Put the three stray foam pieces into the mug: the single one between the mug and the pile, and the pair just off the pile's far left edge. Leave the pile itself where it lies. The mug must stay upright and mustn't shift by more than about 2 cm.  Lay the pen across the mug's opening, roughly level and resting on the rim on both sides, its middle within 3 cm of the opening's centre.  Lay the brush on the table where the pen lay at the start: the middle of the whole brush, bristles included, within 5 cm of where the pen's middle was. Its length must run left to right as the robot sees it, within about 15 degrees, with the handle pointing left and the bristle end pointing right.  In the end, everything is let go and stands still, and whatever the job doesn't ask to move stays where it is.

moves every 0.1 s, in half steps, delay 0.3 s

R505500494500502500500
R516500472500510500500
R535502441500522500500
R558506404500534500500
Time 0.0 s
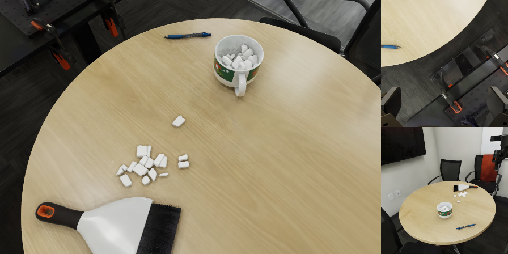C563 R445541388499600500401499485085

R582516367500548500500
R604532336500560500500
R624552309501570498500
R639576292500576497500
R610568338501560498500
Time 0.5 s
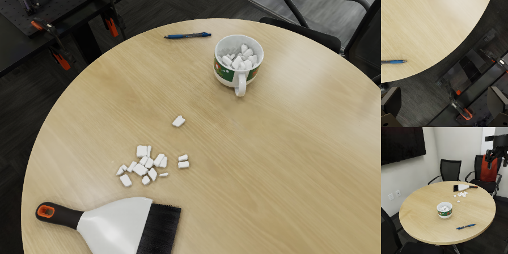C563 R451541378499600500400499498085

R617588335500562500500
R620608338500564500500
R628630334500568500500
R628644338500568500500
R618648355501562498500
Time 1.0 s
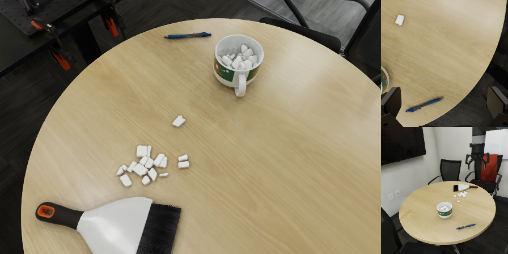C563 R469550351499600500406500533085

R600636383501552498500
R574608415501540498500
R549574446500526500500
R528546471500516500500
R515526486500508500500
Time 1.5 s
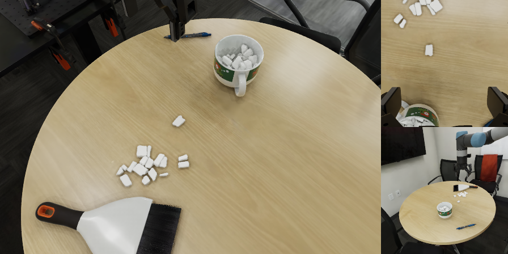C563 R487569327500600500421500562085

R508514496
R506508499
R504506501
R502504501
R502504501
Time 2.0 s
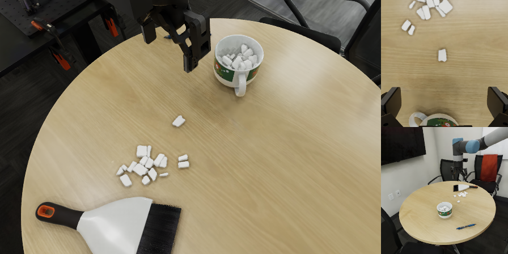C563 R491576322500600500427500568085

hold
hold
hold
hold
hold
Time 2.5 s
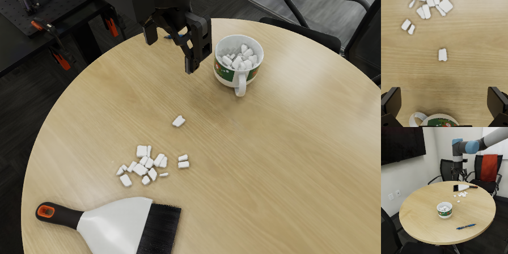C563 R492577322500600500427500569085

R500522497
R503580490500498500500
R505656484500496500500
R503720485502494501500
R499748492502494501500
R493720500502494501500
R492658504
R491598506
R492552504
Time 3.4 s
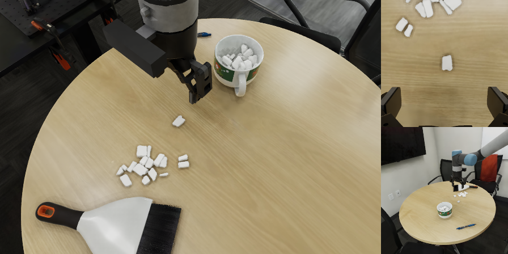C563 R493600320500600500426500567085

R493526502
R494514501
R494508501
R496506499
R496502499
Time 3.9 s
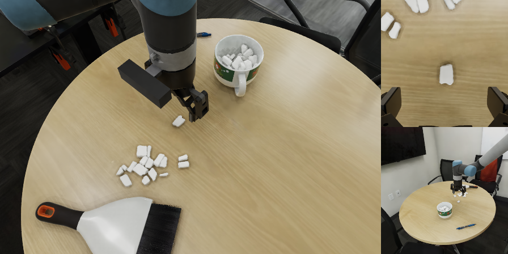C563 R492615321500600500425500566085

hold
hold
hold
hold
hold
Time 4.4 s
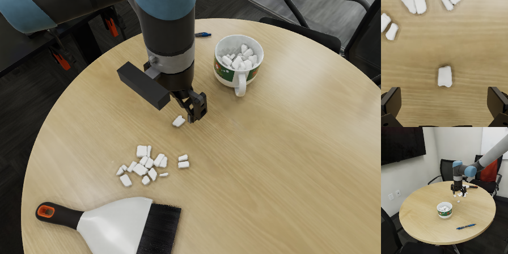C563 R492616321500600500425500566085

R502510501500500500460
R502520501500500500460
R502530501500500500460
R502536501500500500460
R502538501500500500465
R502536504500500500479
R502534504500500500490
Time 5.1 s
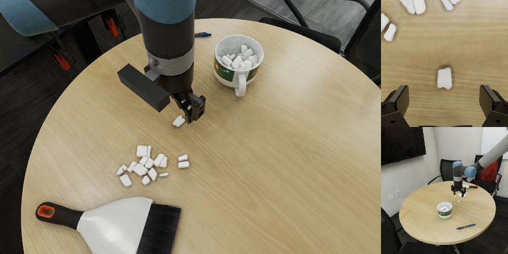C563 R491618321500600500425499566063

R502530504500502500492
R502528504
R503526502
R503524502
R503522502
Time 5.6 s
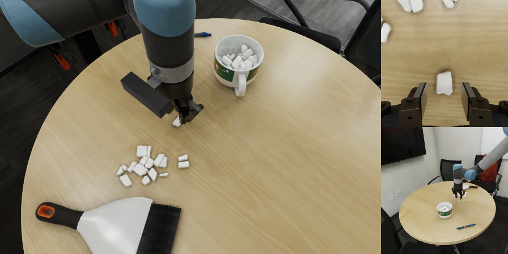C563 R491623321500600500425499566035

R503520502
R502518504
R502516504
R502514504
R503514502
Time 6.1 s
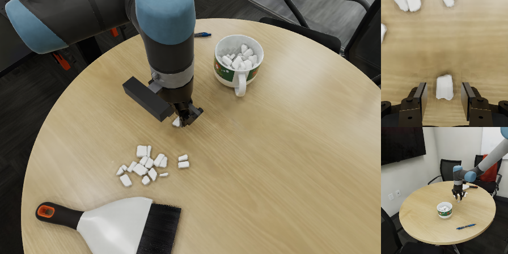C563 R491626321500600500425499567035

R503512502
R503512502
R503512502
R503510502
R503510502
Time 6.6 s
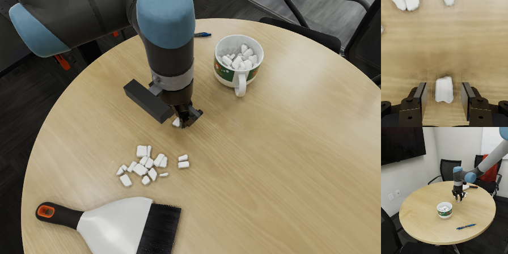C563 R491628321500600500425499567035

R503510502
R503510502
R503512502
R502512504
R502512504
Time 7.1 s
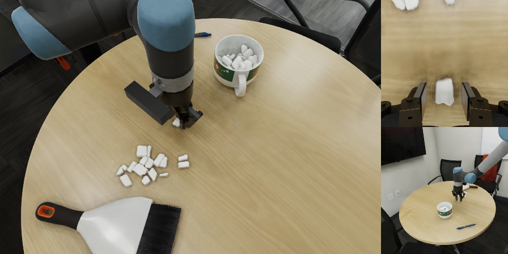C563 R491629321500600500425499567035

R502510504
R503506502
R503504502
R503504502
R503502502
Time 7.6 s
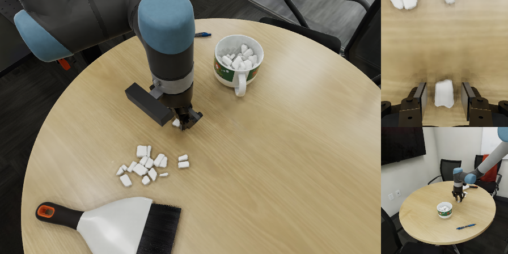C563 R491630321500600500425499567035

hold
hold
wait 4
R498500499500500500465
R498500499500500500465
R498500499500500500465
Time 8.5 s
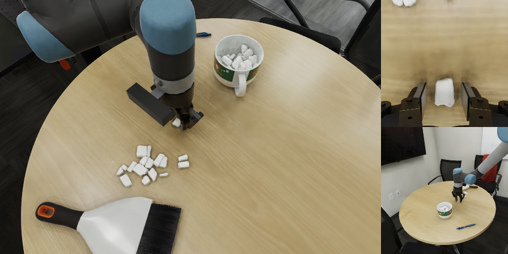C563 R492631321500600500425499567035

R498500499500500500466
R498500499500500500480
R500500500500500500482
R500488500500500500482
R500476500500500500482
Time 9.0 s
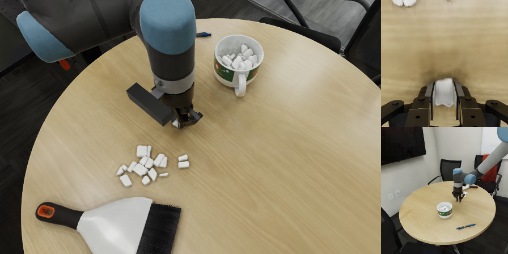C563 R492631321500600500425499567018

R502464501
R502454501
R508448503
R512446507
R516446509
R522448514
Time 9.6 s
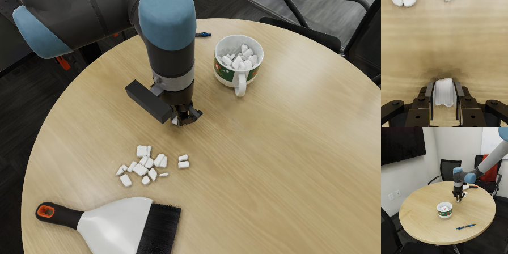C563 R492628322499600501425499566018

R526452519
R529454521
R532458524
R529462521
R531464522
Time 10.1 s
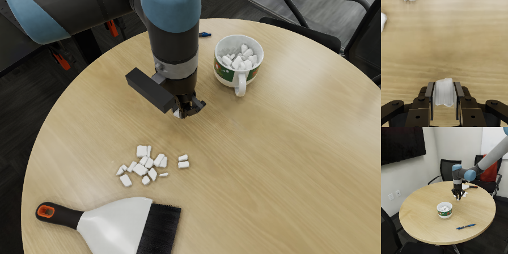C563 R493622324499600501425499567018

R531464522
R532462524
R534462525
R534462528
R534462528
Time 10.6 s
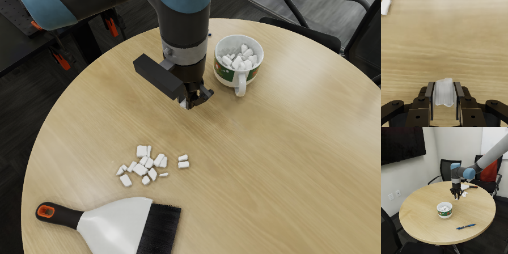C563 R497618328499600501425499566018

R534462528
R534460528
R529466521
R529468521
R531468522
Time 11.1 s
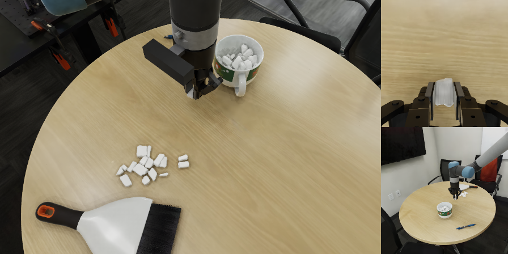C563 R501614332499600501425499566018

R534468525
R534466528
R536466529
R531470525
R533472526
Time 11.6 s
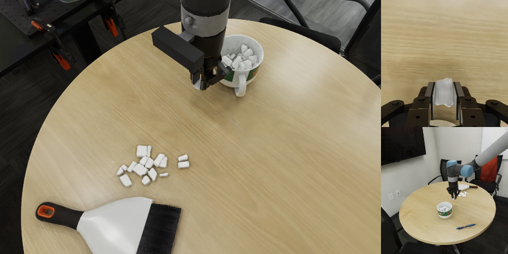C563 R505610335499600501425499567018

R533474526
R536476529
R538476530
R539476531
R533478526
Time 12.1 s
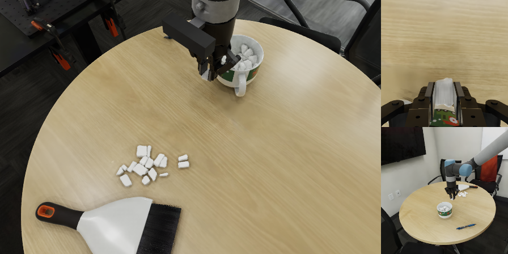C563 R510607340499600501425499566018

R533482526
R534484528
R538486530
R538488533
R540490534
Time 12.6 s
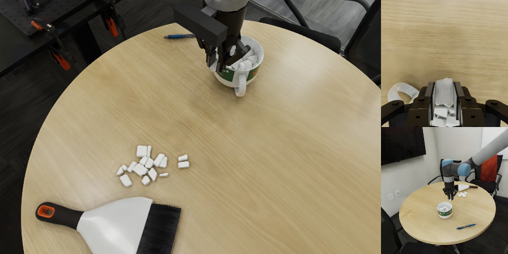C563 R514606344499600501425499567018

R540492534
R540494534
R537496534
R530498527
R527502524
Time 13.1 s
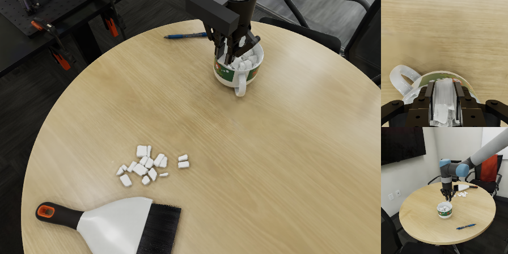C563 R519605349499600501425499567018

R525506523
R525510520
R520508517
R518512513
R515514511
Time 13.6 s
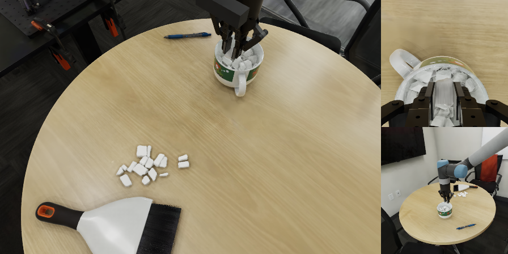C563 R523605353499600500425499567018

R513516509
R511516508
R510516507
R508516506
R506516505
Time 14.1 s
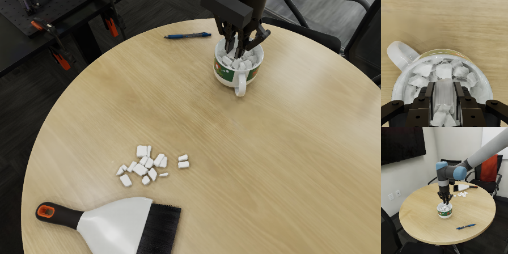C563 R525607354499600500425499567018

R505516504
R505516504
R502514504
R502512504
R502512504
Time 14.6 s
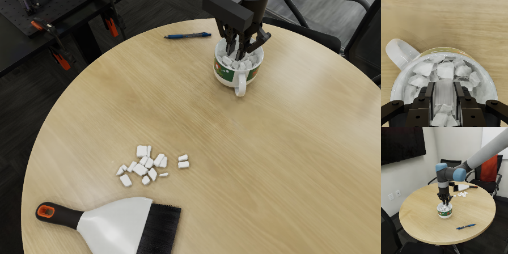C563 R526609355500600500425499567018

R502510504
R502510504
R502510504
R502510504
R502510504
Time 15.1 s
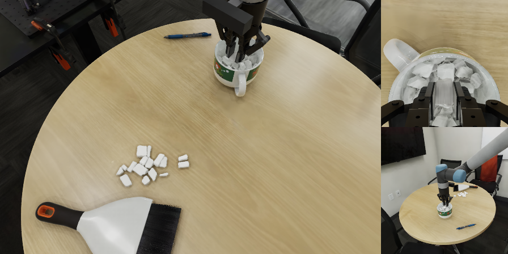C563 R526611355500600500425499567018

R502510504
R502510504
R502510504
R502510504
R502508504
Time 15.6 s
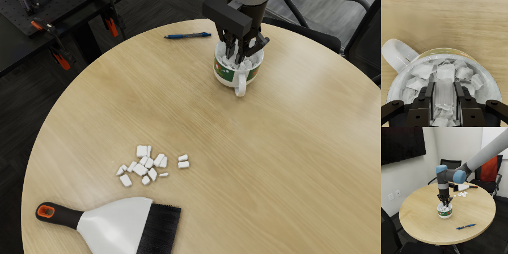C563 R526612355500600500425499567018

R502506504
R502504504
R502502504
R503502502
hold
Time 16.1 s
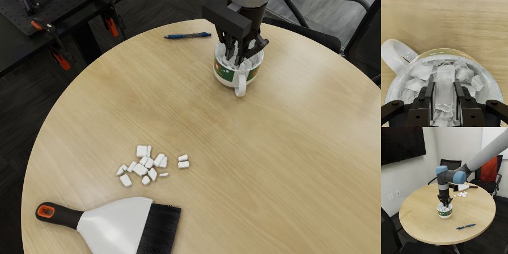C563 R526613355500600500425499567018

hold
hold
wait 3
R501498498498500499516
R500498500498500499516
R500498500500500500516
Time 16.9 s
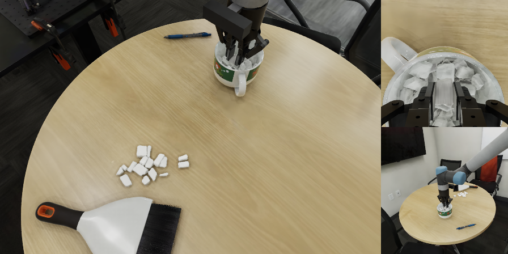C563 R526614355500600500425499567018

R497498500500500500516
R497486500500500500508
R497474500
R497462500
R498454499
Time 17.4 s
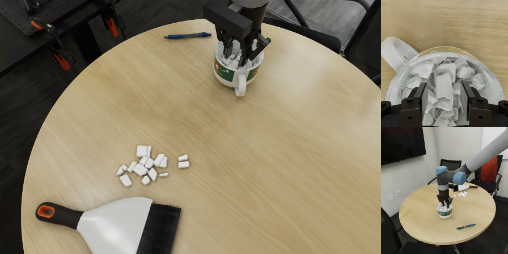C563 R527614355500600500425500567034

R501448498
R501446498
R501444498
R501448498
R501460498
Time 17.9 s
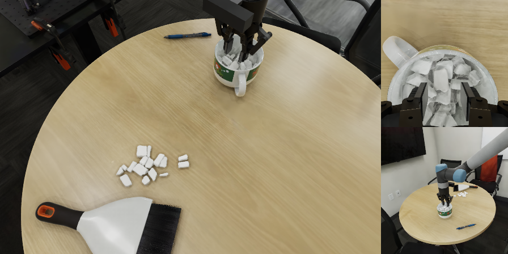C563 R526609356500600500425499567034

R501470498
R502480497
R502486497
R502490497
R501492498
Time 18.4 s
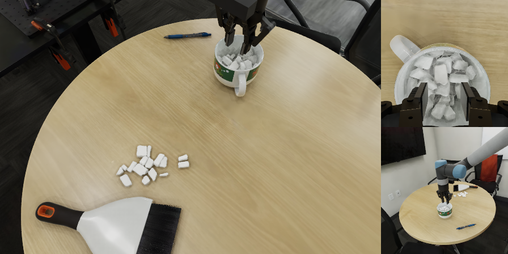C563 R526604356500600500425499567034

R501492498
R501494498
hold
hold
hold
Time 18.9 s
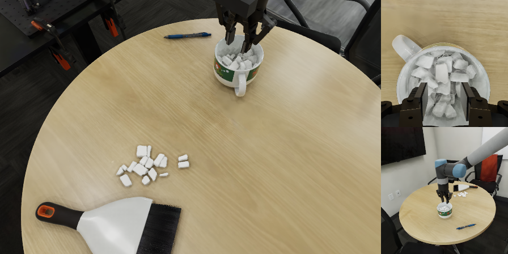C563 R526602355500600500425500567034

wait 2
R487504463500512500500
R454512370500540500500
R400522254500576500500
R407524271502572501500
R353534205502594501500
R380530277502572501500
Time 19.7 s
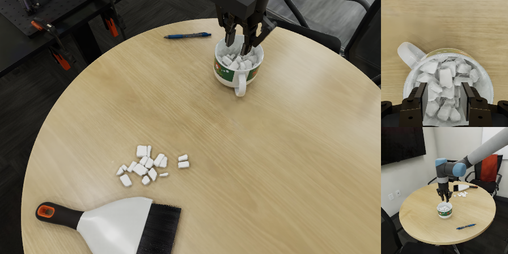C563 R525602350500600500429500571034

R347534255502582501500
R380528321502560501500
R384528344502554501500
R418522396502536501500
R444518434502524501500
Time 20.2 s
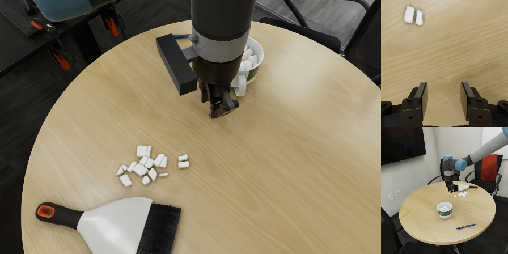C563 R507604312500600500464500593034

R467516464502514501500
R483514483502508501500
R490512493
R494512498
R496510499
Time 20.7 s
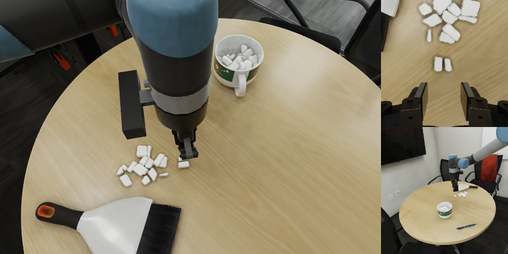C563 R496606296500600500482500598034

R497508500
R499504502
hold
hold
hold
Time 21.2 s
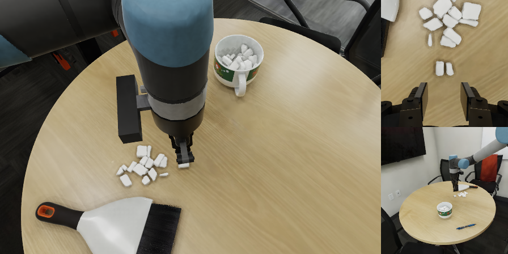C563 R495607296500600500484500599034

hold
R502510501498498499510
R502522501498498499510
R500534500498496499510
R500544500500496500510
R500548500
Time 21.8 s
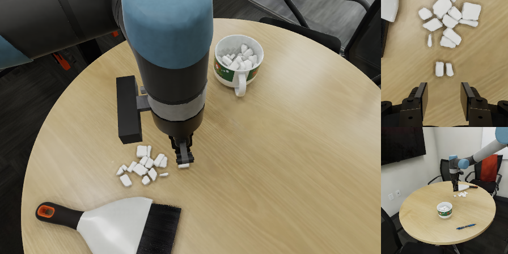C563 R495608296500600500484500599034

R499552502500496500500
R499552502
R499550502500496500500
R499542502
R499540502
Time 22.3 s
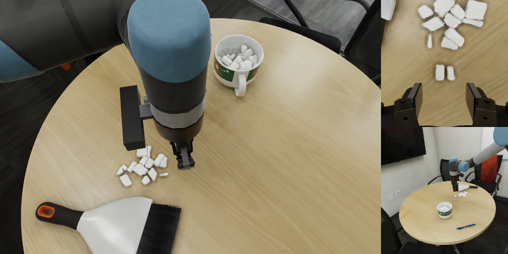C563 R495614295500600500482500598044

R499536502
R499534502
R500534500
R500532500
R500530500
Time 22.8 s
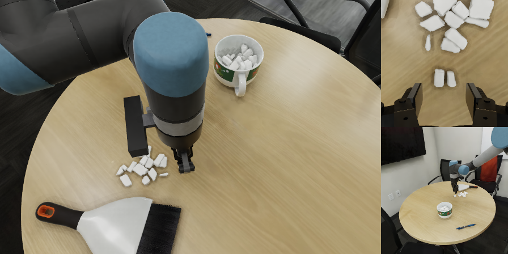C563 R495620296500600500481500598044

R499526502500498500500
R499524502
R499522502
R499520502
R499518502
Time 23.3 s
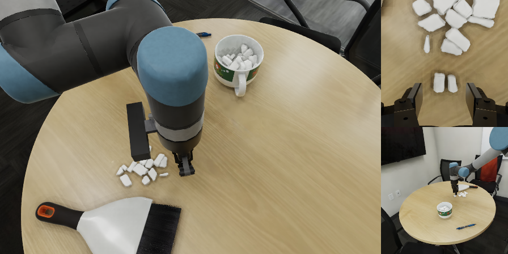C563 R495624296500600500480500598044

R499516502
R500516500
R500514500
R500514500
R500512500
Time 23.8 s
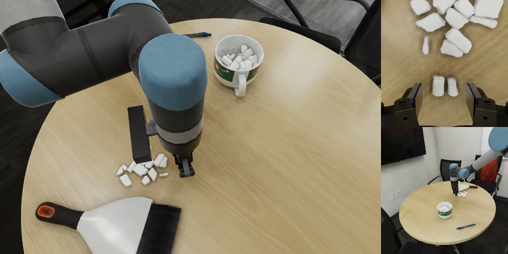C563 R495627296500600500480500598044

R500512500
R500510500
R500510500
R500510500
R499510502
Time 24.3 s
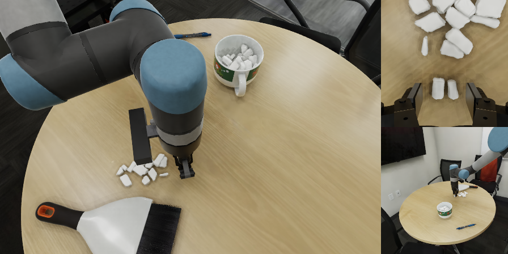C563 R495628296500600500480500598044

R499510502
R499510502
R499512502
R500510500
R500508500
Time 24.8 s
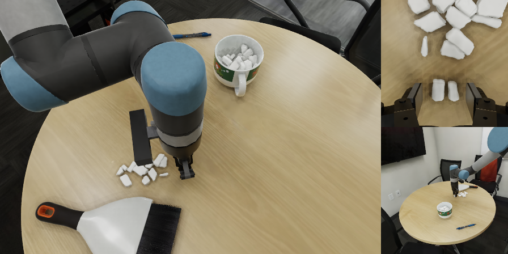C563 R495629296500600500480500598044

R500506500
hold
hold
hold
hold
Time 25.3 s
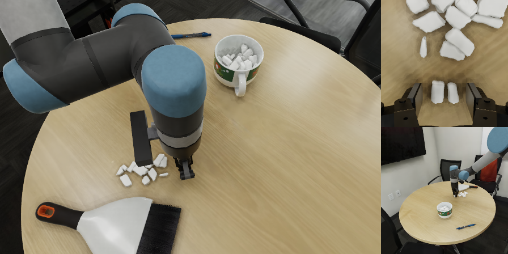C563 R495631296500600500480500598044

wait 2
R500500500500498500460
R500500500500498500460
R500500500500498500460
hold
R500498500500500500470
R500498500500500500481
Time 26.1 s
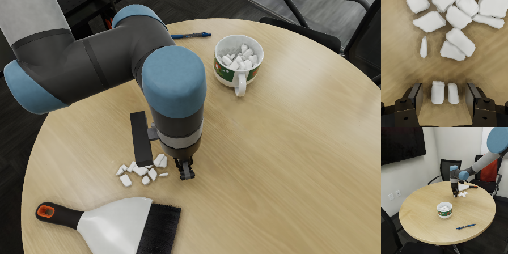C563 R495631296500600500479500598036

R499486502500502500481
R500474503500502500481
R500462503
R502454504
R505450506
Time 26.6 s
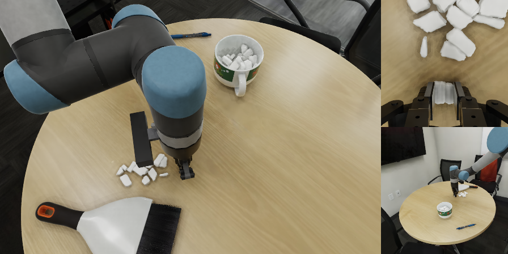C563 R495631296500600500479500598019

R509450511
R511452515
R515456521
R517458527
R521462533
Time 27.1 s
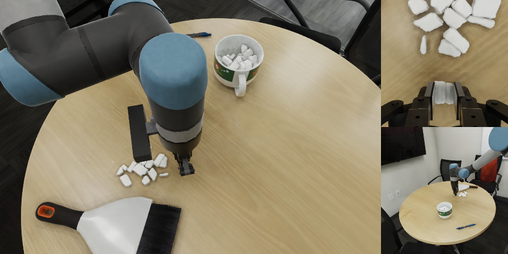C563 R495626296500600500479500598019

R519468529
R520470530
R521472533
R523472536
R525470538
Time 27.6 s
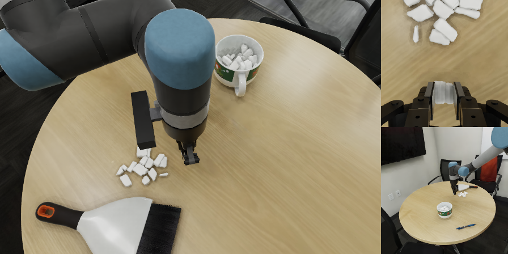C563 R497621300500600500479500598019

R525470540
R525470540
R525470540
R525470540
R521474533
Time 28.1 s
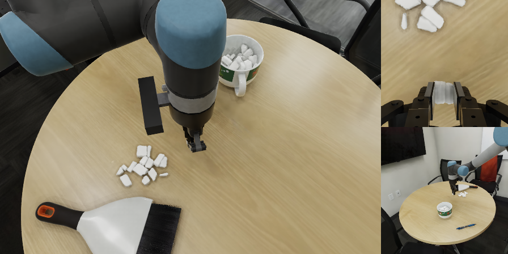C563 R500618305500600500479500598019

R521474533
R521474535
R523474536
R523472539
R525472540
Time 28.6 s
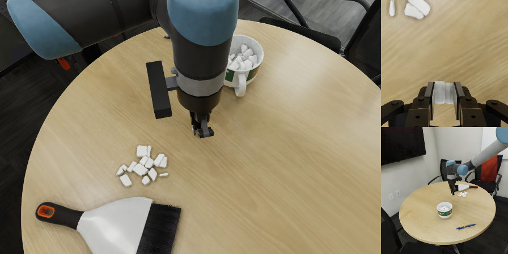C563 R503615310500600500479500598019

R525472540
R525470540
R524470542
R520474534
R520476534
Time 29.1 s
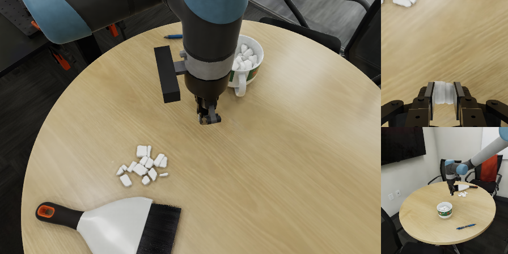C563 R507612315500600500479500598019

R521476535
R522476538
R525476540
R525476543
R525476543
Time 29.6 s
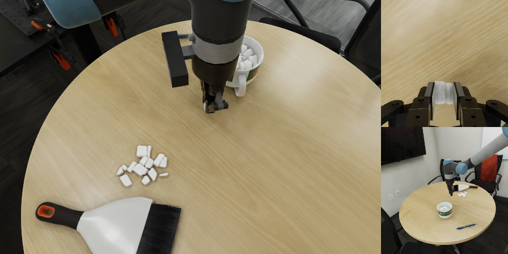C563 R510609320500600500479500598019

R523478536
R522480538
R522482538
R524482542
R525484543
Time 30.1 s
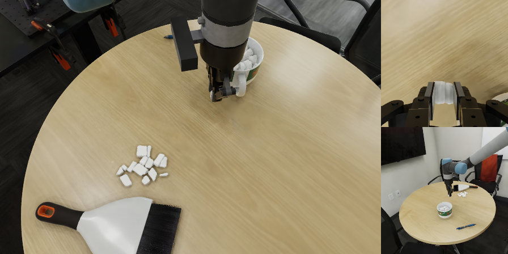C563 R513607326500600500479500598019

R527484544
R527484544
R522486538
R522488538
R523488539
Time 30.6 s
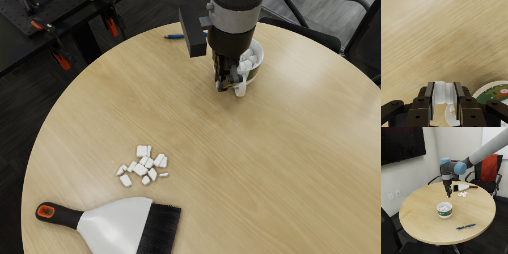C563 R516606332500600500479500598019

R524490542
R525490543
R527492544
R527492544
R527492544
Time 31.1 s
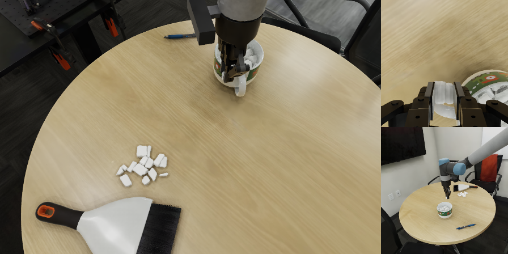C563 R520605337500600500479500598019

R526492546
R521492535
R521492535
R523492536
R523492539
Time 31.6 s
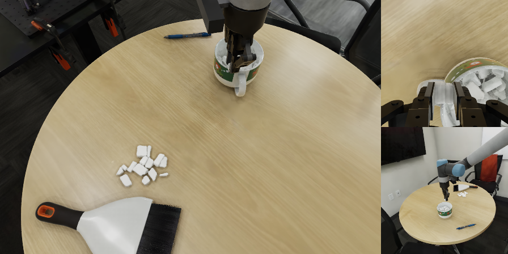C563 R523605344499600500479500598019

R525492543
R527492544
R527492544
R525492543
R523492536
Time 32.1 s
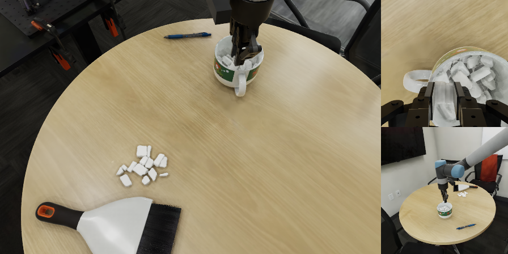C563 R527605349499600500479500598019

R521496533
R518500530
R517504527
R512504521
R510510517
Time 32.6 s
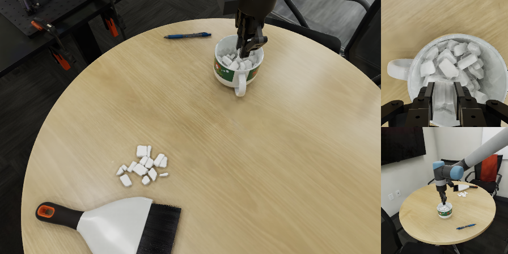C563 R530605355499600500479500598019

R507514515
R506518512
R505520511
R505520511
R503516510
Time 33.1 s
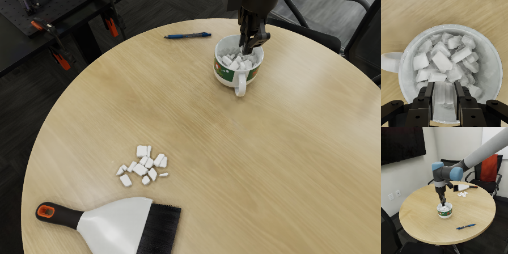C563 R532606357500600500479500598019

R501516508
R501514506
R501514506
R499514504
R499514504
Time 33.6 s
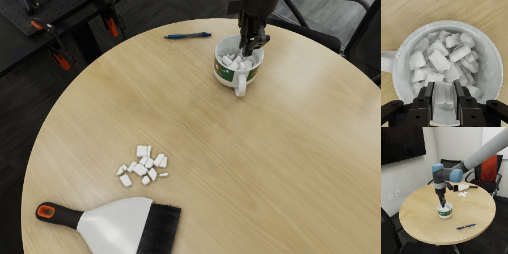C563 R532608358500600500479500598019

R499514504
R499512504
R499512504
R499510504
R502510504
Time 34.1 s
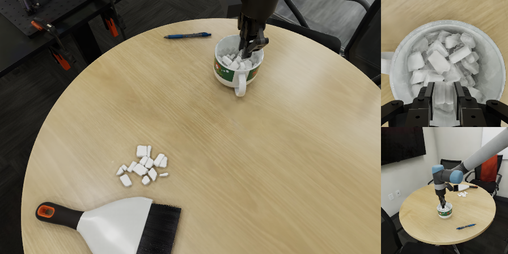C563 R532610358500600500479500598019

R502510504
R502510504
R500510503
R500510503
R500510503
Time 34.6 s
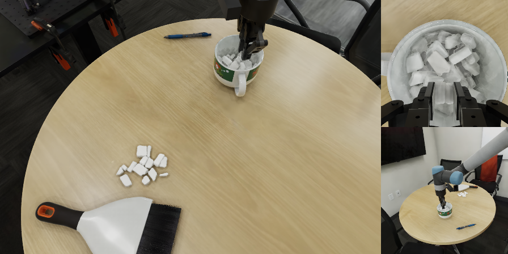C563 R532612358500600500479500598019

R499510504
R499508504
R499506504
R499504504
R499504504
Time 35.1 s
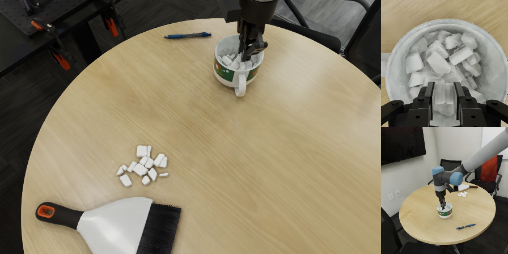C563 R533613358500600500479500598019

R500502503
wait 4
R500500500500498500516
R500498500500498500516
R500498500500500500516
R500498500500500500516
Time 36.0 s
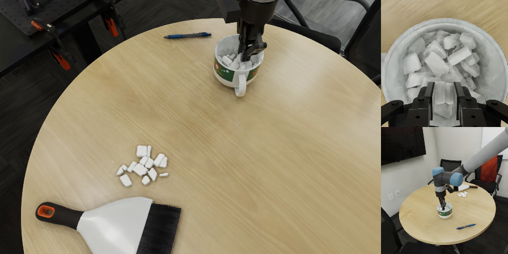C563 R532614359500600500480500598019

R500486500500500500508
R500474500
R501462498
R501452498
R502446497
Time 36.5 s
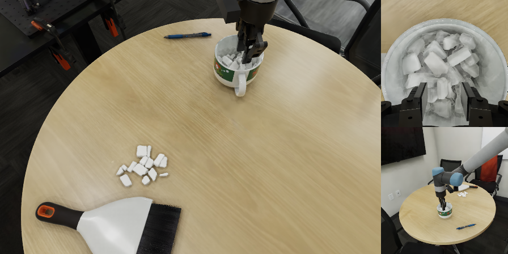C563 R532614359500600500479500598035

R502442497
R502440497
R502444497
R502456497
R502468497
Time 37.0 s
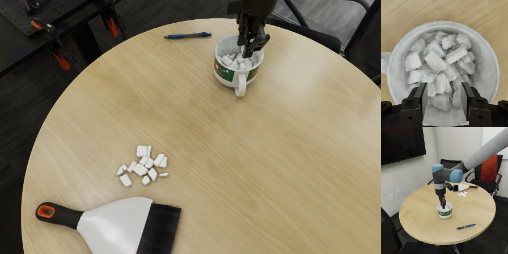C563 R532608359499600500479499598034

R502476497
R504482498
R504486498
R502492497
R501496498
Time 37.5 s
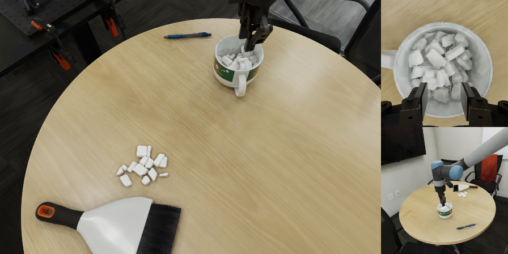C563 R532603359499600500479499598034

hold
hold
R500504500
R500504500
R500504500
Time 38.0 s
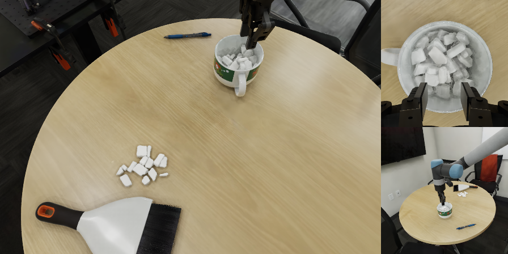C563 R533602359500600500479500598034

R500504500
R500504500
R500504500
R500504500
R490504510
R467500535502504501500
R435498572500506500500
R396494612500512500500
R362496649500514500500
R336500670500516500500
R326504678500516500500
R336508665500516500500
R366508633500512500500
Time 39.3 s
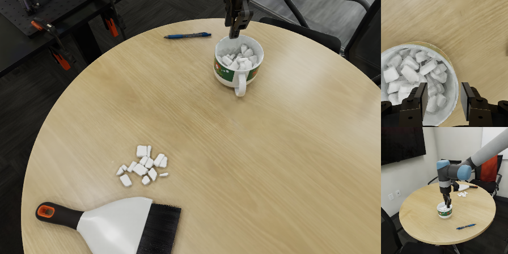C563 R522602370499600500483500599034

R408506589498508499500
R444504553
R472500529
R487498515
R494498508
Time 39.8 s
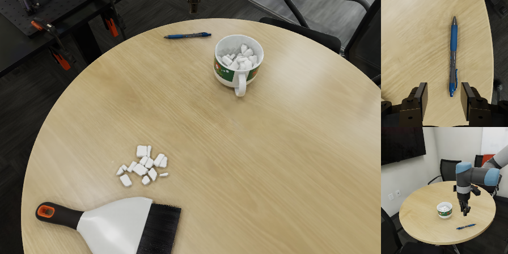C563 R500603392499600500490500600034

R496498505
R498498503
hold
hold
hold
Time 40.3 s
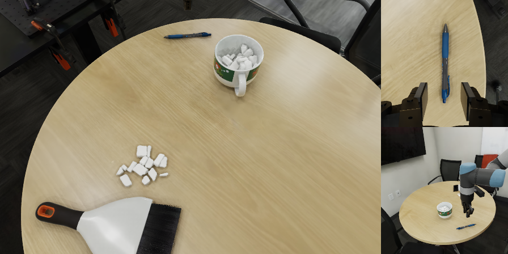C563 R497603395500600500491500600034

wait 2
R500512500
R500524500
R500536500
R500546500
R497550500
R497554500
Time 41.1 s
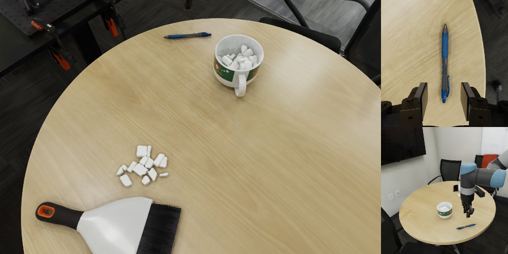C563 R497604395500600499491501600034

R497554500
R497556500
R497544500
R497544500
R497544500
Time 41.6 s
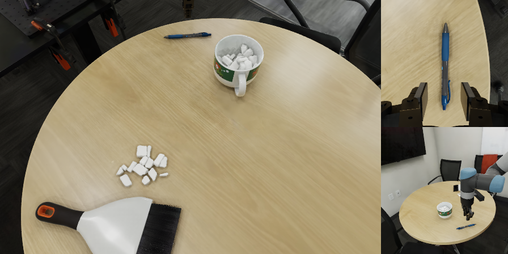C563 R497610395500600499491501600034

R497546500
R497546500
R497544500
R497542500
R497538500
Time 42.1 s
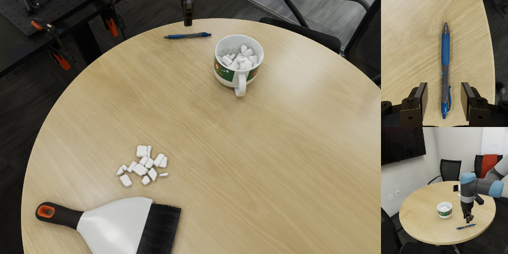C563 R497617395500600499491501600034

R497536500
R496534502
R496530502
R496528502
R497526500
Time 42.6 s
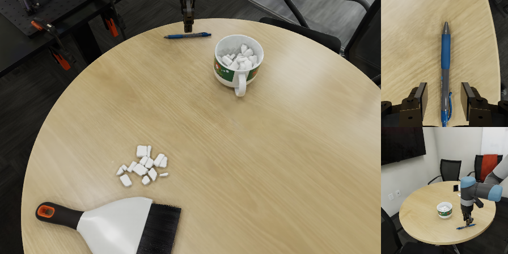C563 R497622395500600499491501600034

R497524500
R497522500
R497520500
R497518500
R497516500
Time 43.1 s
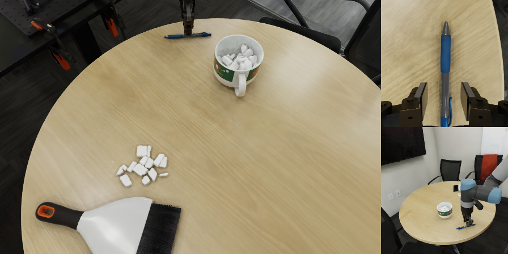C563 R497625395500600499491501600034

R497516500
R497516500
R497514500
R497514500
R497514500
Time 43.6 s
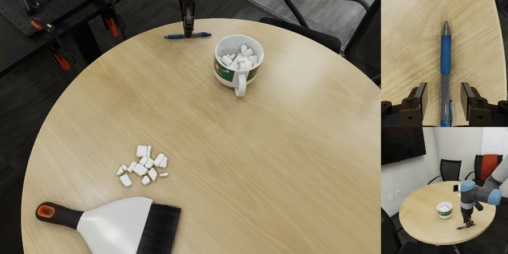C563 R497627395500600499491501600034

R497514500
R497514500
R496514502
R496516502
R496516502
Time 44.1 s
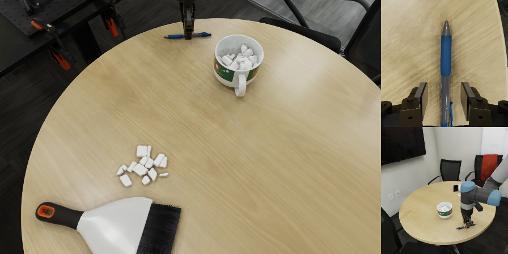C563 R497628395500600499491501600034

R497516500
R497512500
R497510500
R497508500
R497508500
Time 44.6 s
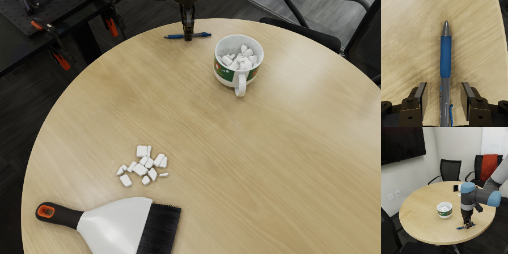C563 R497629395500600499491501600034

R497506500
R499504502
hold
hold
hold
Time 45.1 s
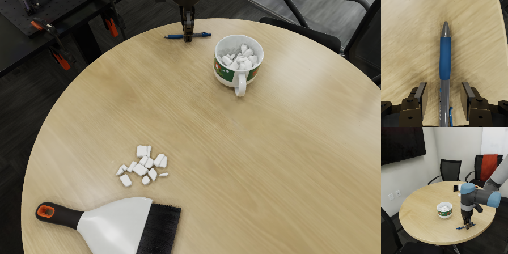C563 R497630395500600499491501600034

hold
R500500500501500498466
R500500500501500498466
R500500500500500500466
hold
R501498498500500500481
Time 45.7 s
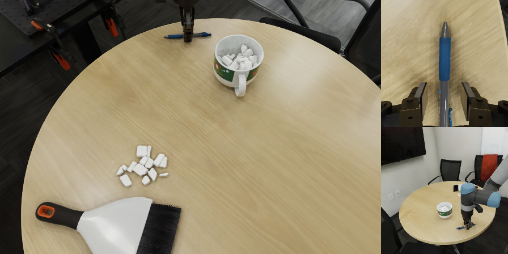C563 R497631395500600500491500600034

R501498498500500500490
R501486498500500500490
R501474498500500500490
R501462498
R501454498
R502448497
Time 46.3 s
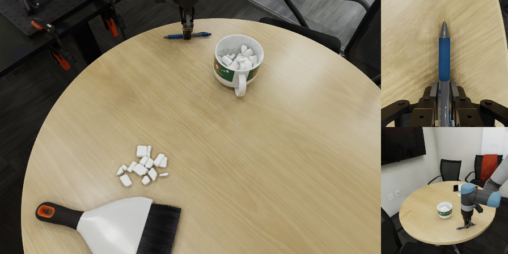C563 R497631395500600500491500600010

R502446497
R502446497
R502444497
R505444496
R505444496
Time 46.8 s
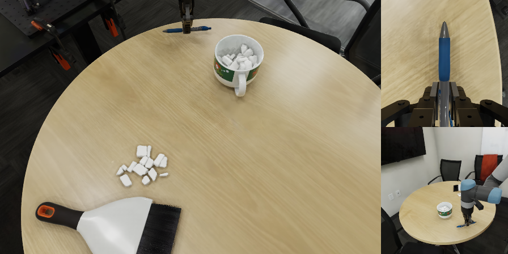C563 R497625395499600500491500600010

R506444495
R506444495
R506448495
R509448491
R511448488
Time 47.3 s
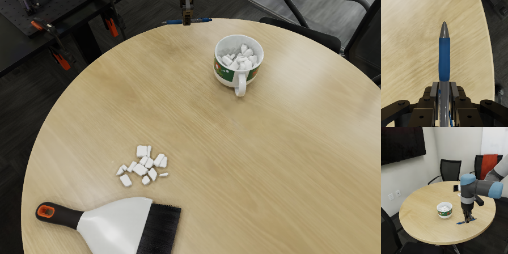C563 R497617395499600500491500600010

R513448485
R512458487
R516460482
R518462479
R522462474
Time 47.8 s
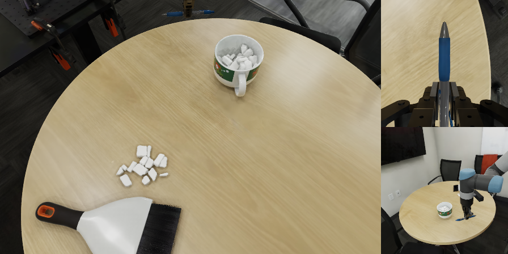C563 R498610394499600500491500600010

R518470479
R522474474
R526478472
R528478468
R528482468
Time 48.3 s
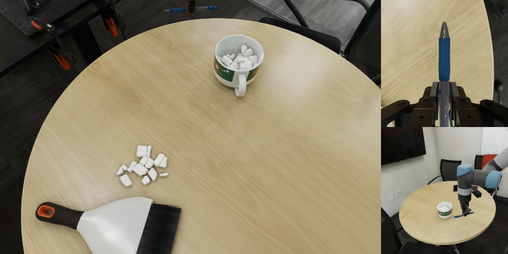C563 R500606391499600500491500600010

R529488467
R530492465
R531496464
R533498462
R533500462
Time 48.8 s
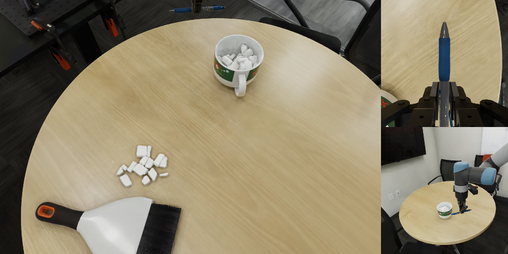C563 R504603387500600500491500600010

R534500460
R534500460
R534500460
R526500467
R526500467
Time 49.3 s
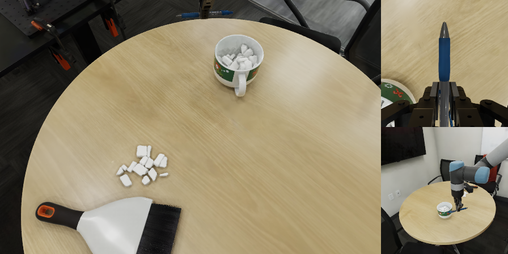C563 R509602382500600500491500600010

R526500467
R530500465
R531502464
R533502462
R534502460
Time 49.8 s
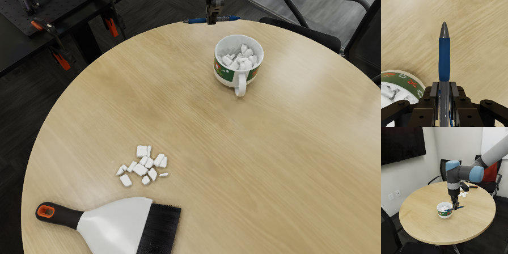C563 R513602377500600500491500600010

R534502460
R534502460
R525502469
R525502469
R526502467
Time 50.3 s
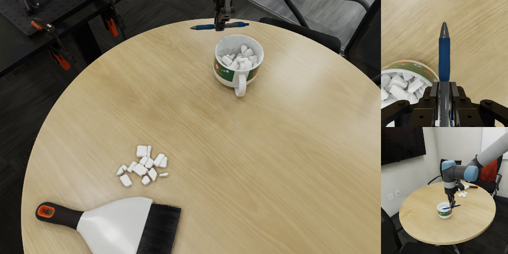C563 R518603371500600500491500600010

R529502467
R529502467
R528502468
R525502469
R523502472
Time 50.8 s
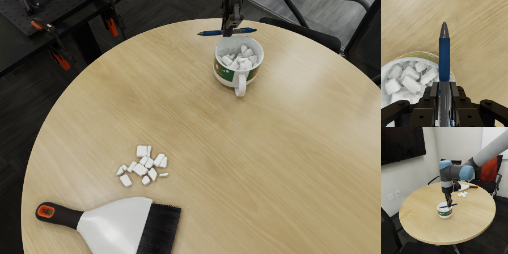C563 R522603367500600500491500600010

R522502474
R519502477
R518506479
R516508482
R513508482
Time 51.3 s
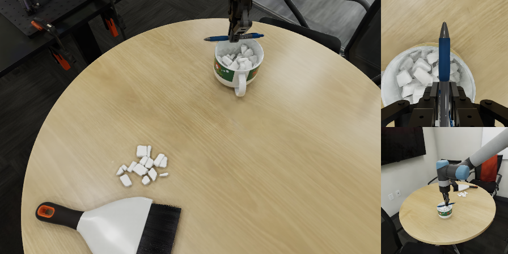C563 R525603363500600500491500600010

R511510485
R509508487
R509508487
R507506490
R506508492
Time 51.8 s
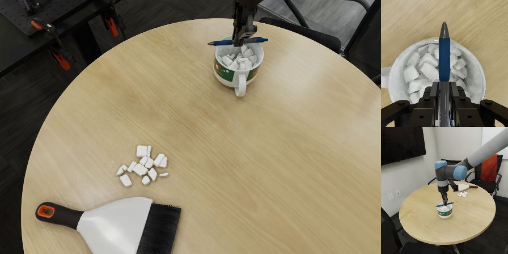C563 R527604360500600500491500600010

R505508494
R504510495
R504508495
R504508495
R504508495
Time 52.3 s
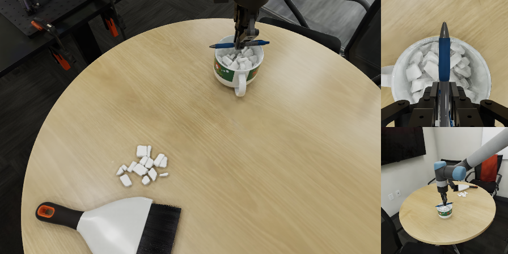C563 R528605359500600500491500600010

R504508495
R504508495
R504508495
R504508495
R504508495
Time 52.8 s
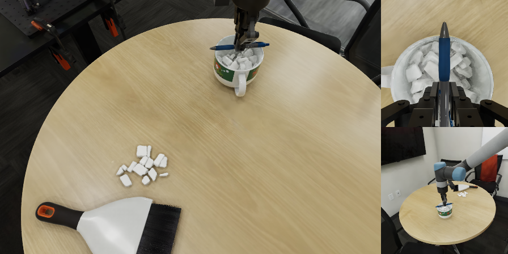C563 R528606359500600500491500600010

R502508497
R502508497
R502508497
R502506497
R501504498
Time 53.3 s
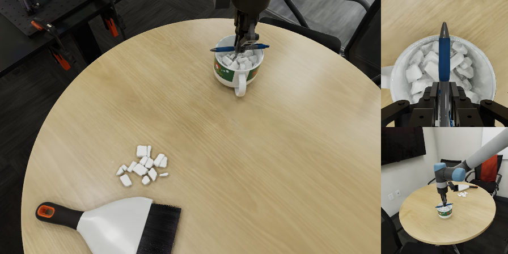C563 R529607359500600500491500600010

hold
hold
hold
R501502498500500500526
R501502498500500500526
R501500498500500500526
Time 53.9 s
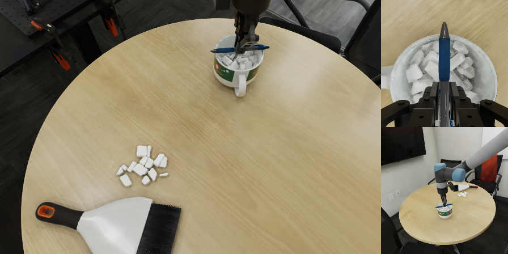C563 R529608358500600500491500600010

R501498498500500500526
R501486498500500500515
R500474500
R500464500
R500454500
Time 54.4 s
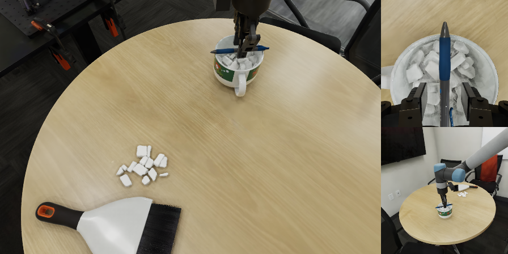C563 R529608358500600500491500600036

R500446500
R500452500
R500462500
R500472500
R500480500
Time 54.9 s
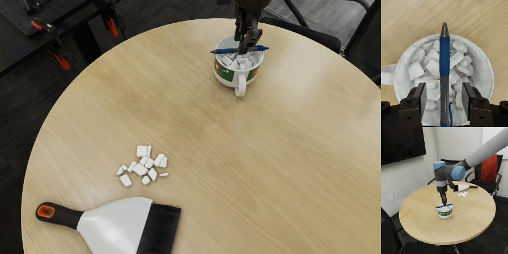C563 R529604358499600500491500600036

R500486500
R500490500
R500494500
hold
hold
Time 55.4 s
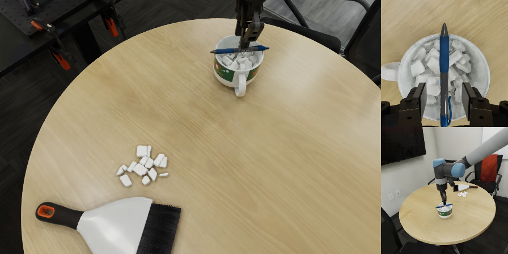C563 R529601358500600500491500600036

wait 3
R493504483
R472510430500506500500
R436516357500512500500
R387526274500520500500
R397524301502516501500
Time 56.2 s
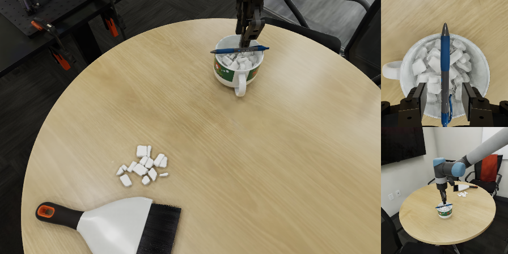C563 R529600358500600500491500600036

R350532250502522501500
R380526311502516501500
R327534265502522501500
R360528322502516501500
R299536277500522500500
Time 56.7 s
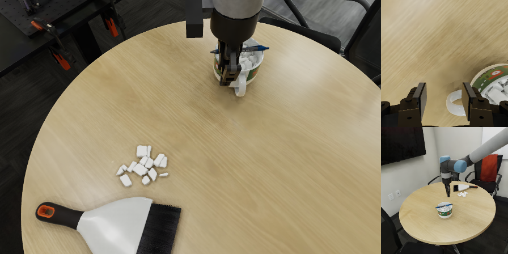C563 R515602330500600500499500600036

R339530331500518500500
R282536297500522500500
R329530348502516501500
R279536327502520501500
R330530374502516501500
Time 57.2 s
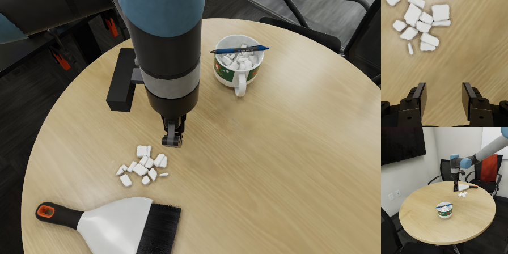C563 R491606299500600500509500600036

R297534365502518501500
R293532377502518501500
R316530396503514500500
R364524428501510498500
R415518458501506498500
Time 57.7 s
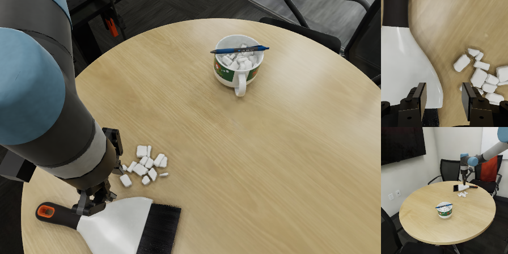C563 R462609276500600500518500598036

R454514479
R478510489
R491510496
R497508498
R500508500
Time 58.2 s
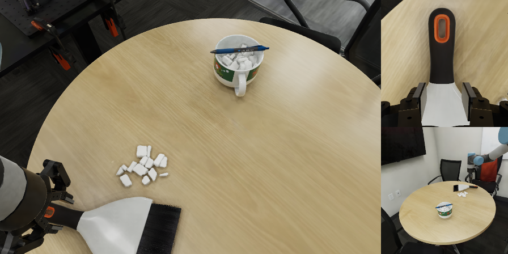C563 R443611265500600500523500597036

R500506500
hold
hold
hold
hold
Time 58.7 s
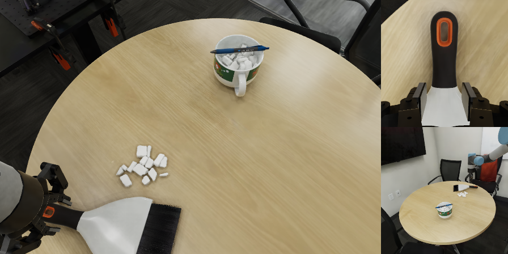C563 R442613265500600500524500597036

hold
R502510501500500500520
R502522501500500500520
R502534501500500500520
R502542501502500501519
R500544503502500501505
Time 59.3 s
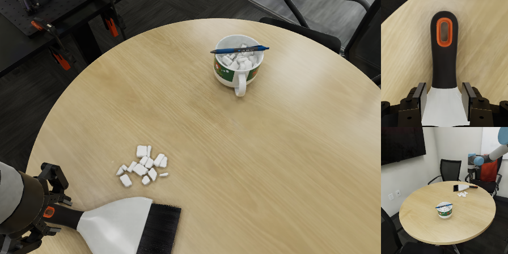C563 R442613265501600500524500597037

R500544503
R500542503
R500538503
R500536503
R502532504
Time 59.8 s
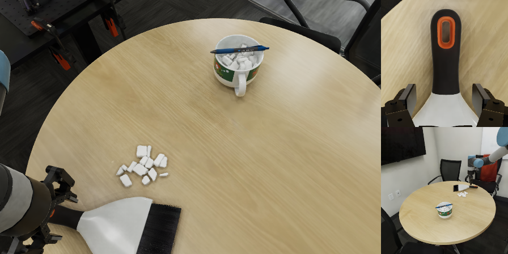C563 R442618264500600500524500597056

R502530504
R501524506
R501522506
R501520506
R501520506
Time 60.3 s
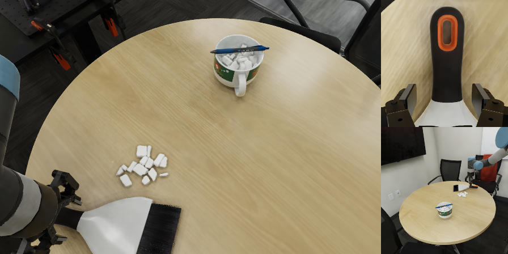C563 R442623264500600500524500597056

R502518504
R502518504
R502516504
R502516504
R502514504
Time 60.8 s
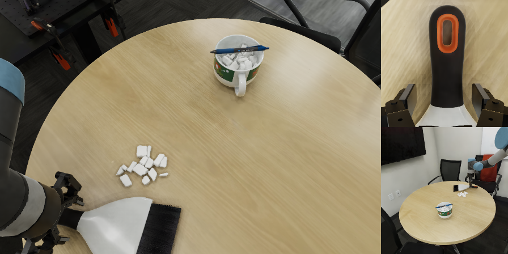C563 R441625264500600500524500597056

R502514504
R501512506
R501512506
R501512506
R501512506
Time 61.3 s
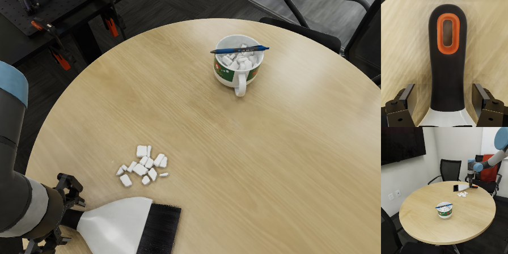C563 R442627264500600500524500597056

R502512504
R502512504
R502512504
R502512504
R502512504
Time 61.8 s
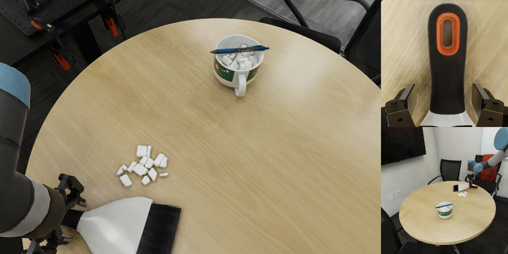C563 R441628264500600500524500597056

R502508504
R502506504
R502506504
R502504504
R502504504
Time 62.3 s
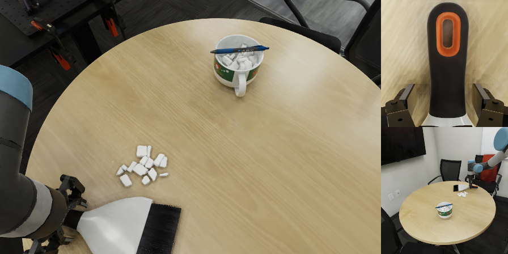C563 R441630264500600500524500597056

R500502503
hold
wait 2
R500500500500500500460
R500500500500500500460
R500500500500500500460
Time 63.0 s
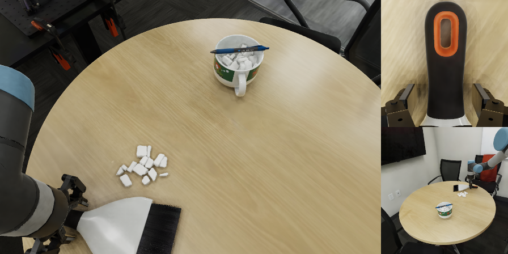C563 R442630264500600501524499597056

hold
R500500500500500500460
R500500500500500500466
R500488500500500500466
R500476500500500500466
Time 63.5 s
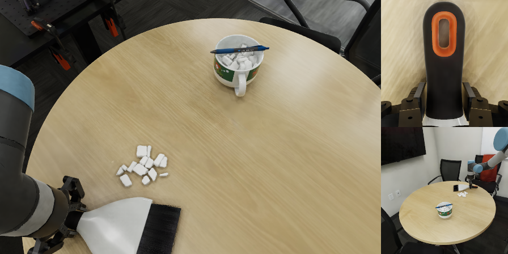C563 R442630264500600501524499597035

R500464500
R500452500
R500444497
R501440496
R501438496
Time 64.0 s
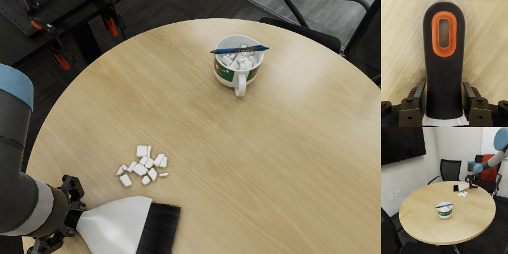C563 R442629265500600501524499597035

R500442493
R500454493
R500464493
R500472493
R500478493
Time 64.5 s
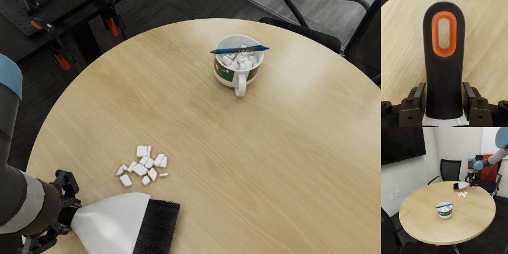C563 R442623266500600502524498597035

R500480493
R500484493
R499488494
R501494496
hold
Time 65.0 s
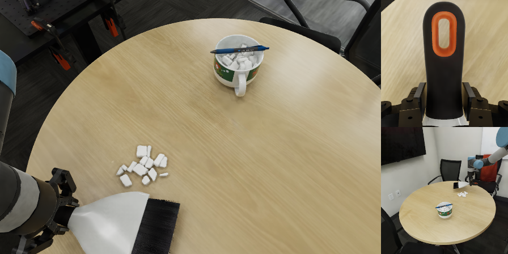C563 R442620265500600501524499597035

hold
hold
R499504502
R499504502
R499504502
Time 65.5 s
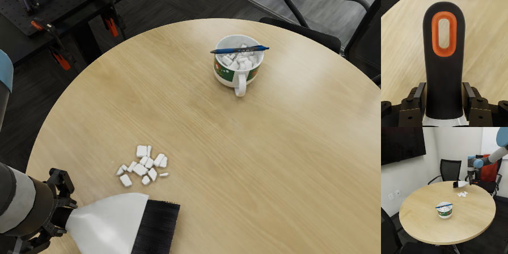C563 R442619264500600500524500597035

R500504503
R500504503
R500504503
R499504502
R500504503
R505502506500504500490
R515500511500506500490
R524496518500510500490
R537492524500516500490
R546486531498520499490
R558480540498526499490
R567476547497530500490
R576474555497534500490
R583472563497538500490
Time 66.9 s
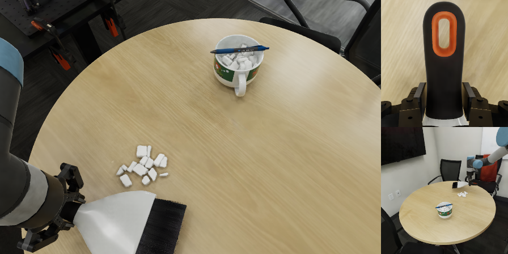C563 R445619268500600501530499595035

R590470570498542499490
R596468579498544499490
R600466587500548500490
R602466594500550500490
R605464601500554500490
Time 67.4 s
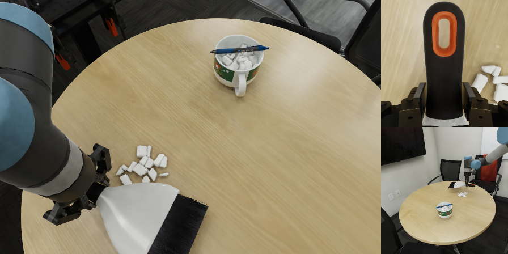C563 R456617276500600501547500588035

R606464609498556499490
R606464616498558499490
R604464625497560500490
R602464631497562500490
R600464637498564499490
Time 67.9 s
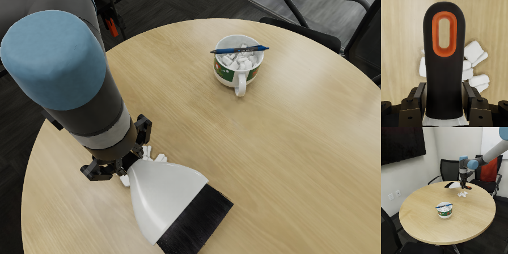C563 R471613291500600501568499573035

R595466641498566499490
R592466646498566499490
R587466650498566499490
R581468650500566500490
R576468654500566500490
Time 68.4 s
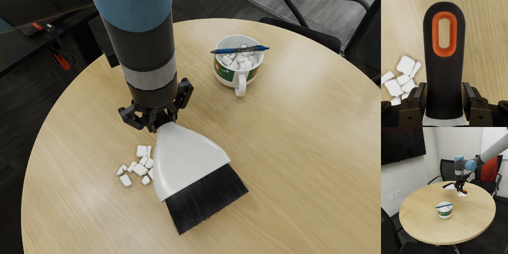C563 R486608310500600501588500547035

R569470654500566500490
R563470655498566499490
R556472654498566499490
R550474652498566499490
R544476651498564499490
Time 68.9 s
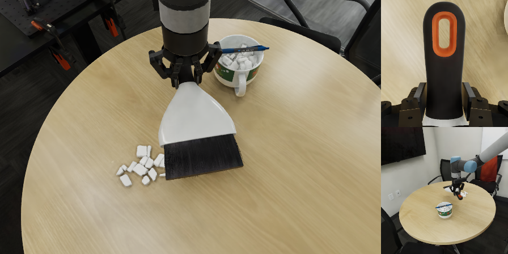C563 R498605333499600501599500514035

R538476649498562499490
R531478644498560499490
R526478638498558499490
R520480633498556499490
R517482626498554499490
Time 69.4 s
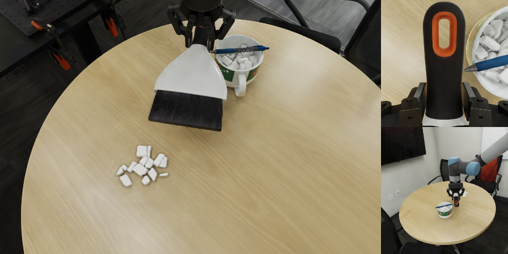C563 R505602356500600501598501480035

R512484620500550500490
R508484612500546500490
R505486602500544500490
R502488596498540499490
R500488584498536499490
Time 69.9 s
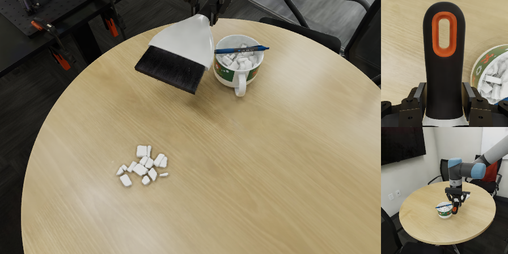C563 R508600376500600500588501453035

R499490576498532499490
R499490566498528499490
R498492553498522499490
R499492542498518499490
R499492529498512499490
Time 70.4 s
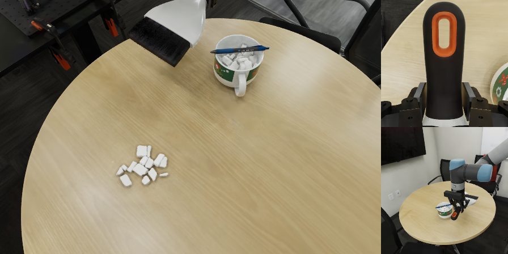C563 R508599390499600500577501436035

R501494518500508500490
R500494510
R501494506
R500494503
R502494501
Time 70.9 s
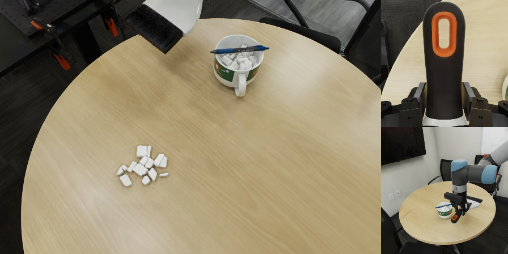C563 R508598396500600500571501430035

R502494501
R502496501
R503496500
hold
hold
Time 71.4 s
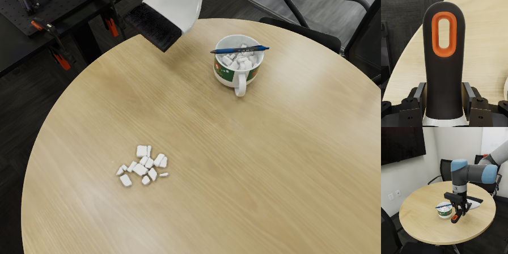C563 R508598396499600500570501429035

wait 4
R500514500
R499526502
R499538502
R497548500
R496552502
R496556502
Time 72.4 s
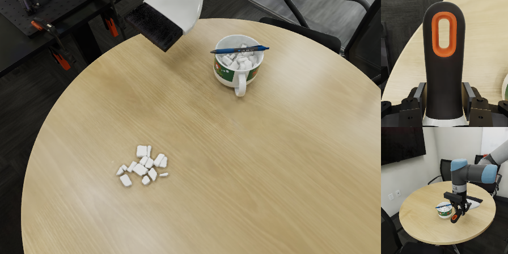C563 R508598396500600500570500429035

R496556502
R496556502
R496558502
R496558502
R496558502
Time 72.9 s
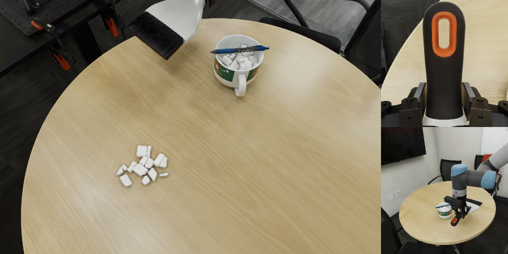C563 R509605396500600500570500429035

R496558502
R496558502
R495556504
R495554504
R495550504
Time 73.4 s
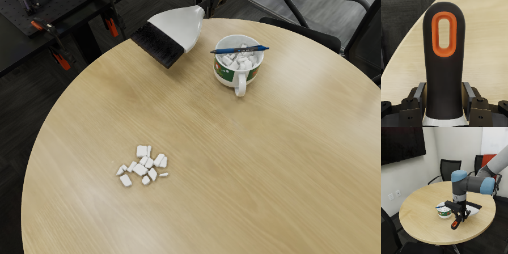C563 R509612396500600500570500429035

R495546504
R495542504
R495538504
R495536504
R495534504
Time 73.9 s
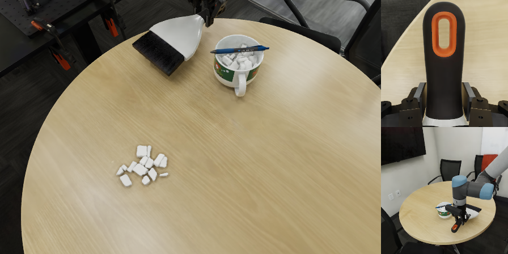C563 R509619396500600500570500429035

R495532504
R495528504
R495526504
R495524504
R495522504
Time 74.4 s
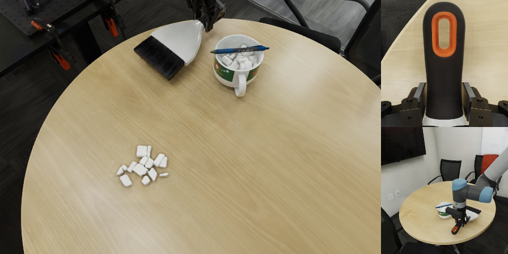C563 R509623396500600500570500429035

R495522504
R495520504
R495520504
R495518504
R495518504
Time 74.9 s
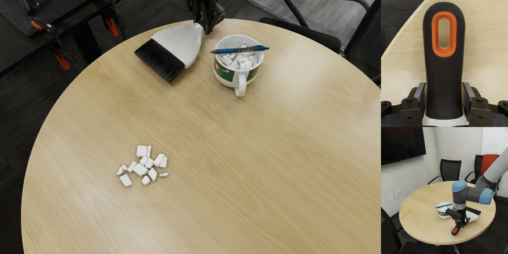C563 R509625396500600500570500429035

R495516504
R495516504
R495516504
R495516504
R495516504
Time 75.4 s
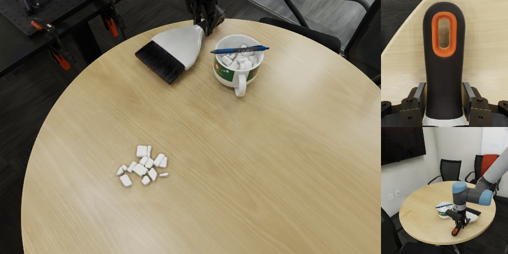C563 R509627396500600500570500429035

R495516504
R495516504
R495516504
R495514504
R495512504
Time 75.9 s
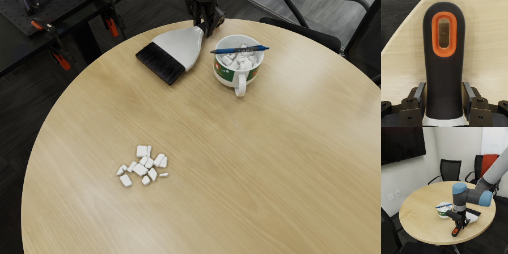C563 R509628396500600500570500429035

R495510504
R495508504
R495508504
R496506502
R497504500
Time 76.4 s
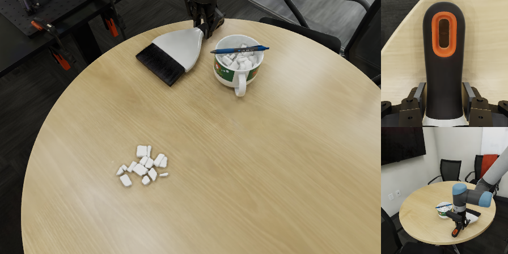C563 R509629396500600500570500429035

hold
hold
hold
hold
R500498500500500500536
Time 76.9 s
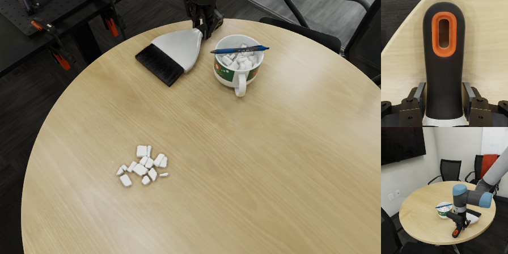C563 R508630396500600500570501429035

R500498500500500500536
R500498500500500500536
R500498500498500499536
R500484500498500499527
R501472498498500499513
R501460498
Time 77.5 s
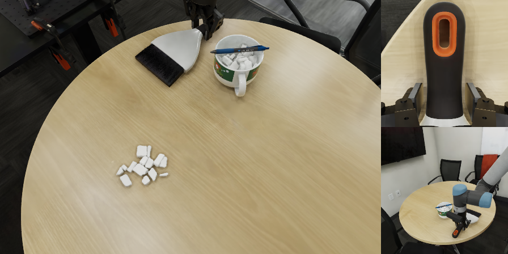C563 R508630396499600500570501429050

R501454498
R503450500
R503448500
R504446498
R504444498
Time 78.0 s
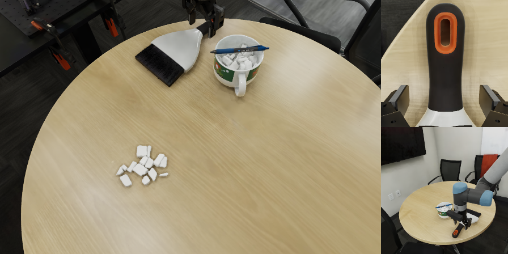C563 R508627396500600500570500429070

R504444498
R504444498
R504444498
R504444498
R504444498
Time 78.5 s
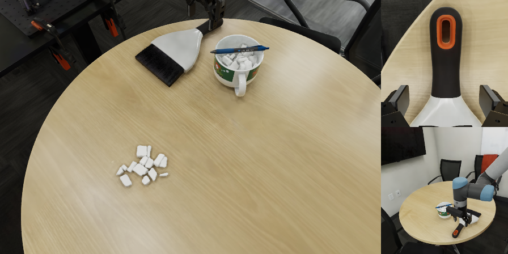C563 R508620396499600500570501429070

R504452498
R504464498
R505476496
R505484496
R505488496
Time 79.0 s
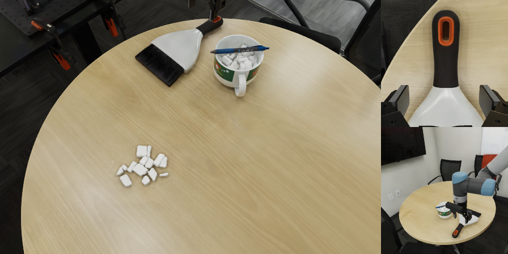C563 R507613396499600500570501429070

R504492498
R504492498
R504494498
R504494498
hold
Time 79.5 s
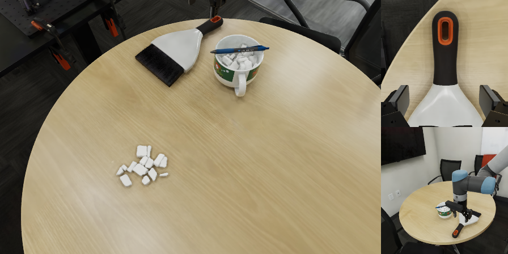C563 R508611396499600500570500429070

hold
hold
hold
hold
hold
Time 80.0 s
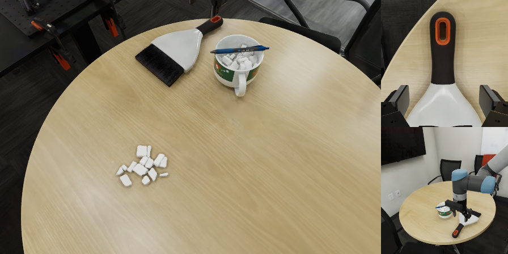C563 R508610396500600500570500429070

hold
hold
hold
hold
hold
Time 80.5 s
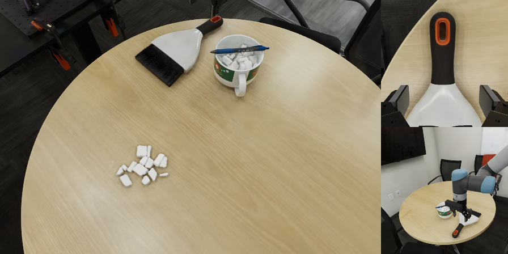C563 R508610396500600500570500429070

hold
hold
hold
hold
hold
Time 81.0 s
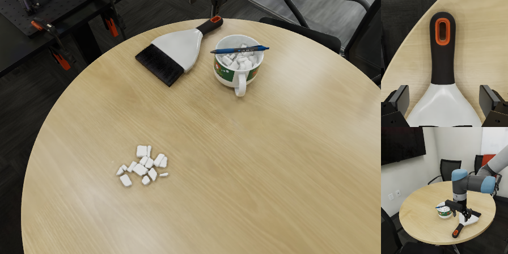C563 R508610396500600500570500429070

done
